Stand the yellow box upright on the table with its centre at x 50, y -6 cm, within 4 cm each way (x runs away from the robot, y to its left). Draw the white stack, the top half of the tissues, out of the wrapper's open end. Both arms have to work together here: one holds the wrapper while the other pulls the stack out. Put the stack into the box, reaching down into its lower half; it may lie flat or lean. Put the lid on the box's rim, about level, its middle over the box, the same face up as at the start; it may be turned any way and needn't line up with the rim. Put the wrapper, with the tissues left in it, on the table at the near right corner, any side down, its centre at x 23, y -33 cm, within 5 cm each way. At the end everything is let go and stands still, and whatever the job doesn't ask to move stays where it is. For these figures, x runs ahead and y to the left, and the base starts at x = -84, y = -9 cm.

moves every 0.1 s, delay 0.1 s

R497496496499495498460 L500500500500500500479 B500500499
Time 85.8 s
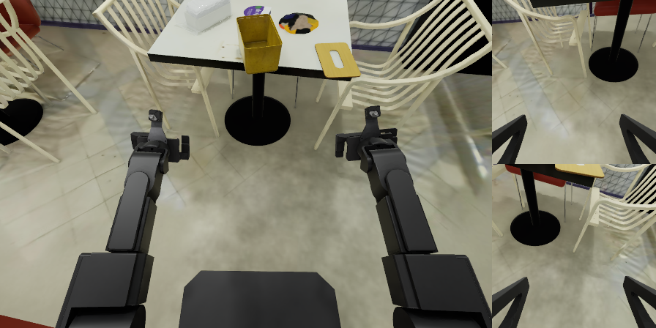C560 R578628346511552584598482498099e582607228 L439629348492552585599515501100e433607230

R496491493497491497460 L499500500500500500479
R493478484496482492460 L499500500500500500490
R489468477495474488480
R488460474495470486495
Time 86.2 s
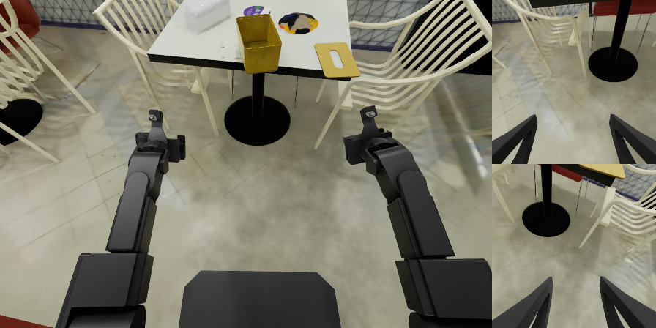C560 R574625341498559581595477519046e590604227 L440629348492552585599515500078e433607230

R485458474494468486500
R484457475495468486500
R484455478496468486500
R483455478496469486500
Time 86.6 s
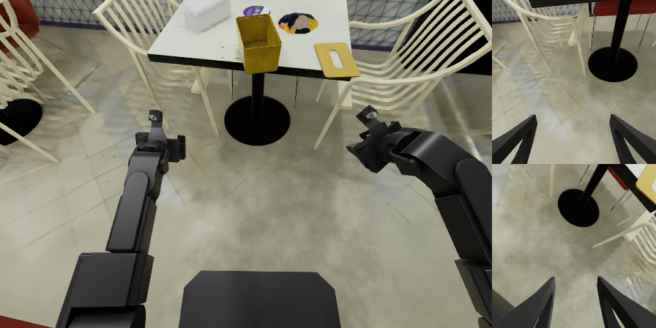C560 R565611327472573562566468568044e611592229 L440629348492552585599515500078e433607230

R483458476496469486500
R479464471497472488500 L497494495500503500500
R478469468497475488500 L495488489501506499500
R471475459497477491500 L485470476502512499500
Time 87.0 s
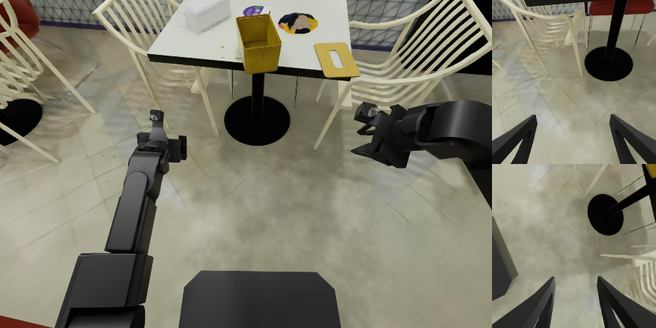C560 R557599314463584540529469591044e623579239 L442628347498552585599512495078e428606227

R470477457499480492500e517470522 L478459465502517498500
R466483449498483494500e513475519 L470447461504518500500
R466486444499484492500 L473445460504520500500
R458488439499486496500 L476446460504521500500
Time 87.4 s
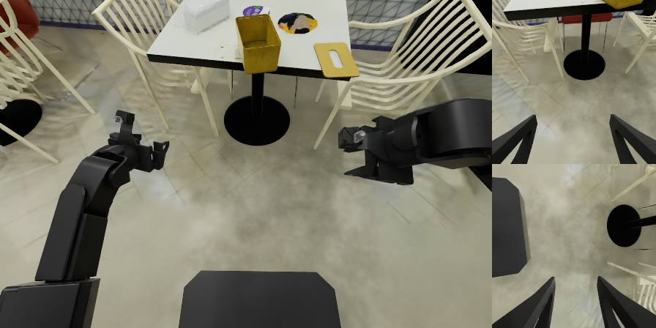C560 R547594299465589529507472596044e626571247 L436614333524550583595504470078e413599217

R451488436500487499500e486501526 L475449460503520500500
R451489435500487501500e487485545 L476453461502519500500
R461489436501486497500 L478455462502519499500
R470491446500489497500 L480464468501516500500
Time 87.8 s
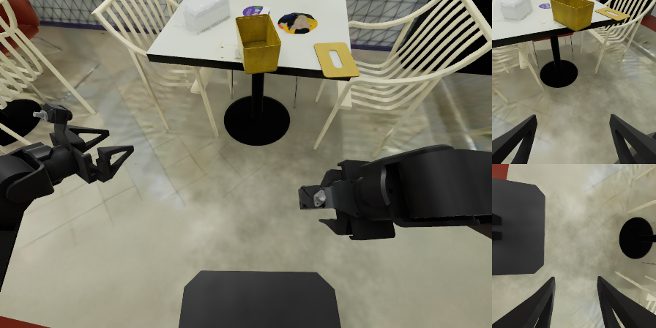C560 R528591274466592522495475597044e619568263 L429590315556543571579498439078e391581207

R470492452500488499500e455469573 L481473475501512501500
R480495467500490499500e459474557 L488483484500508500500
R490496476501491498500 L488493490499504501500
R496497489500497499500 L493498495
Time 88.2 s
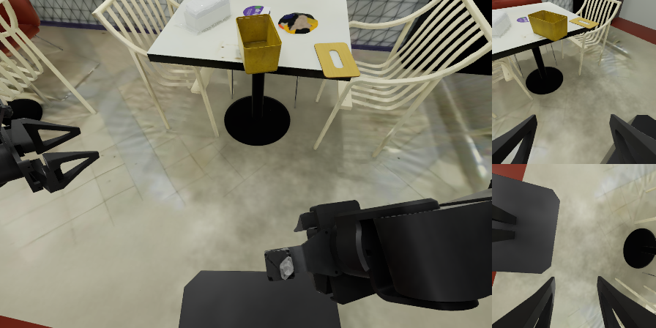C560 R519589261466592519487475596044e608559283 L425581307566541563569499428078e382569203

R498498492499496500500 L494501499
R500497500 L496502501
R501498500 L496502500
R501497500 L496502501
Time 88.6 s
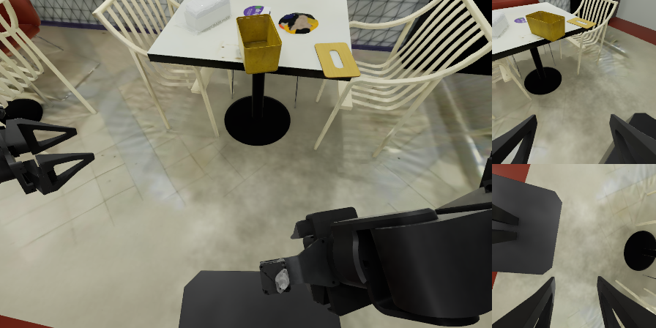C560 R518589259465592517484476596044e605559285 L424581307566541563569499428078e381567203

R501497500 L497501500
R501498500 L498501500
hold
hold
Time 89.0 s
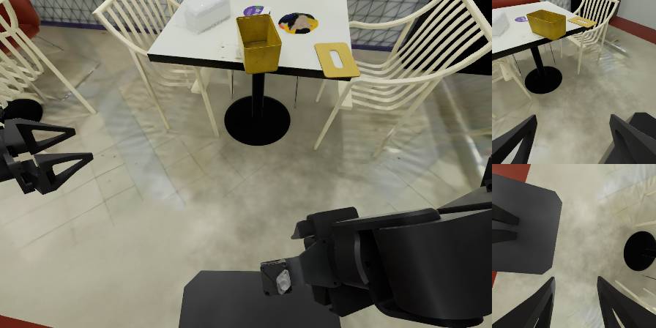C560 R518589259465592517484476596044e605558286 L423581307566542563570499428078e381567203

B505500499
B510501499
B515501499
B518502499
B520502500
B520502500
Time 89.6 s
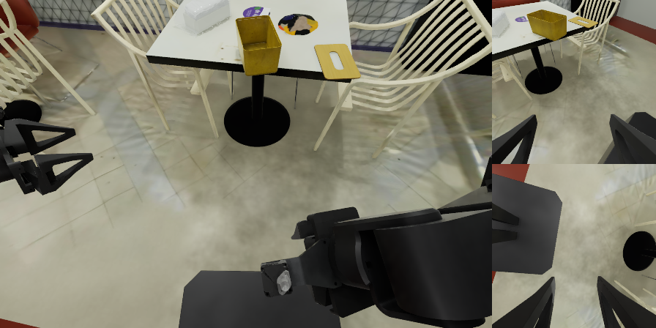C559 R514588263465592517482476595044e601558290 L419581310565542564570499429078e378566205

B520502499
B520502499
B520502499
B520502499
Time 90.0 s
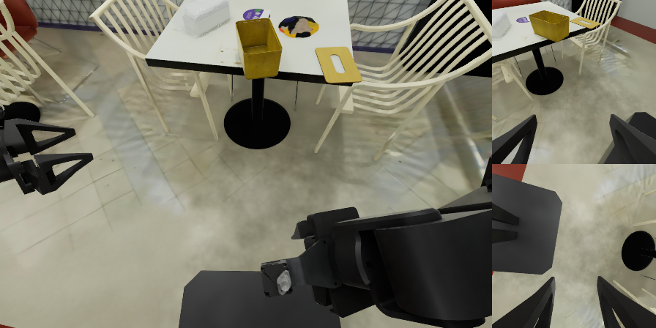C560 R517590265465592517483476596044e604559292 L422582312565542563570499428078e380568208

B520502499
B520502500
B520502500
B520502499
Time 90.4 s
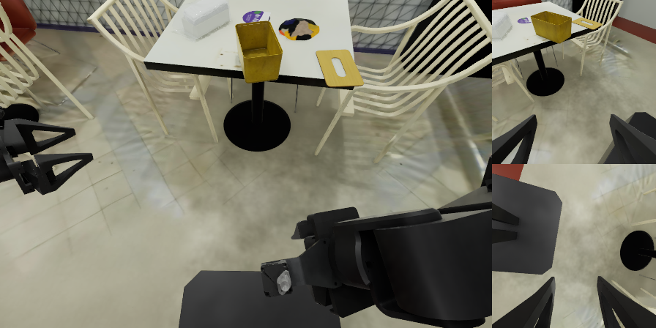C559 R518592263465592517483476596044e604561290 L422584309565542563570499429078e381570205

B520502499
B520503499
B520503499
B520503500
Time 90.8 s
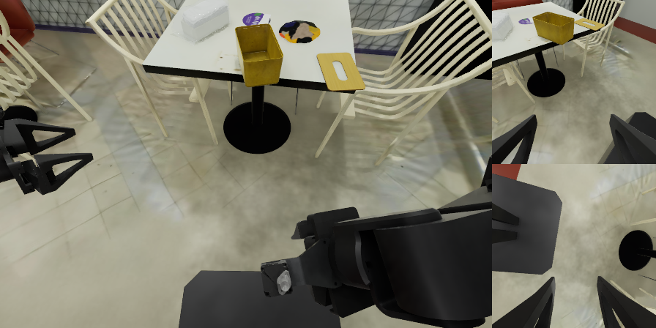C559 R515585264465592517484476596044e602555290 L420578313566542562569499427078e377564209

B520502500
B520502499
B520502499
B520502499
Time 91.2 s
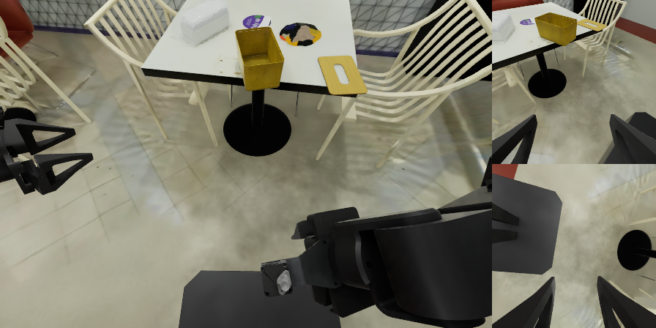C559 R519588265465592517482476595044e605558293 L423580311564542564571499429078e383566206

B520502499
B520502499
B520502500
B520502500
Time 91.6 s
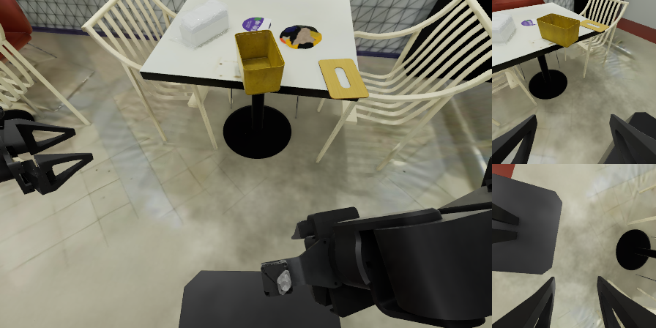C559 R518587263465592517483476596044e605557289 L423580310565542563570499428078e381565205

B520502499
B520502499
B520502499
B520503499
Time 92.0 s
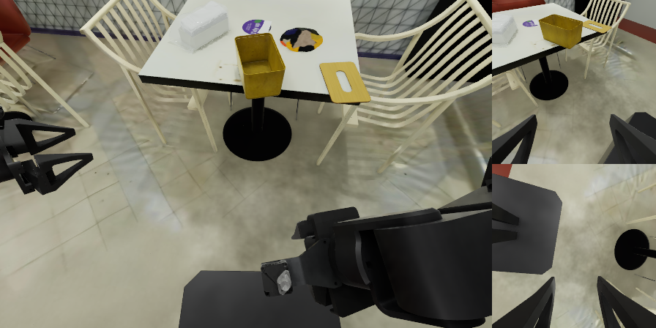C559 R519588264465592517483476596044e606557291 L424580311565542563570499428078e382566207

B520503500
B520503500
B520502499
B520502499
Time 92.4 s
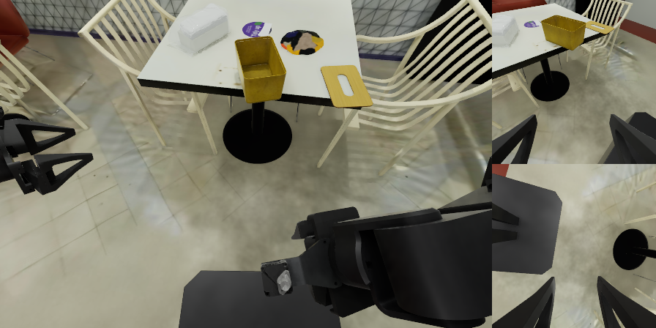C559 R517588264465592517483476596044e604558291 L422580311565542563570499428078e380566207

B520502499
B520502499
B520502500
B520502500
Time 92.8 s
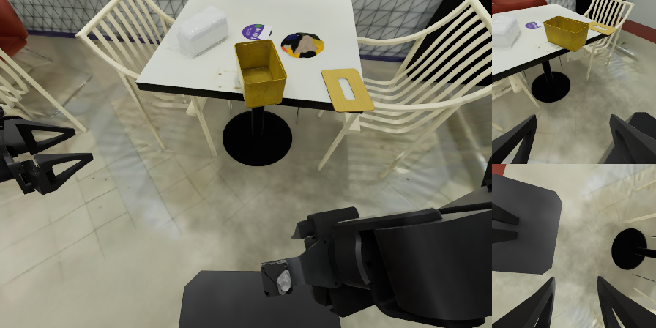C559 R517587264465592517484476596044e604557290 L422580311566542563569499428078e380565207

B520502500
B520502499
B520502499
B520502499
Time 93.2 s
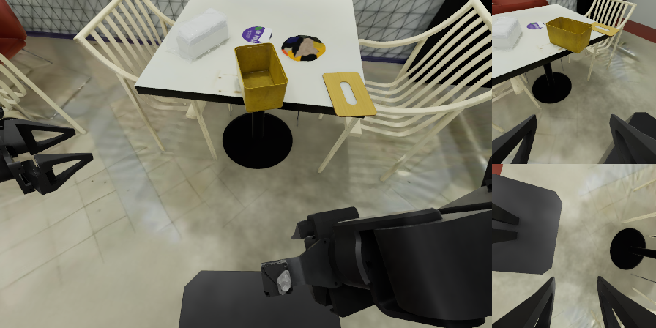C559 R518590266465592517483476596044e605560292 L423582313565542563570499428078e381568209

B520502499
B520503499
B520503500
B520503500
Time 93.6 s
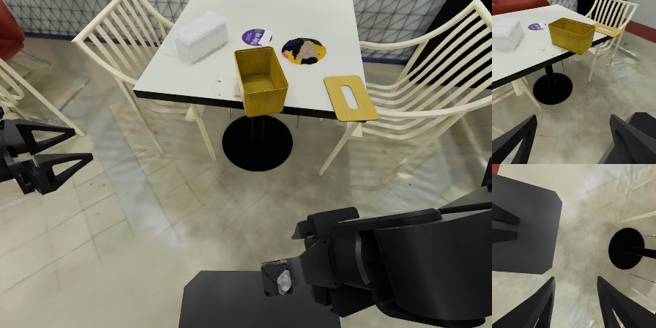C559 R518588265465592517483476596044e604557291 L423580312565542563570499428078e380566208

B520502499
B520502499
B520502499
B521502499
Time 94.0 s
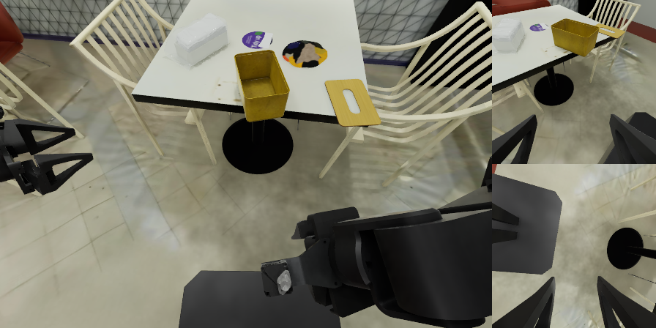C559 R518587263465592517483476596044e604557290 L422580310565542563570499429078e381565206

B521502499
B520502500
B520502500
B520502499
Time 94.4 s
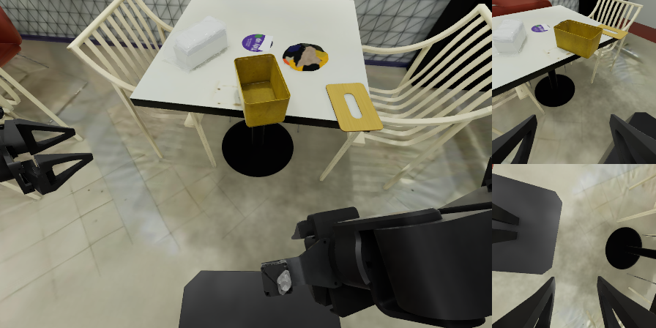C559 R518587264465592517483476596044e605557291 L423580312565542563570499428078e381565208

B520502499
B520502499
B520502499
B520503499
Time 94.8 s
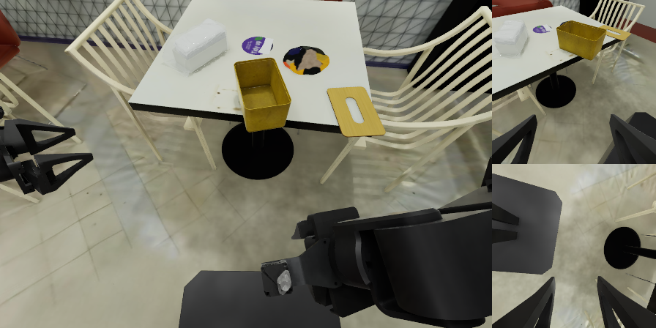C560 R519588264465592517483476596044e605557291 L424580311565542563570499428078e382566207

B520503499
B520503500
B520502500
B520502500
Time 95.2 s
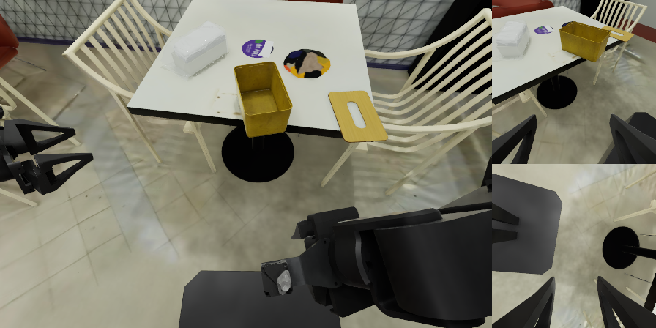C559 R518583264465592517484476596044e605552290 L423575311566542563570499428078e380561207

B520502499
B520502499
B520502499
B520502499
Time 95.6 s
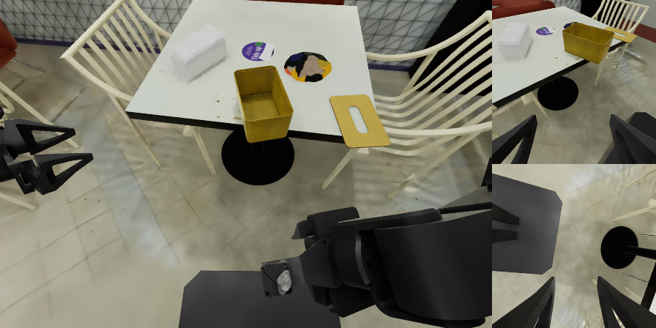C559 R519588264465592517483476596044e605558291 L423580311565542563570499428078e381566207

B520502499
B520502500
B520502500
B520502499
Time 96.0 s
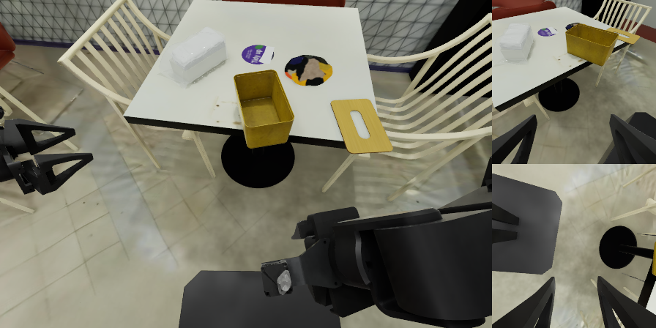C559 R518588263465592517483476595044e605558291 L423581310565542564570499429078e381566205

B520502499
B520503499
B520503499
B520503500
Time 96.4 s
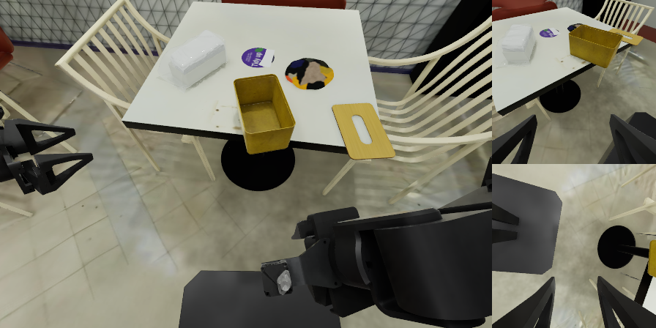C559 R518589265465592517483476596044e605558292 L423581312565542563570499428078e381567208

B520502500
B520502499
B520502499
B520502499
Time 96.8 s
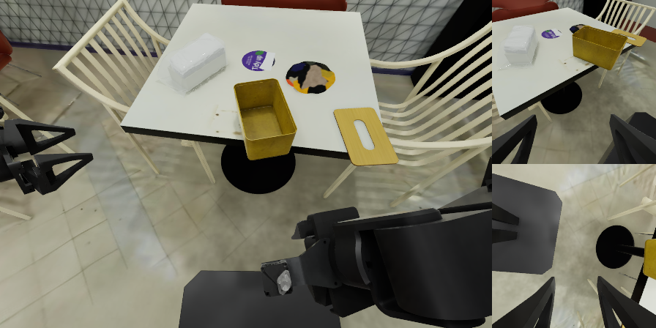C559 R517587265465592517484476596044e604556291 L422579312566542563569499428078e379565208

B520502499
B520502500
B520502500
B520502499
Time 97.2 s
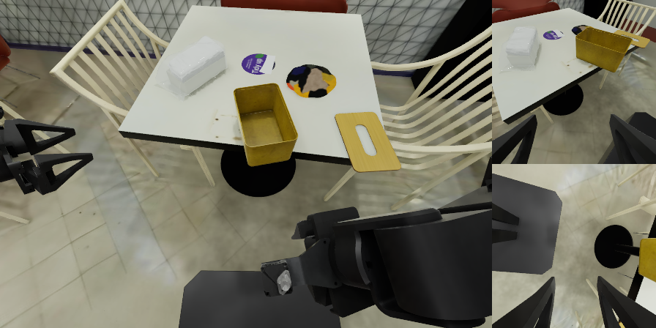C559 R516590268465592517483476596044e603560294 L421583315565542563570499428078e379568211

B520502499
B520502499
B520503499
B520503499
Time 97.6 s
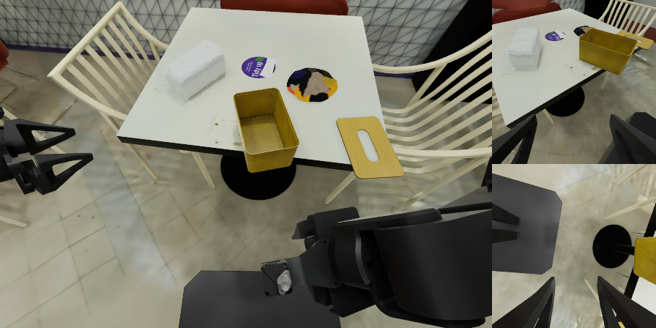C559 R520590263465592517483476596044e606560290 L424583310565542563570499428078e383568206

B520503500
B520502500
B520502499
B520502499
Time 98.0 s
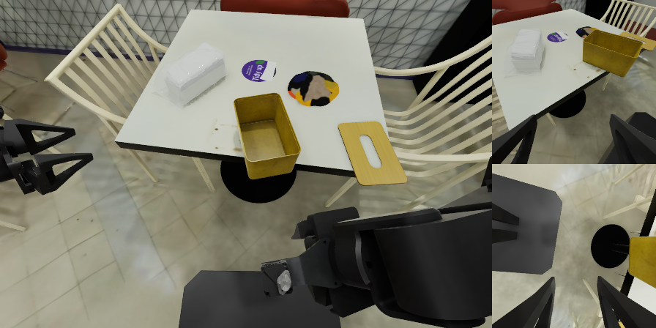C560 R519588263465592517483476595044e605558290 L423580310565542564570499429078e382566205

B520502499
B520502499
B520502500
B520502500
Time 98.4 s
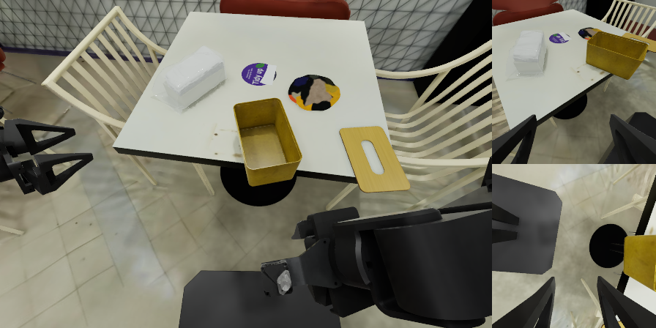C559 R519590261465592517483476596044e606559288 L424582308565542563570499428078e382568204

B520502499
B520502499
B520502499
B520503499
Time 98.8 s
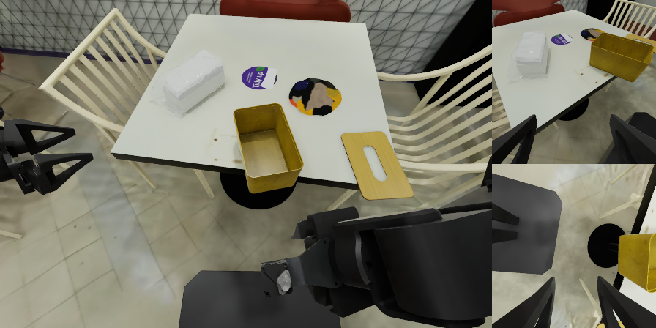C559 R518589263465592517484476596044e605558290 L423581311566542563569499428078e380567207

B520503499
B520503500
B520502500
B520502499
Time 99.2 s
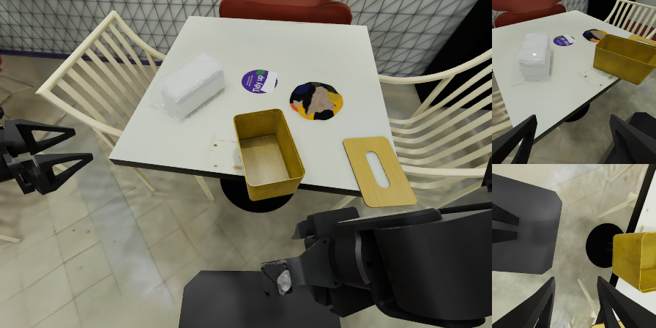C559 R516589265465592517483476596044e603558292 L421581312565542563570499429078e379567207

B520502499
B520502499
B520502499
B520502500
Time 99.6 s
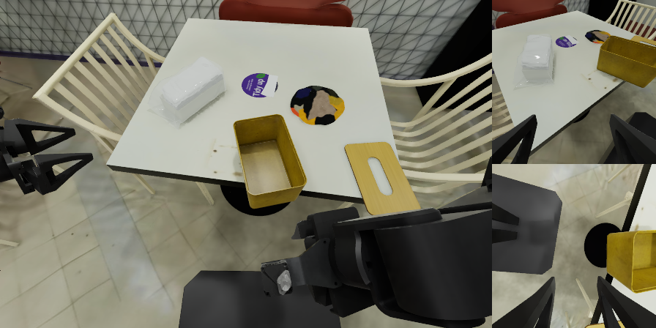C559 R517588263465592517483476596044e603558290 L421581310565542563570499429078e379566206

B520502500
B520502499
B520502499
B520502499
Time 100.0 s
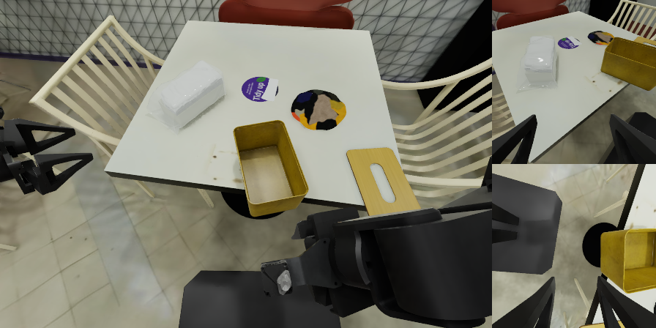C559 R519594264465592517484476596044e606564290 L424586312566542563569499428078e381572208

B520502499
B520503500
B520503500
B520503499
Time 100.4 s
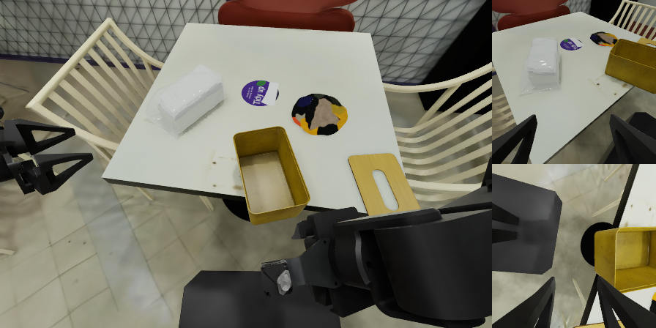C559 R517586265465592517483476596044e604555291 L422578312566542563570499428078e380564208

B520502499
B520502499
B520502499
B520502500
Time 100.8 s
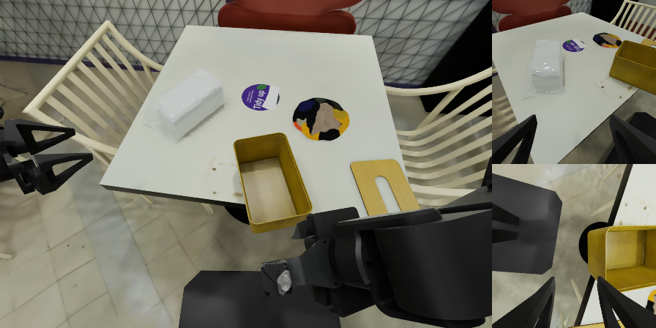C558 R519592269465592517482476595044e605561297 L423584315565542564571499429078e382570210

B520502500
B520502499
B520502499
B520502499
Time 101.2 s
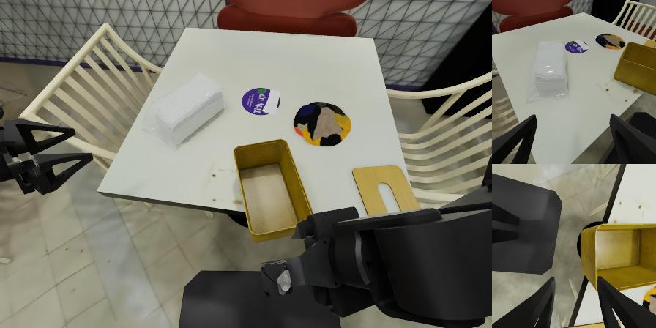C560 R516589259465592517483476596044e603559286 L421581306565542563570499429078e379567201

B520502500
B520503500
B520503499
B520503499
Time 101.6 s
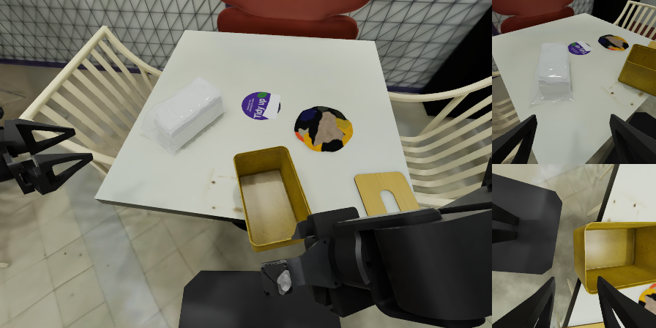C560 R516588266465592517483476596044e603557293 L421580312565542564570499429078e379566208

B520502499
B520502499
B520502499
B520502500
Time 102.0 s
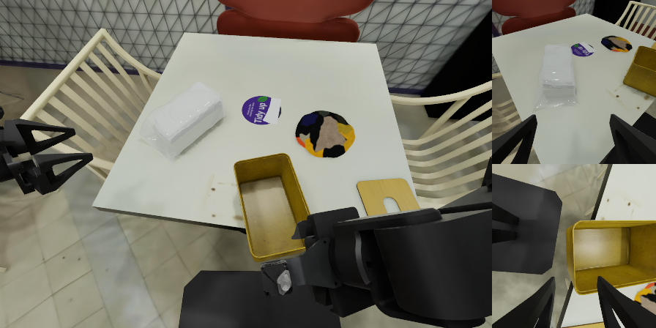C559 R518589266465592517484476596044e605558292 L423581313566542563569499428078e380567209

B520502500
B520502499
B515502499
B510502500
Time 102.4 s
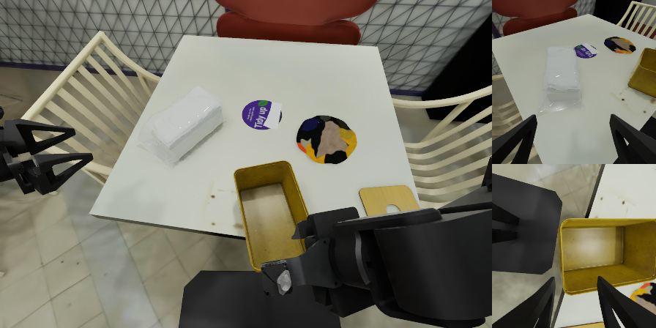C559 R517589262465592517483476596044e603558288 L422581309565542563570499429078e380567204

B506501500
hold
hold
hold
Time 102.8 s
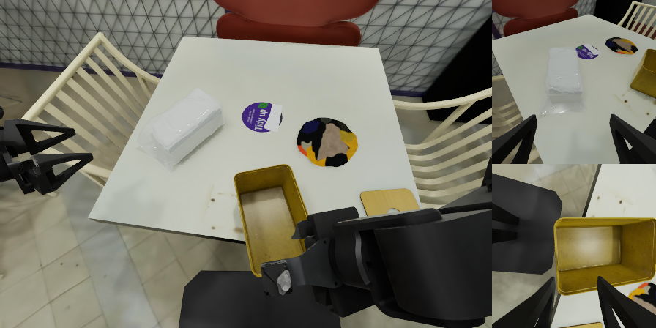C559 R517589263465592517483476596044e604558290 L422581310565542563570499429078e380567205

hold
R499507498497500499500
R498513496494499498500
R496529492488499497500e498496504
R495542490483499495500e497497504
R502544497490500493500
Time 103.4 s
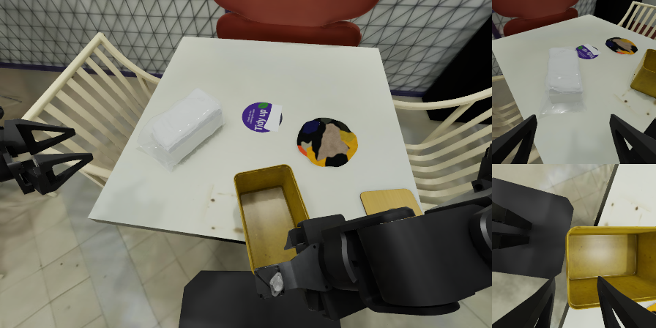C559 R515597258466594499479493597044e603558290 L422581309565542563570499429078e380567205

R501538505498502496500
R503532499498501498500
R503527498498501498500
R504519500e499502500
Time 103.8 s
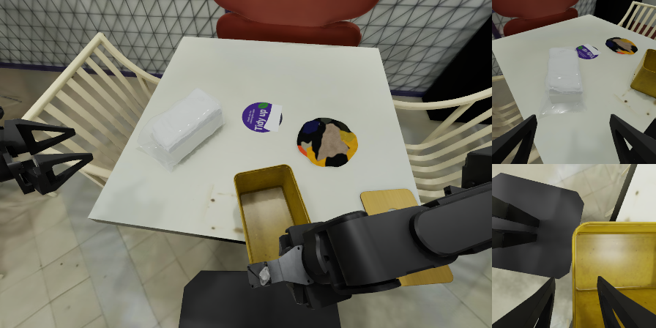C559 R514608259468595498480495598044e603560289 L422581309565542563570499429078e380567205

R503514498e498500502
R503508499
R501504503
R500503503
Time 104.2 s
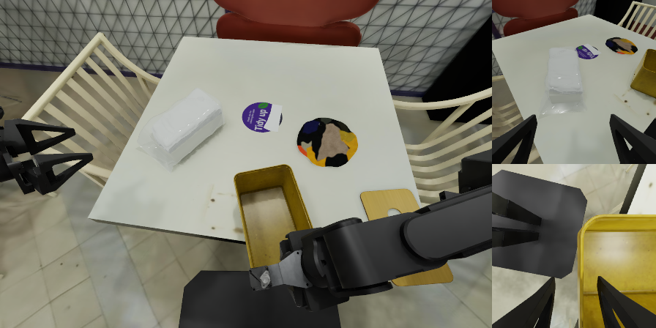C559 R515611258468595497479497598044e603560289 L422581309565542563570499429078e380567205

R500503502
R500503502
R500503502
R500502501
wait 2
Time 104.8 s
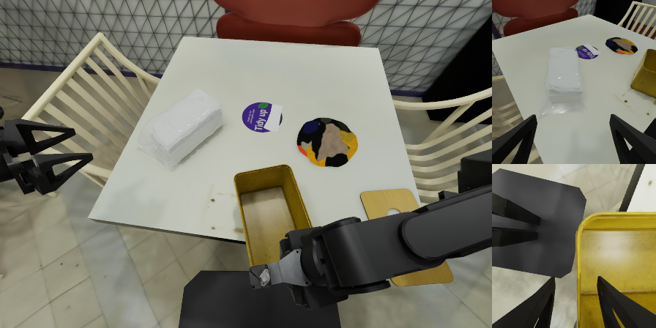C559 R515611258469595497480496598044e603560289 L422581309565542563570499429078e380567205

hold
R500500500500500500460
R500500500500500500460
R500500500500500500472
R500500500500500500492
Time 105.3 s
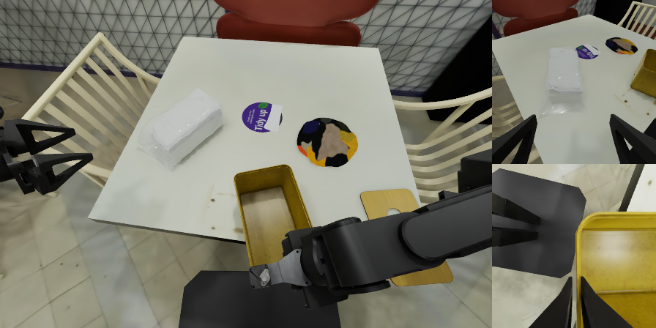C559 R515611258469595498480496598002e603560289 L422581309565542563570499429078e380567205

hold
hold
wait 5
R500495500
R500489499
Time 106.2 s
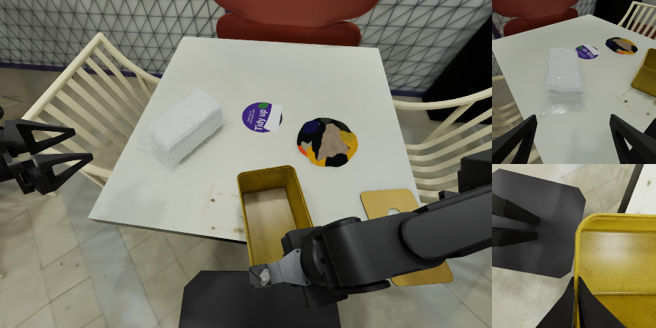C559 R515611259469595498480496598002e603559289 L422581309565542563570499429078e380567205

R496480514500503500498
R491472527500505502498
R484474554503509503498
R481482569503512503498e496468517
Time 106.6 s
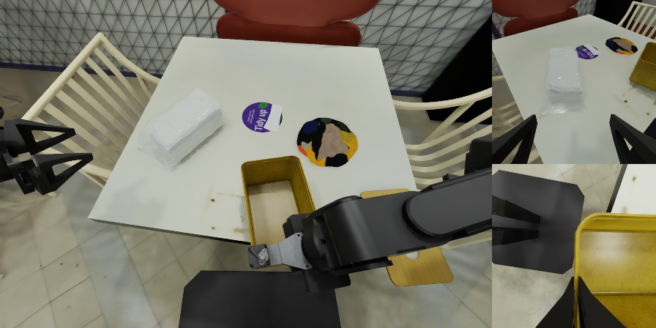C559 R514604267470595496487500599002e603553292 L422581309565542563570499429078e380567205

R481493580504514501498e493474515
R483497581503514500498
R482498579502515500498
R482498580502515500498
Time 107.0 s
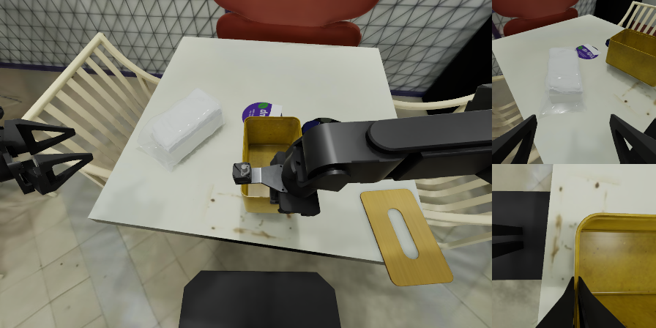C559 R509603296471596504505498600002e600544298 L422581309565542563570499429078e380567205

R481496580502514501498 L502508506501499499500
R483496580502515501498 L504515511
R484499580502515501498 L509532524503497495500
R484503579502514501498e469503512 L515549532504496493500
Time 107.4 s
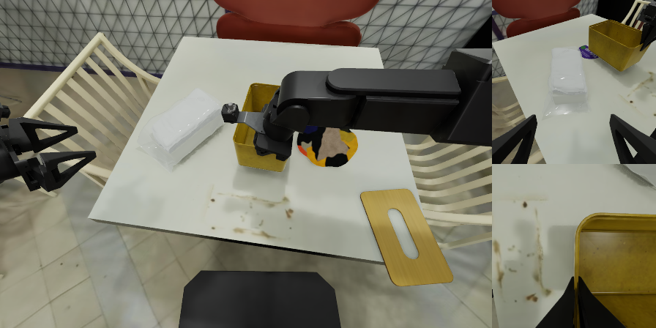C559 R503604325472595510523496597002e592542303 L422586314563540566571504429078e383572209

R487512565501512500498e470510509 L518553530502496491500
R490521550500511501498 L517550525500497494500
R496524524499506500498 L513539519499498497500
R499519508499503500498 L513531515498499497500
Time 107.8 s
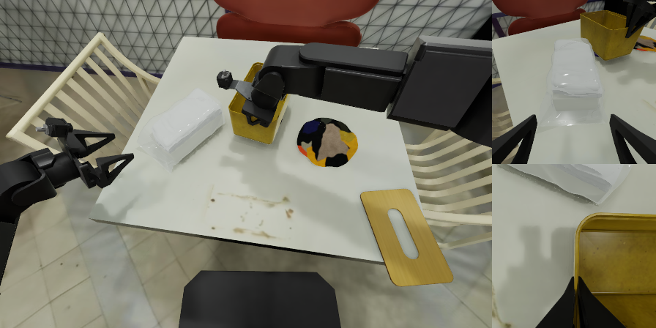C559 R500608344473595515534495594002e583543306 L428602323563535569573502432078e393585215

R498510500 L510522509
R497506498 L508515506
R497504499 L506509503
R497503498 L505505502
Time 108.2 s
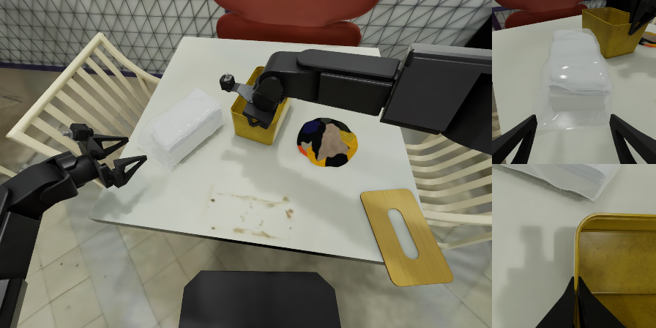C559 R500611345473595515536496593002e582545306 L430610326563535569574500433078e396589219

R496503498 L505503502
R496503498 L505503501
R497503498 L505503501
R497502497 L504503501
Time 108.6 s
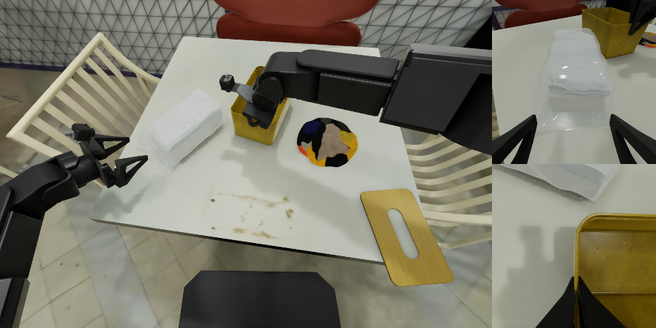C559 R500611345473595515536496593002e582545306 L431610327563535569574500433078e397589219

R498502498 L502502501
R498503498
R498503497
R499503498
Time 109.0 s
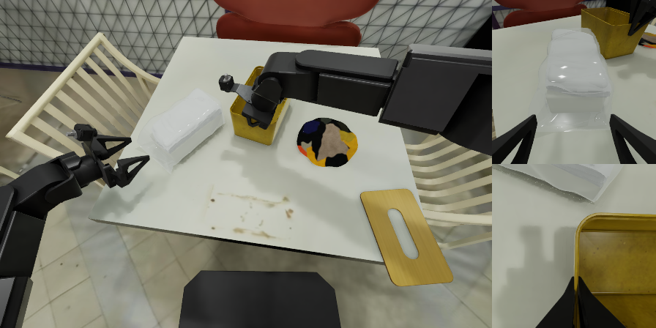C559 R500611345473595515535495593002e581545306 L431610327563534569574499433078e397589219

R499502498
R499502498
R499502498500500500540
R500502499500500500540
R500500499500500500540
R501496503501500499526
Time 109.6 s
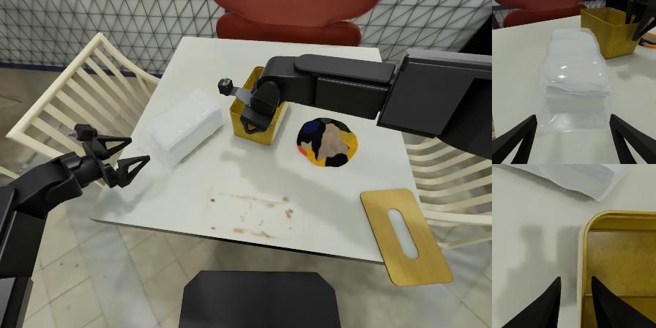C559 R499613344472595514535497594044e581546305 L431610327564534569574499433078e397589219

R501496503501500500513
R501497503501500500505
R501497502
R501498503
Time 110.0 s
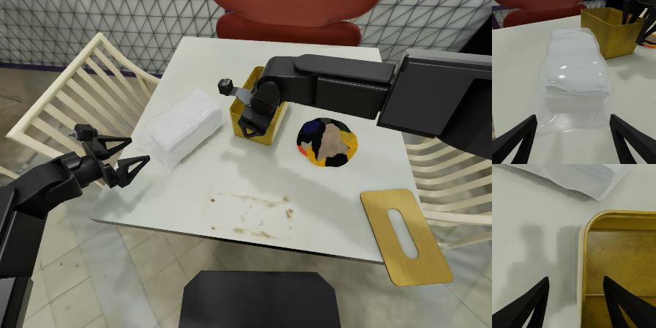C559 R499613344472595514535496594057e581546306 L431610327564534569574499433078e397589219

R501499502
R501494501
R501487500
R500470500
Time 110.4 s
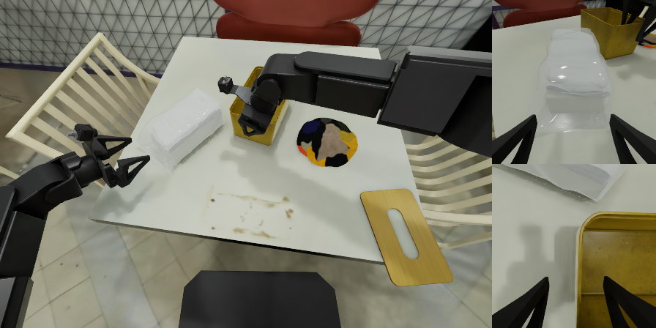C559 R499611345474595515535495594057e581544306 L431610327564534569574499433078e397589220

R499457500
R490455505501501504500
R482460509502502506500
R460479510502503510500
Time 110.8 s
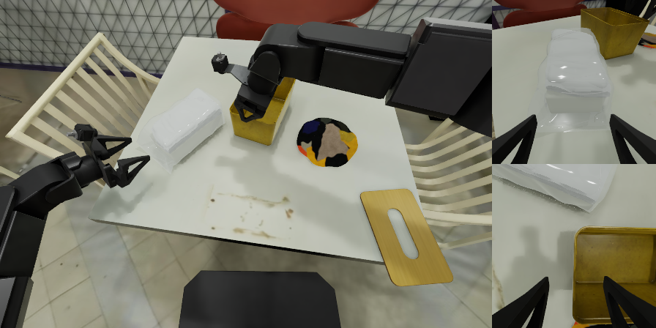C559 R497596347472595516536495593057e579539308 L431610327564534569574499433078e397589220

R438490511502503514500
R431498513501504514500
R437504516501506513500e450523501
R454516515500506509500e458525497 L502502501
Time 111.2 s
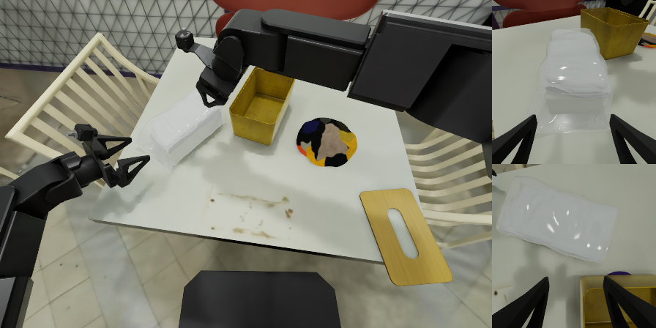C559 R471591352455586523540496592057e565541310 L431610327563534569574499433078e398590220

R463525511498505508500 L505504503
R482538510498504503500 L511506509
R494546507498503501500 L516507513501500499500
R502541503498503499500 L514504513
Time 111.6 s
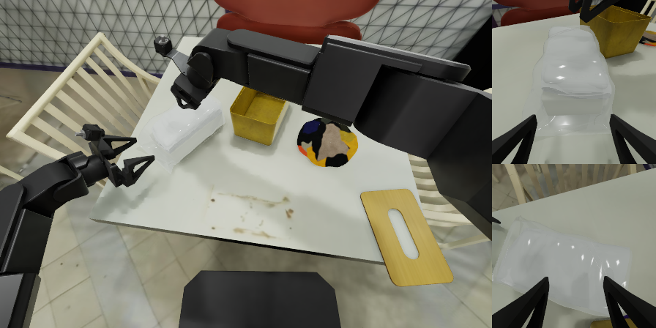C559 R460599355449582525543499590057e554547309 L434612329564535569573500432078e399591221

R506534499497502498500 L511503511
R501520499 L506502509
R501519499 L505500508
R502519497 L503501505
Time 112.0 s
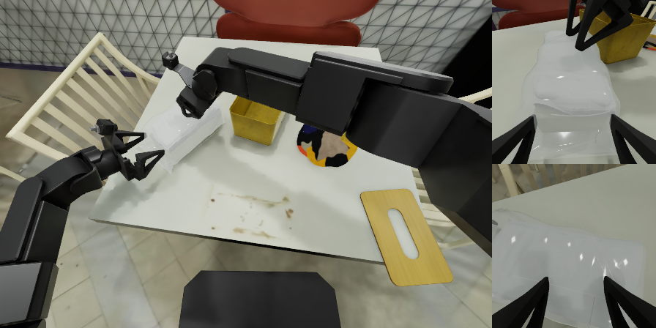C559 R460606357448582526544500590057e551550308 L438613333564533569573500432078e402593225

R504520496498501498500 L502502503
R505520495498501498500 L500502501
R506520495497501498500
R506519495497501498500
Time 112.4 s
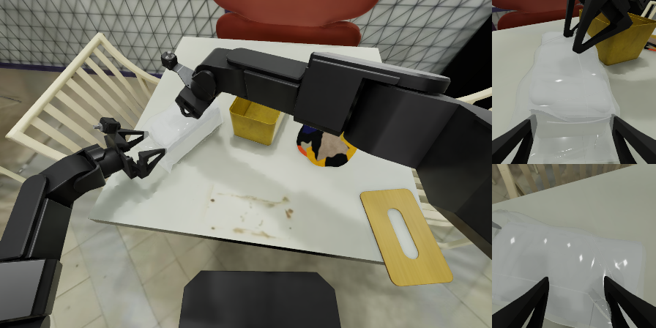C559 R459606357448581526544499590057e551550308 L439613334564533569573499432078e403594226

R506519495497501498500
R506519495497501497500
R506519495497501497500
R506519495497501498500
R506519495497501498500
R506519495497501498500 L500500500500500500510
R506519495497501498500 L500500500500500500510
R506519495497501498500 L500500500500500500506
R506519495497501498500
R506519495497501498500
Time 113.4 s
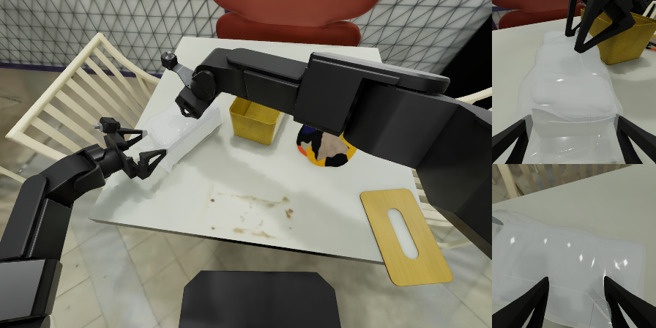C559 R459606357448581526544499590057e551550308 L439613334564533570574499433087e403593227

R506519495497501498500
R506519495497501498500 L500500501
R506519495497501498500
R506519495497501497500 L500500503
R506519495497501498500 L501500505
R506519495497501498500 L504500508
R506519495497501498500 L506500509
R506519495497501498500 L509501510
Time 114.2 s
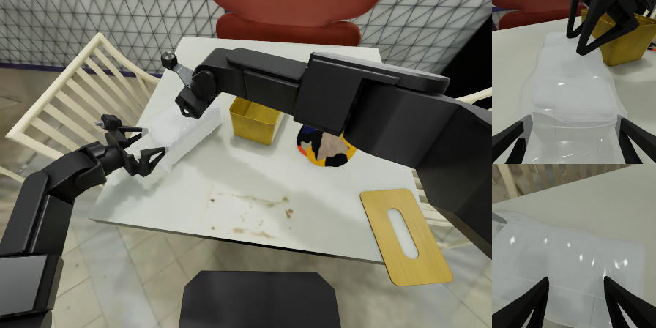C559 R459606357448581526544499590057e551550308 L440613337564534569574500432088e403594229

R506519495497501497500 L510501510
R505519494497501497500 L510502509
R504519493497501498500 L511502509
R503519492497501498500 L511502508
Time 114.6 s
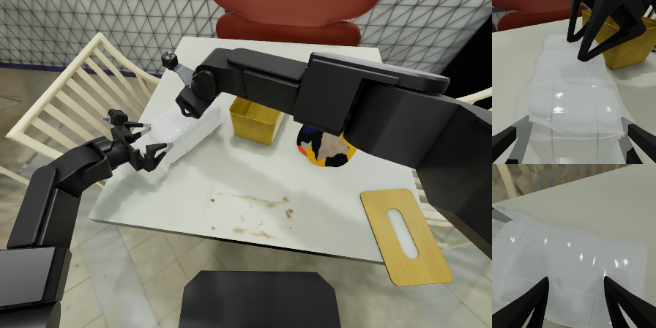C559 R459607357448581526544499590057e551550308 L442613339564534569574500432088e404594232

R503519491497500498500 L511501507
R502519490497500498500 L510502505
R502519489497500498500 L509503504
R501519489497499498500 L508503502
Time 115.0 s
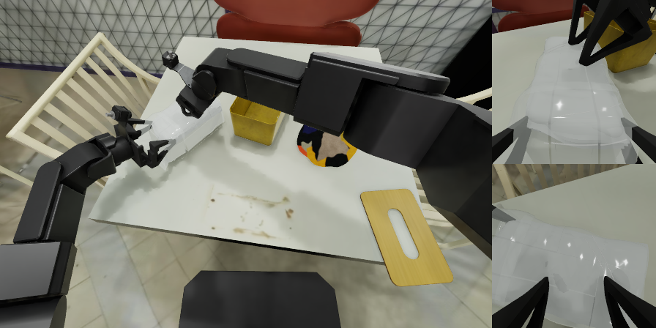C559 R460607358449581527546499589057e551550308 L443613342563534570574500433088e405595234

R501519488497499498500 L507503501
R501519488497499498500 L507503500
R501519488497499498500 L506503500
R501519488497499498500 L507503500
R501519488497499498500 L506503500
R501519488497499498500 L506502500
R501519488497499499500 L506503500
R501519488497499499500 L506502501
R501520488497499498500 L507502502
R501521488497499498500 L508502503
R501522488496499498500 L509502504
R501522487496499499500 L509502503
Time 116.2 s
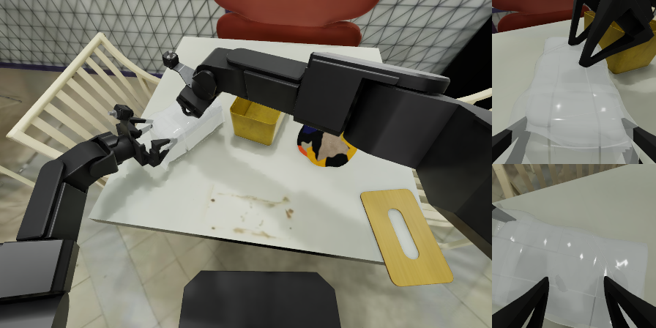C559 R460607358449581528546498589057e551550308 L444613343563534570574500433088e406595235

R500522487496499499500 L509502502
R500521486496499498500 L508502501
R500521486496499498500 L508502501
R500521486496499498500 L508502501
R500521486496499499500 L508502501
R500521486496499499500 L507502501
R500521486496499498500 L507502501
R500521486496499498500 L508502501
R499521486496498499500 L507502500
R499521485496498499500 L508502500500500499494
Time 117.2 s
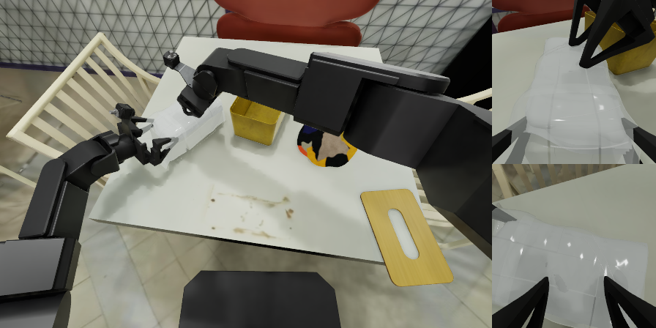C559 R460607359449581528546498589057e551550308 L444613343563534570574500433088e406595235

R500521486496499498500 L508502500500500500494
R500521486496499498500 L507502500500501500489
R500521486496499498500 L506502499500501500489
R500521486496499498500 L505501499500501500489
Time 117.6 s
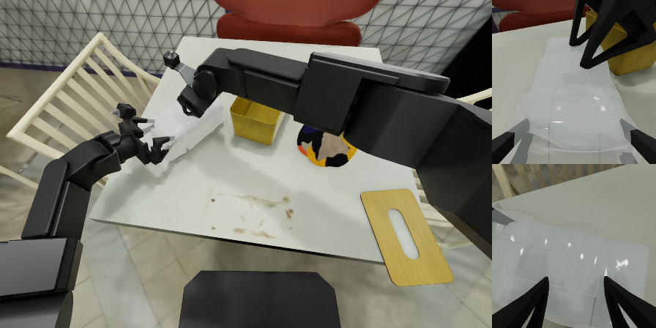C559 R460607359449581528546498589057e551550308 L445613344563534570575500434080e407595235

R500521486496499498500 L505501499500501500494
R499521485496499498500 L505501499500501500494
R499521486496499498500 L505501499500501500494
R500521485496499498500 L505501499500501500504
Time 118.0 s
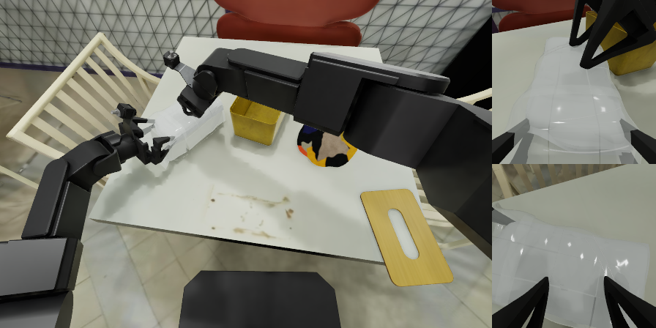C559 R460607359449581528546498589057e551550308 L445613344563534570575500434080e406595235

R499521485496499498500 L504502499
R499521486496499499500 L504502499
R499521485496499499500 L505501499
R500521486496499498500 L505501499
R500521485496499498500 L502501497
R499521486496499499500 L499501495
R499521485496498499500 L492500489
R500521486496499498500 L484499485
R500521486496499498500 L472500473
R501521487496499498500 L462500463
R504521490497500498500 L458501455
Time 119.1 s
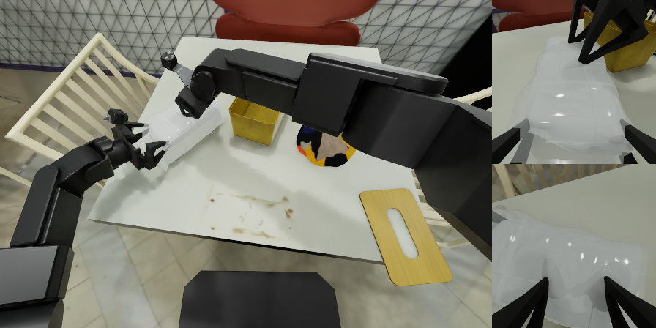C559 R459607358449581527545498589057e550550308 L438613336564532570574499433080e403593228

R504521490497500498500 L457499455
R504521490496500498500 L456498455
R504521490496500498500 L455498455
R504521491497500498500 L456498456
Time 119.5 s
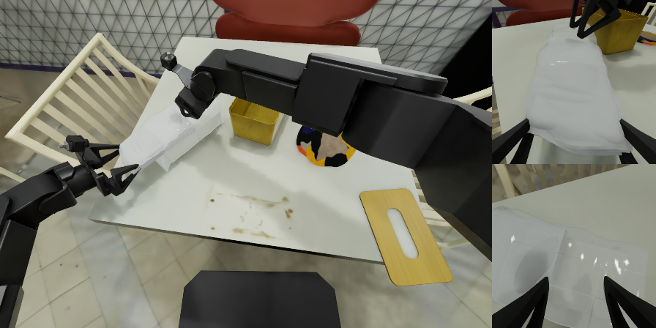C559 R459607357449581527544498590057e550550308 L425613321564532570574499433080e396587215

R505521491497500498500 L457497458
R505521490496501498500 L463497465
R505521490496501498500 L468499470
R504521490496500498500 L476498481
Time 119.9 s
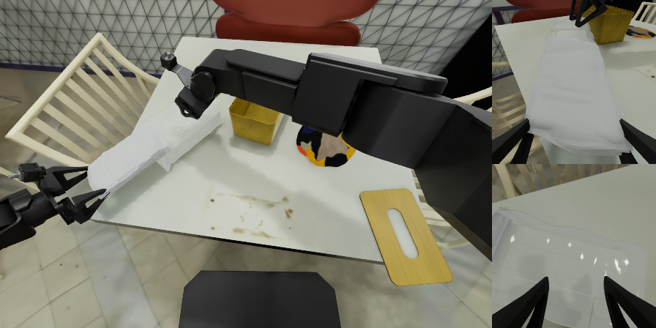C559 R459607357449581527544498590057e550550308 L412613306564532570574499432080e390580203

R504521490496500498500 L481498488
R505521490496500498500 L485494496
R505521491497500498500 L488494499
R505521491497501498500 L491495499
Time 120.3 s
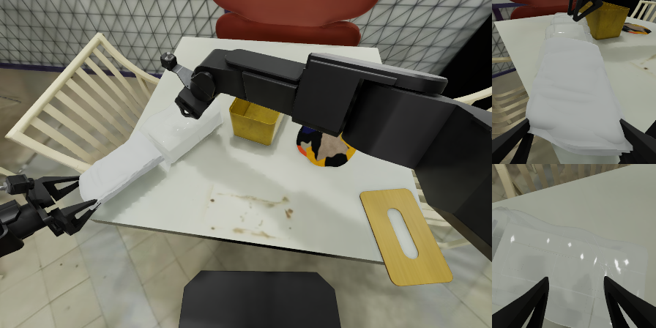C559 R459607357449581527544498590057e550550308 L409614302564533569574498432080e389577200

R505521491496500498500 L491495500
R504521489496500498500 L491495500
R505521491496501498500 L491495500
R504521490496500498500 L493496500
R504521490497500498500 L497499500
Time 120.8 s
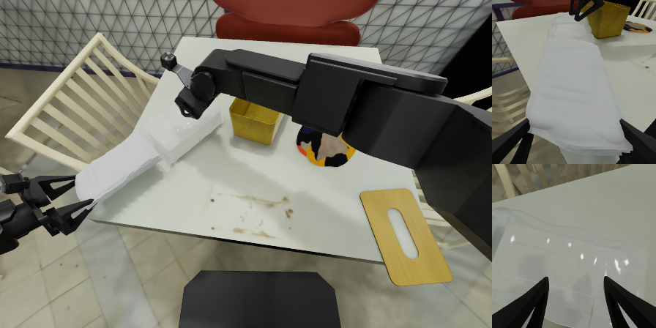C559 R459607357449581527544498590057e550550308 L407613302564534569574500432080e389576200

R505521491497500498500
R504521490496500498500
R505521491496501498500
R504512492497500498511
R503503492497500499511
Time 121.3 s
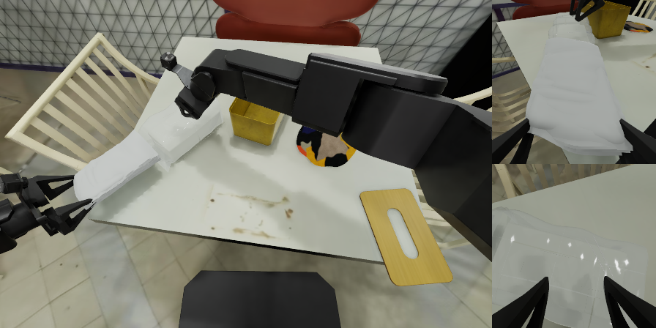C559 R459607357449581527545498590058e550550308 L407613302564534569574500432080e388576200

R504481495498500499508 L500491500
R505460498499501500500 L500482500
R521457495500504501500 L503461501500500501500
R536462491499508501500 L508444504
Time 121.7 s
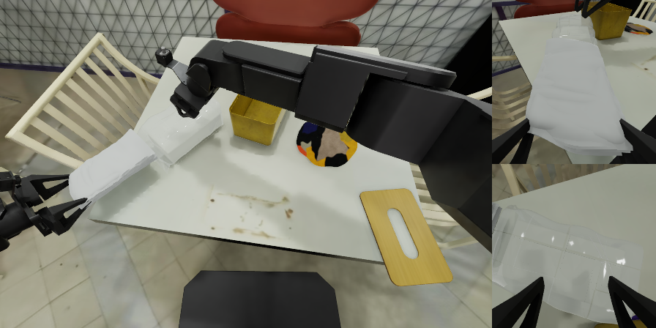C559 R460600355453584526546498589067e554549308 L406609302562534570575497434080e386573199

R552484477495509500500 L527448510497502507500
R557496469494510500500e558523485 L542458518493500509500
R559501463493510499500e558526480 L564463520491502508500
R558501463494511499500 L574469523489502509500
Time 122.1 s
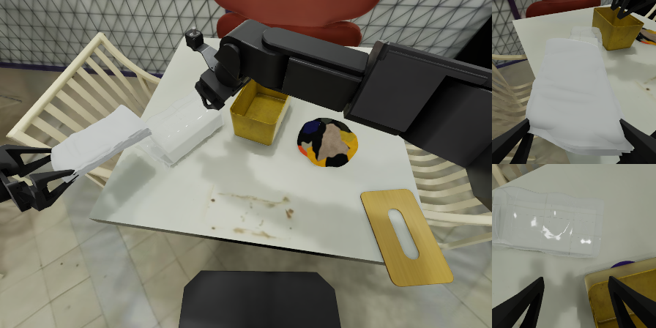C559 R485594346462588528562502578067e576550305 L413592309551552569582496442080e379564203

R558496466495510499500 L577465527491502509500
R560496467495510499500 L576462527492502508500
R562499467495512499500 L576467526493502506500
R561501466495511498500 L575471527494501505500
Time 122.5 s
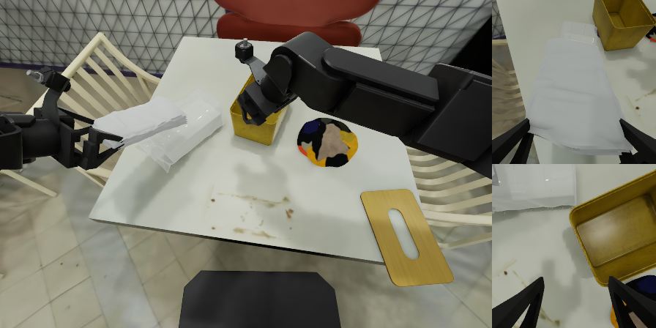C559 R509593335471592527576505565067e595553296 L436581321537571560585500448080e380567228

R559504465495510498500e549490474 L578479528495500502500
R558505466495511498500e548485473 L578482528497500501500
R560511461493510495500 L576488528497500499500e545506583
R557512461494510496500 L574494530498499499500e546496576
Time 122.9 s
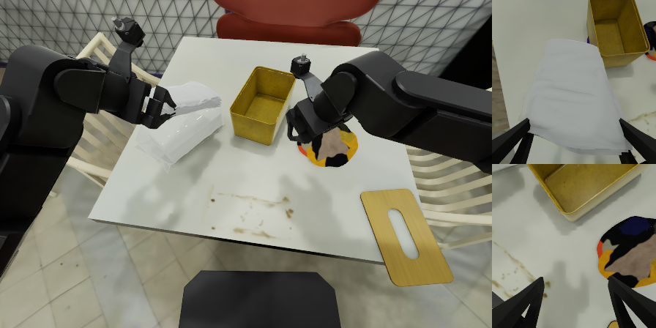C559 R533594323479594526586505550067e614551285 L464575332532577555588498453080e396575260

R556519458493510497500 L567499532498497503500
R557521457493511497500 L573502531497497499500
R558519458493512497500e539485455 L572505529497499499500e557492553
R556518458493511497500e536481453 L563508529497498500500e550484546
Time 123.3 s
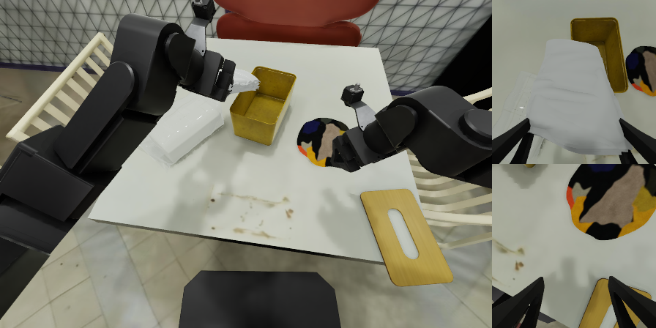C559 R552600310486597521593505538067e627548271 L485576343526579556591499459080e413575281

R559518459494511495500 L544519526
R557521455492512496500 L536531520500499500500
R556517459493512497500 L522545511497499501500
R556515463494512497500 L517553505494500502500e513508500
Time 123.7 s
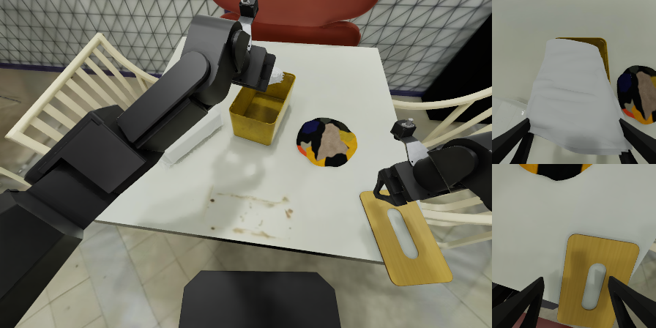C559 R577609292494599514598503520067e640539251 L500584355523578558593500462080e426573291

R549513468495510496500 L512552500492501502500e508504500
R541511473495508496500 L507540500493501504500
R526507483496506498500 L505530500490500504500
R522506489497505498500 L509526499487501504500
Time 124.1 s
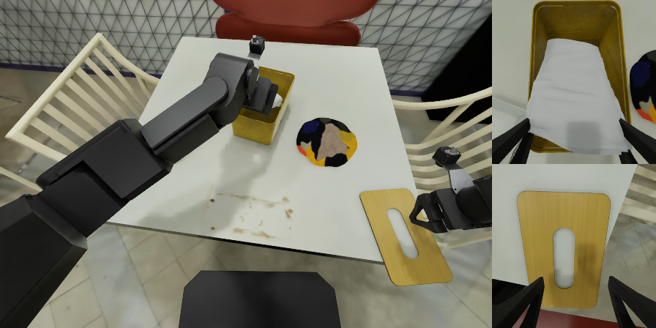C559 R591613281499600509600500510067e645530240 L500602355519585549593500463080e429575291

R512503496499503499500 L511519499487501504500
R509502497 L509518498487501505500
R506501498 L508516497490501503500e508485514
R506501498 L507513497493501502500e505485513
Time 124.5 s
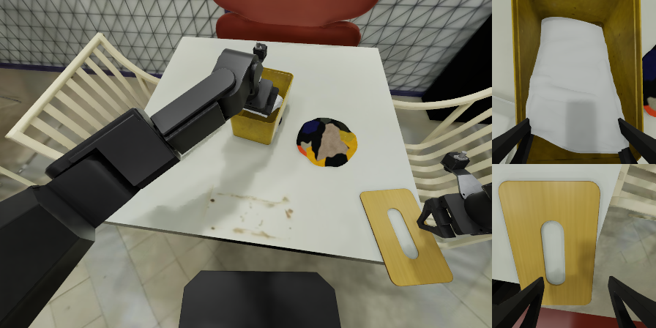C559 R593614281499600508600501509067e645528238 L503607355517592535593497463080e432572294

R506501498 L504507497497502504500
R505500499 L502504498
R502500499 L503504497
L503503497
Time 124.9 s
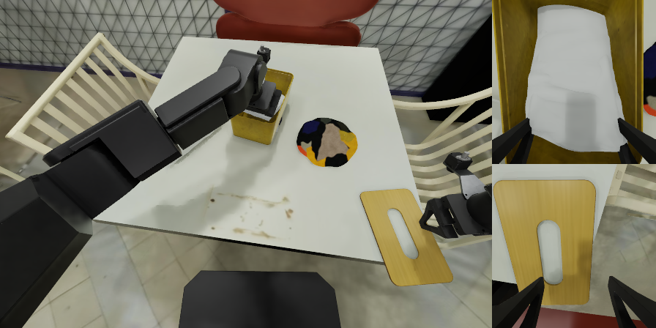C559 R594614281500600508600500508067e645528238 L503608355515593534592499462080e433569296

L503503497
L503503498
L503503498
L502502499
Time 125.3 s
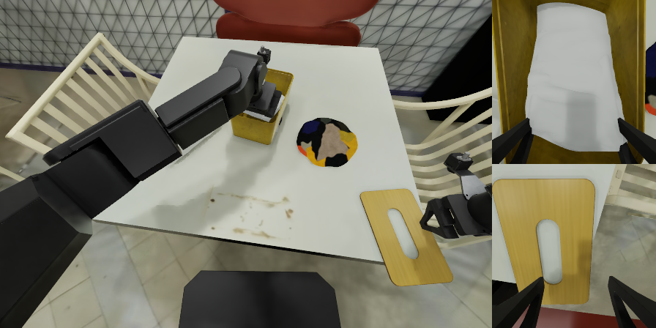C559 R594614280500600508600500507067e645528237 L503608355514593533592500462080e433569296

L502501499
L502500499
L502500499
L502500499
L502500500
L503499500
L502499500
L502499500
hold
L502499500
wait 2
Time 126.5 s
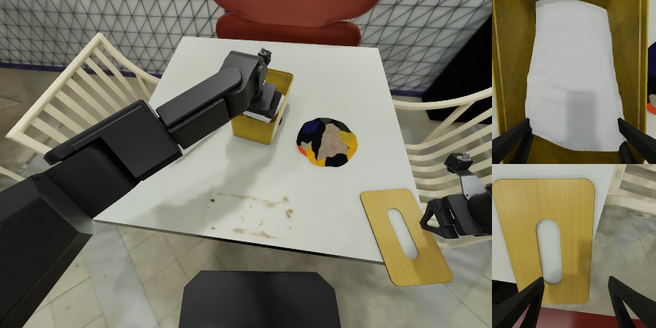C559 R594614280500600508600500507067e645528237 L503609355514594532592500462080e433569296

hold
hold
L500500500500500500516
L500500500500500500516
L500500500500500500511
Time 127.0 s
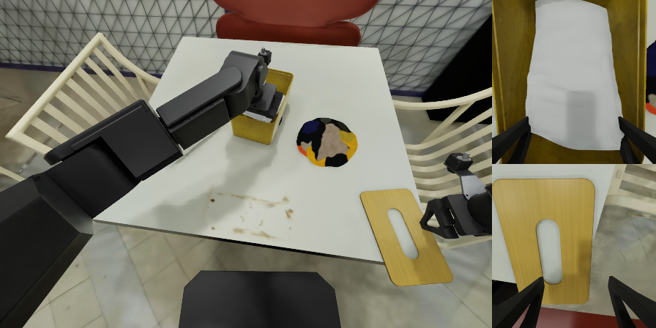C559 R594614280500600508600500507067e645528237 L503609355514594532592499462093e433569296

hold
hold
hold
hold
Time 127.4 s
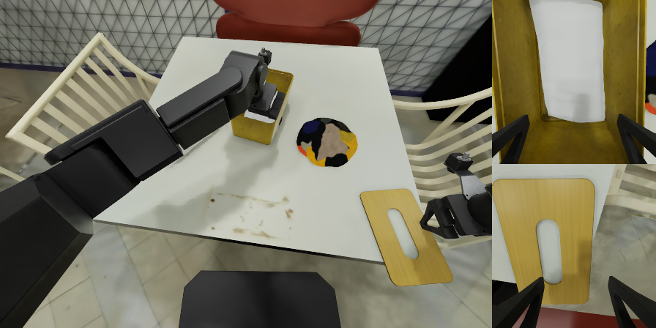C559 R594614280500600508600500507067e645528237 L503609355514594532592499461094e433569296

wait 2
L500494500
L500487500
L500470501
L501453503e492468517
L498446504506502499500e485460518
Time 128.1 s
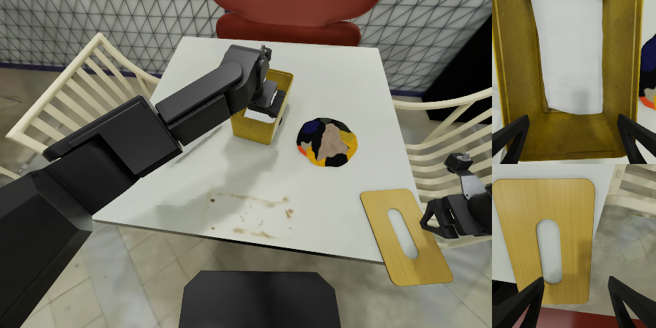C559 R594614280500600508600500507067e645528237 L505602353515595528593496462094e432565298

L488448504509504503500
L469467494513510506500
L458481487520517509500
L446490481523520512500e432475476
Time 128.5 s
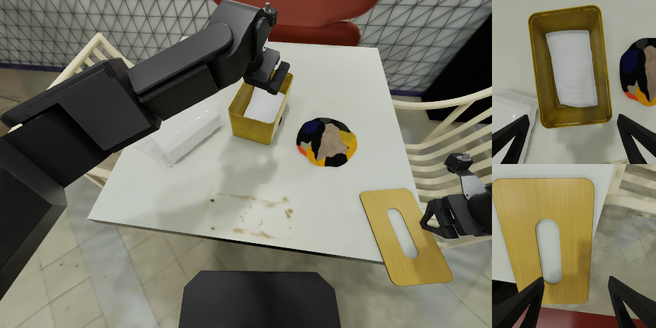C559 R594614280500600508600500507067e645528237 L498585353514588545585512449094e421553300

L446492478523521512500e431472470
L447491476524523514500
L449487478525522512500
L448494475523521512500
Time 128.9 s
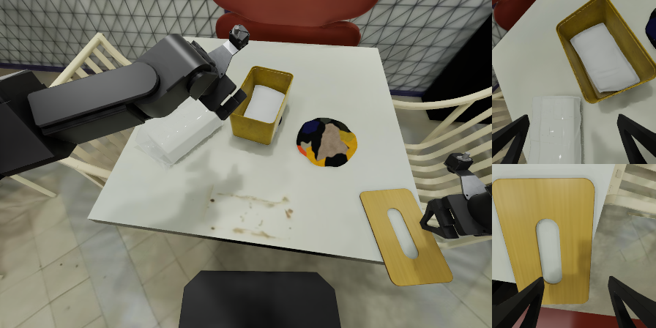C559 R594614280500600508600500507067e645528237 L479581347520569569561546436094e397544286

L447501474522521512500
L446507473521520512500
L444511474521519513500
L446515474520519513500
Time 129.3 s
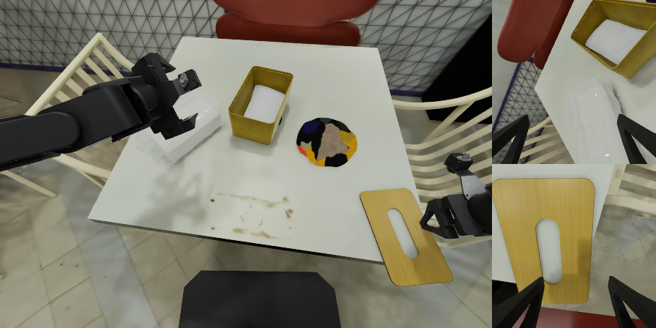C559 R594614280500600508600500507067e645528237 L463580340535547581534574442094e379536269

L444518475520518513500e475483447
R501507500 L441522479520517514500e482487454
R501513500 L436526481520516514500
R502527500 L441521488521514512500
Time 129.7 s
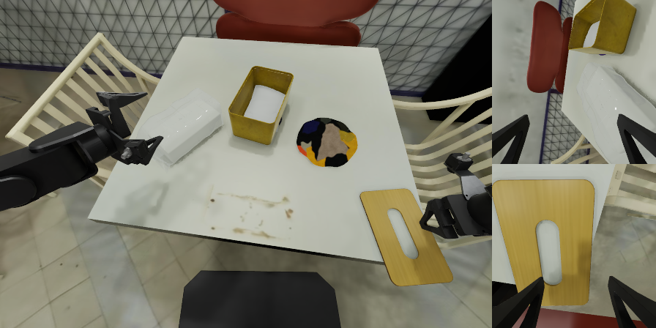C559 R595615281500600509600499507067e645529238 L445585327561522576503596470094e370531251

R501538501500500500500 L445528491517510512500
R498538498 L466538496511506507500
R499529497 L481544504506501502500
R499518500 L500540506504501499500
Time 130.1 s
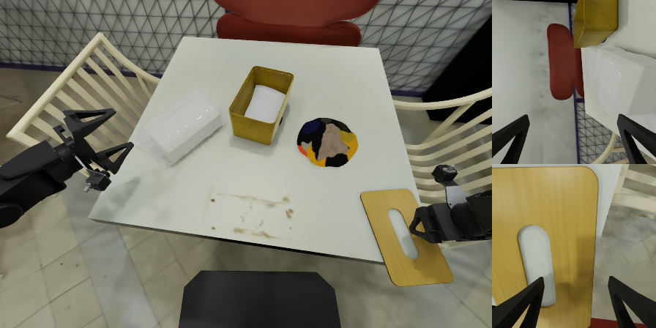C559 R596626281500600509600500506067e644534239 L431594327567510574494600492094e370535249

R497514499 L505535505502500499500
R496511499 L499524502
R496509499 L497517501501500501500
R497507499 L498508499
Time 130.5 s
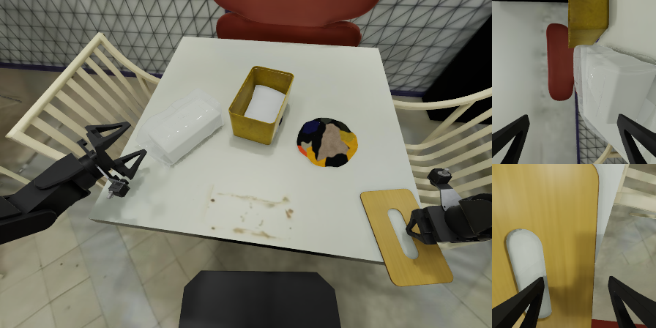C559 R596628281500600509600499506067e644536240 L433602329567506574497600495094e373544253

R496506499 L499507499
R496505499 L499503498
R496505499 L499503498
R496505499 L499503498
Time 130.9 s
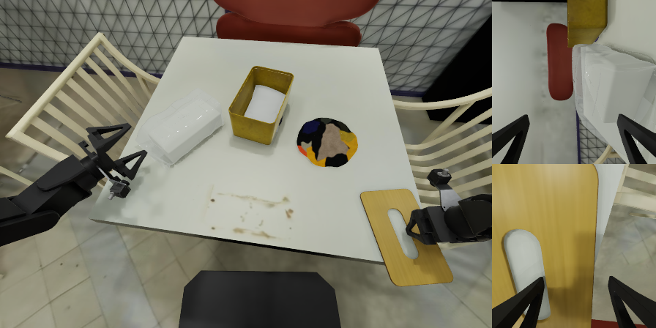C559 R596629281500600509600499506067e644536240 L432604329567506574497600495094e374545254

R496504500 L500502498
R496504499 L500502499
R496504500
R496504499
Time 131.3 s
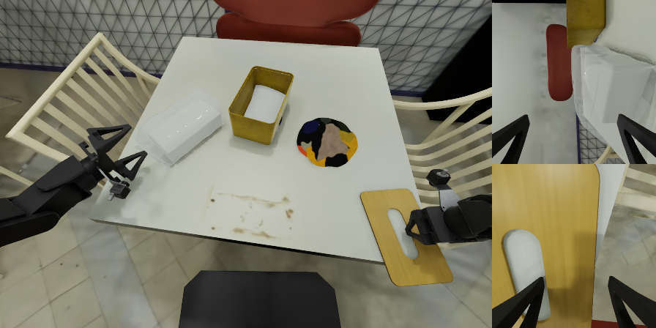C559 R596629281500600509600499506067e644536240 L432604329567506574496600495094e374545254

R496504499500500501492 L499501499500500500492
R496504499500500501492 L500501499500500500492
R497504499500500500485 L500500500500500500485
R499503499499500500485 L500500501500500500485
R501504499499500500485 L500500501500500500485
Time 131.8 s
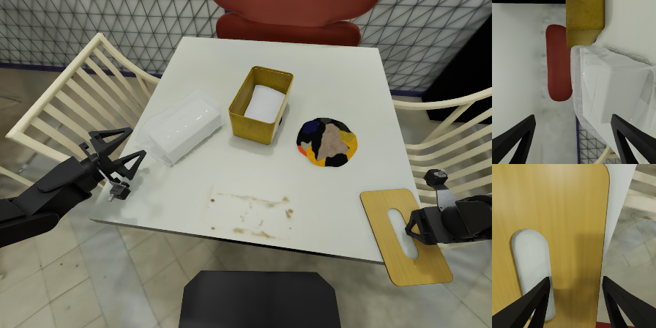C559 R594629281498600510600501508049e644537240 L432604328567506574496600495072e374545253

R504503500500501499485 L499499501500500500485
R505503499499501498492 L500499501500500500485
R504504499499501499492 L499499501500500500485
R504503500500501499492 L499499500500500500485
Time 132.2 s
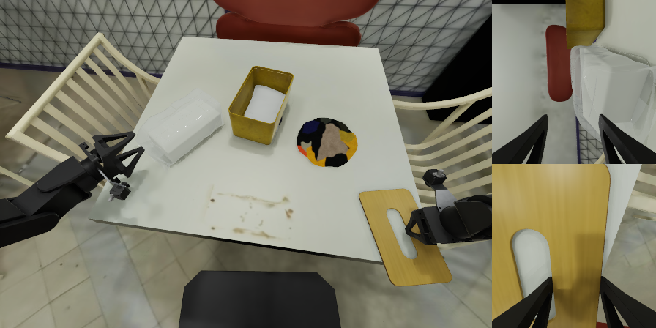C559 R594629281498600510600501508048e644537241 L433604328567506574496600495049e374545253

R504503499 L499500500500500500488
R504503499 L499500500500500500495
R504503499
R504503499
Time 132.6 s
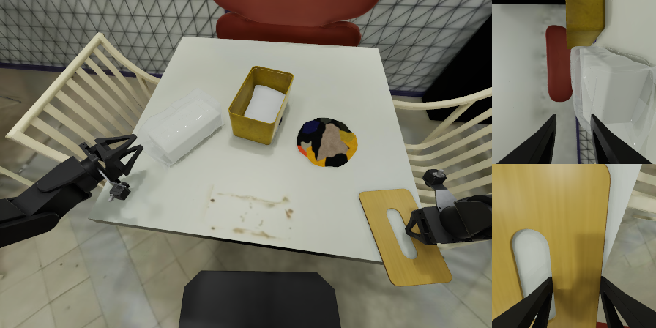C559 R594629281498600510600501508048e644536240 L433604328568506573496600495037e374545253

R504503499
R504503499
R504503499
R504503499
R504503499
R504503499
R504503499
R504498499
R505493499
R503478503501501501490
R501464506503501502490
R483456527506503504490
R463456544507505507490
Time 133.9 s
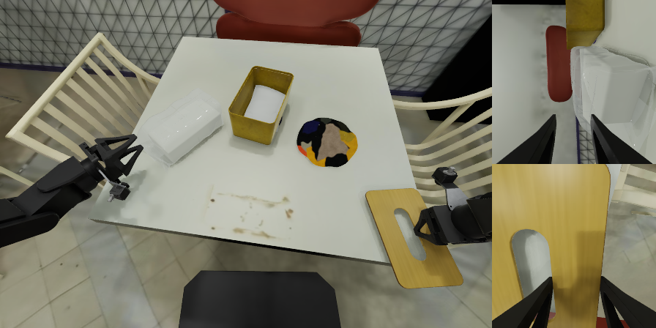C559 R596623280499600507600500504048e644534240 L433604328568506573496600495037e374545254

R445459554508504510490
R441460552507503510490
R445460553508504509490
R448461553508504509490e475524545
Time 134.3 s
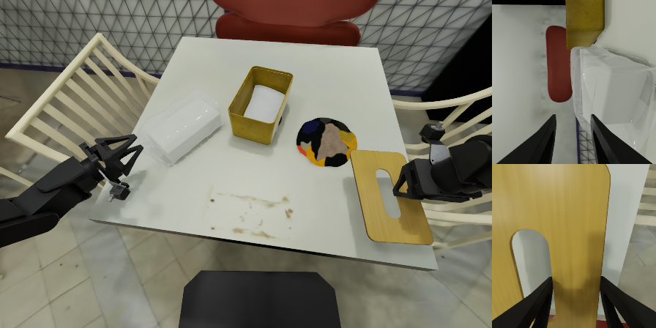C559 R577608301491599514599510493048e638542254 L433604328568506573496600495037e374545253

R449466553506505506490e467520553
R452472555504507503490
R449479556502506501490
R451487554500506498490
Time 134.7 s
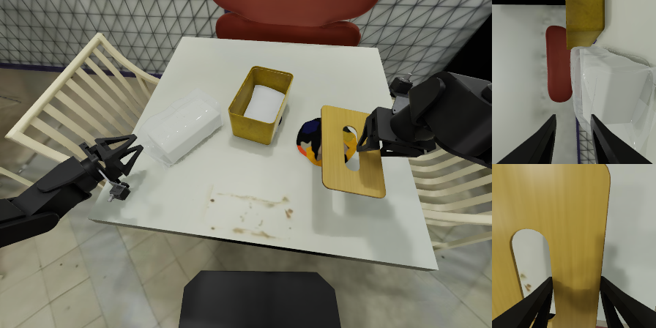C559 R560598318487598518598516485048e625548273 L433604328568506573496600495037e374545253

R452491555498507496490
R453491557498507495490
R455491557498508495490 L502501505
R456492555498509495490 L504501509500501500500
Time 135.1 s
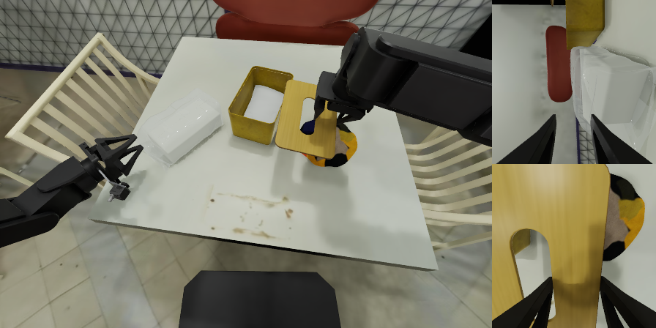C559 R538596341494599514596509475048e599543298 L432605328568507573496600495037e374546254

R462494549498507495490 L510500515
R466497543498505496490e443475525 L517499521501501499500
R473500538498505496490e449477518 L521500521
R478497539500504494490 L519500521
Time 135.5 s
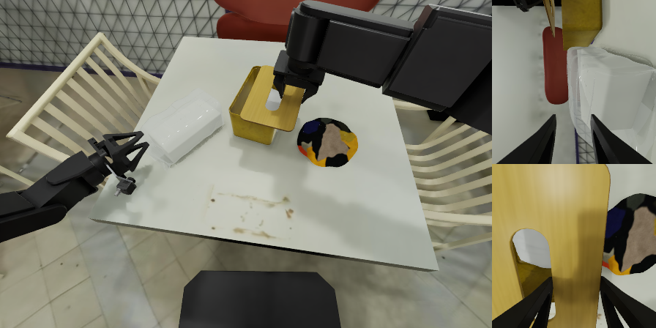C559 R523597357500600509595503468048e577538309 L437606333569508572495600494037e376548257

R484503529500503496490 L519500520
R491510519500503497490 L519499521
R499514510 L519498521
R502518505 L519498520
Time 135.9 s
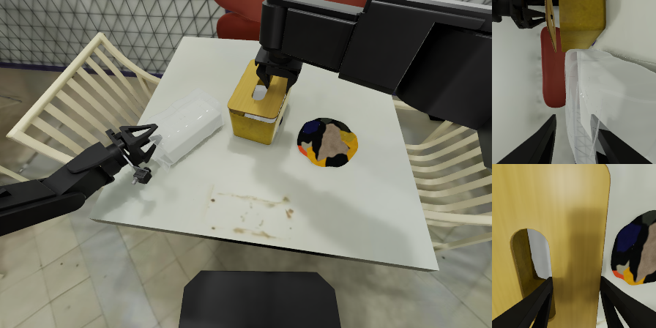C559 R518599365505600509594499466048e564536311 L443607340569508572495600493037e380551262

R500515499 L516498517
R497509498 L514498515
R496504500 L510498511
R496505499 L508497508
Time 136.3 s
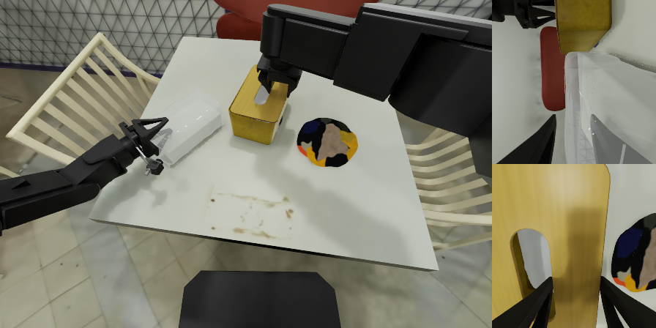C559 R519603365505599509594498465048e563538311 L448608345569508572495600493037e382553266

R498505498 L505497505
R499505498 L505497504
R498504498 L504497504
R498504498 L505497503
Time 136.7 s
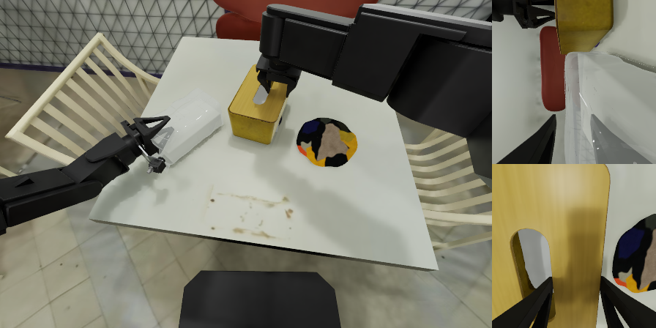C559 R518603365505600509594499465048e563538311 L448608345569508572495600493037e383553266

R498504498 L505497503
R498504498 L505497503
R499504498 L504498502
R499504498 L501499501
R499504498
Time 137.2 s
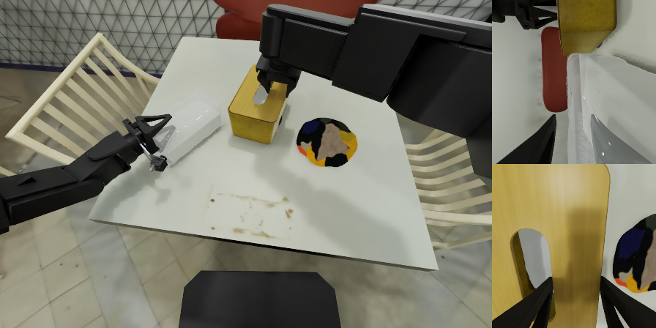C559 R518603365505600509594499465048e563538311 L449607346569507572496600494037e383553267

R499504498
R499504498499500500514 L500500500500500501464
R498504498499499500514 L500500501500500501464
R498502499500499500511 L500499500500500500480
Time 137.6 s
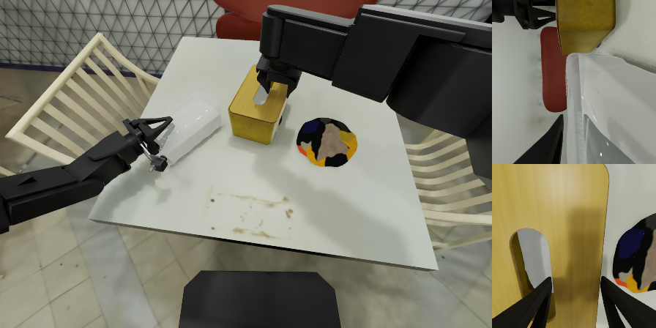C559 R518605365505600508594498465059e563539311 L449607346569508572495600494008e383553267

R498497501 L500500499500500500494
R498496501 L500501499499500500494
R498496502 L500501499499500500494
R499497501
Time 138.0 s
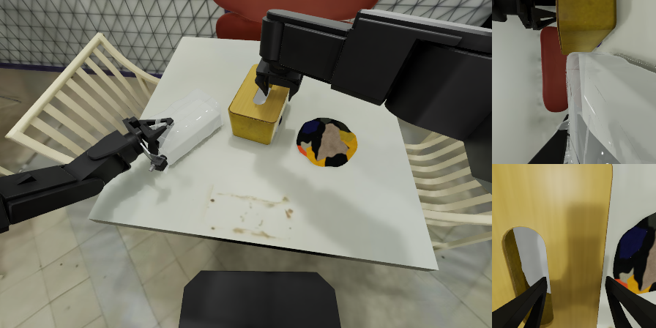C559 R518605365505600508594498465061e563539311 L449607346569508572495600494007e383553267

R499498501
R499498501
R500491501
R500484501
R502469502 L501499495500501500494
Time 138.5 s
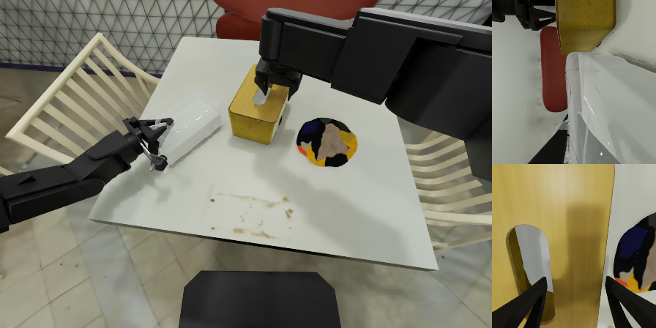C559 R517603365504600508594499466061e563536311 L449607346569508572494600494007e383553267

R506460502 L502497491500502500494
R525461500504497500500 L502497473500512500494
R545468497505495500500 L500498456500521500494
R561479491504493499500e567477488 L499502451499521501494
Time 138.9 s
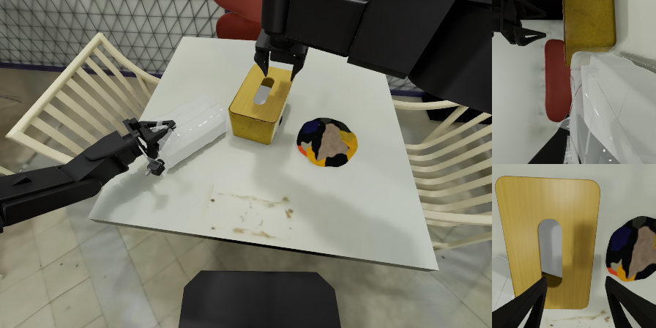C559 R522587364504599513596500471061e572527311 L451604338581506559495600497007e382551265

R563483489504491499500e567478483 L504505449499520501494
R559478489505489499500 L523505451499519501494
R557480488505490499500 L533504456498516500494
R550485489504492499500 L549500461499512499494
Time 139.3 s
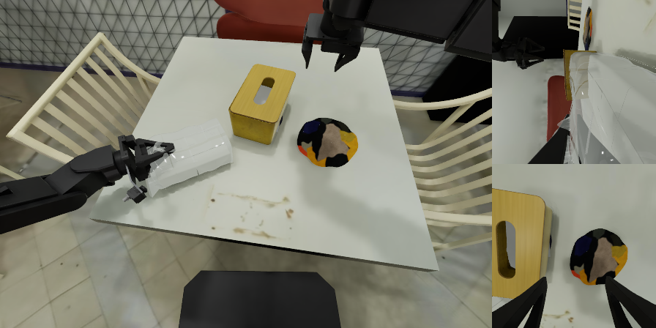C559 R546580361502598519599501485061e595520304 L458605320593508536492600498007e380550263

R542487490503494500500 L560501465499509499494
R528491494502496500500 L571498465498509496494e514525507
R520494496502498500500 L577497464499510496494e519531509
R510497498 L575495466499508495494
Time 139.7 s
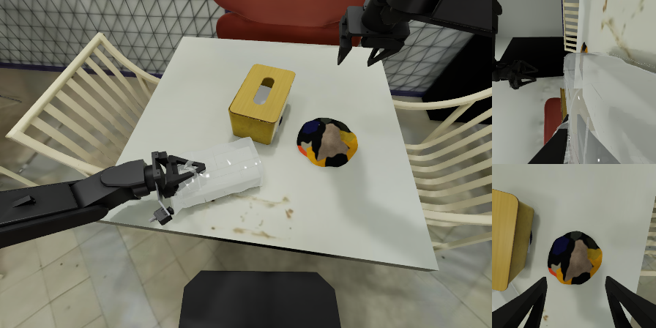C559 R557576358501598522600501492061e607517297 L481608307596511526489599498007e384555266

R507499498e504491497 L573494472499507496494
R505499500e501490498 L573496475499506497494
R507498499 L575495477500506497494
R506500499 L575495481500506497494
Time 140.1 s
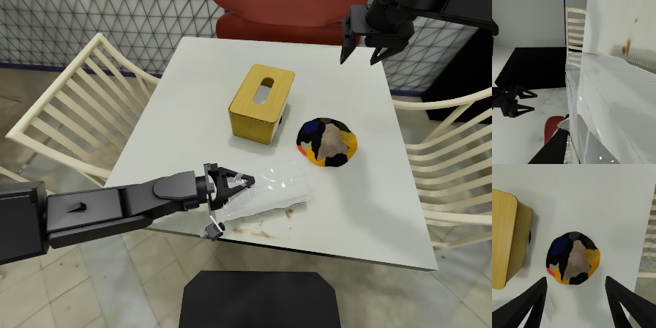C559 R557575358501597523600501492061e608515296 L508607300597510521490600498007e397567273

R506502498 L575496485499505497494
R505502499 L574496491500504498494e555532518
R503502499 L574497497e559530516
R501502499 L572498505
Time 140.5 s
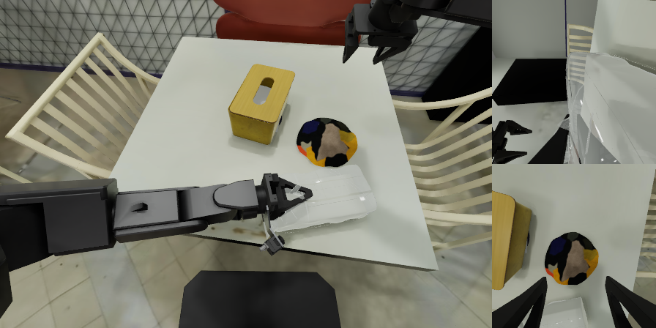C559 R558575358501597523600501492061e609514296 L538606295598509515491600498007e417578281

R501502499 L572502504
Re498495501 L565504504
Re498494501 L557505505
R501497501 L538507506
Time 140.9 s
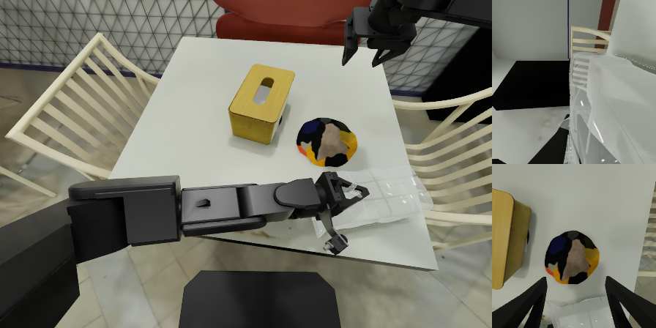C559 R558577357501598522600501492061e609514296 L561605294599508514493600498007e438584285

R500496502 L525508506
R499498501 L513507506
L510505504
L506503502
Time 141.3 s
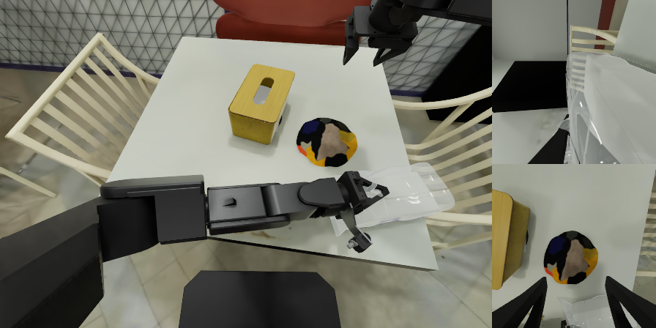C559 R558576358501597523600501492061e609513296 L571607296599508515492600498007e448585286

L504503501
L502503501
L502502501
L502502501
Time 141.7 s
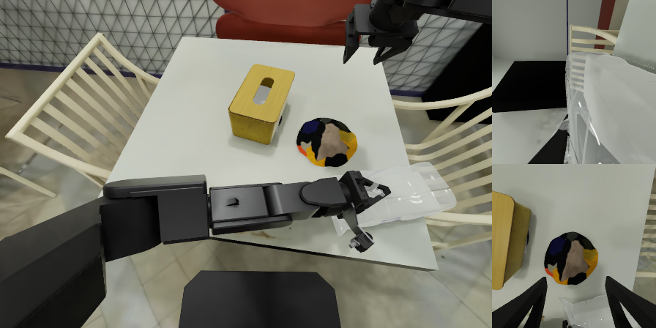C559 R558575358501597523600501492061e609513296 L571607296599509515492600498007e448585286

L502502501
L502501501
hold
hold
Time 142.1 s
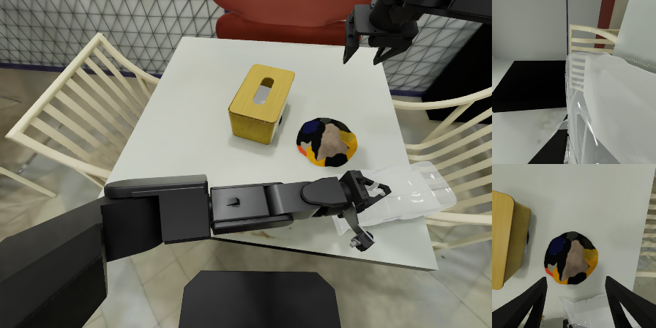C559 R558575358501597523600501492061e609513296 L571607296598509515492600498007e449585286

hold
L500501500500500499530
L500501499500500499530
L500502499499500500523
L500501498500500500505
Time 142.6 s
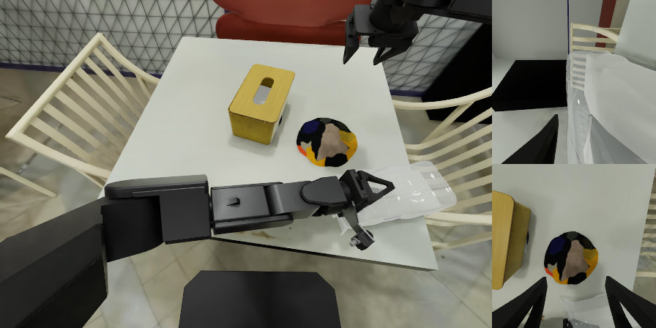C559 R558576358501597523600501492061e609513296 L571607297598508516492600498036e449586286

hold
hold
hold
L494499497
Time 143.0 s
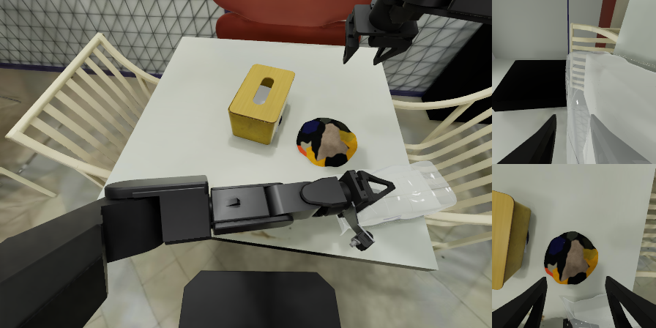C559 R558575358501597523600501492061e609513296 L571608297598508516492600498036e448586286

L487499497
L469498494
L452501494
L442500494
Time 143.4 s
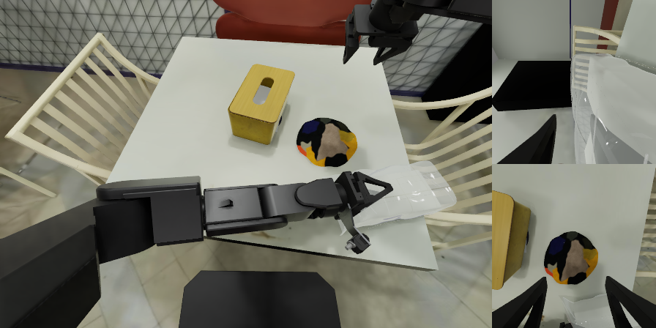C559 R558575358501597523600501492061e609513296 L563606295598507516493600499036e441585284

L445493491
L453480490
L459474491
L471477494
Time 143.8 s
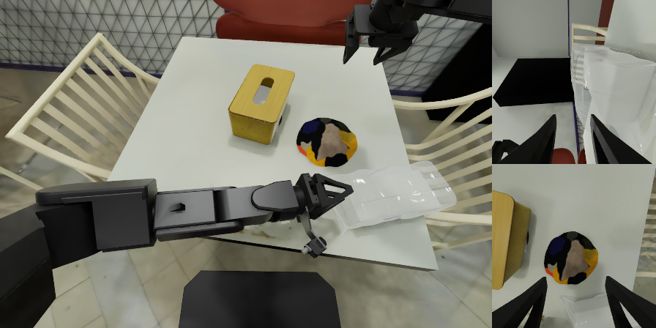C559 R558575358501597523600501492061e609513296 L545602292598508516492600498036e424581282

L479483498
L489491501
L492496502
L494499503
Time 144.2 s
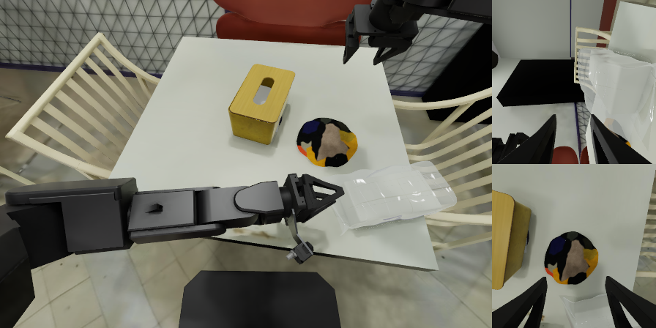C559 R558575358501597523600501492061e609513296 L541598290599507515493600498036e418579281

L494499504
L494499504
L494499504
L495500503
L498500501
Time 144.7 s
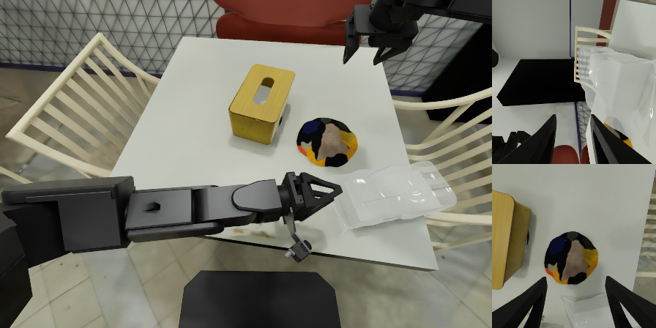C559 R558575358501597523600501492061e609513296 L540598291598507516493600499036e417578281

hold
hold
hold
hold
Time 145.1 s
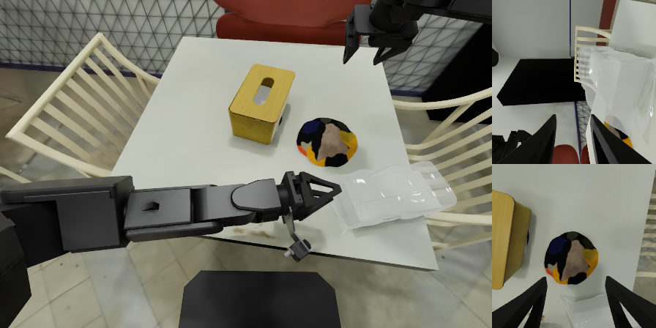C559 R558575358501597523600501492061e609513296 L540598291598507516493600499036e417578281

hold
hold
hold
hold
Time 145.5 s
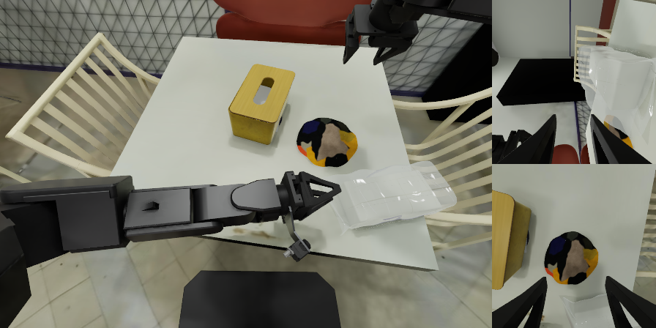C559 R558575358501597523600501492061e609513296 L540598291598507516493600499036e417578281

hold
hold
hold
hold
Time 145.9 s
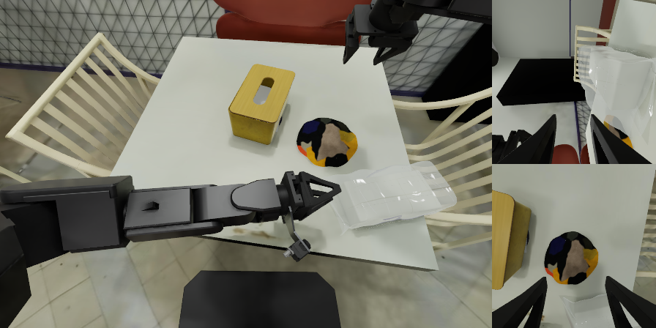C559 R558575358501597523600501492061e609513296 L540598291598507516493600499036e417578281

done
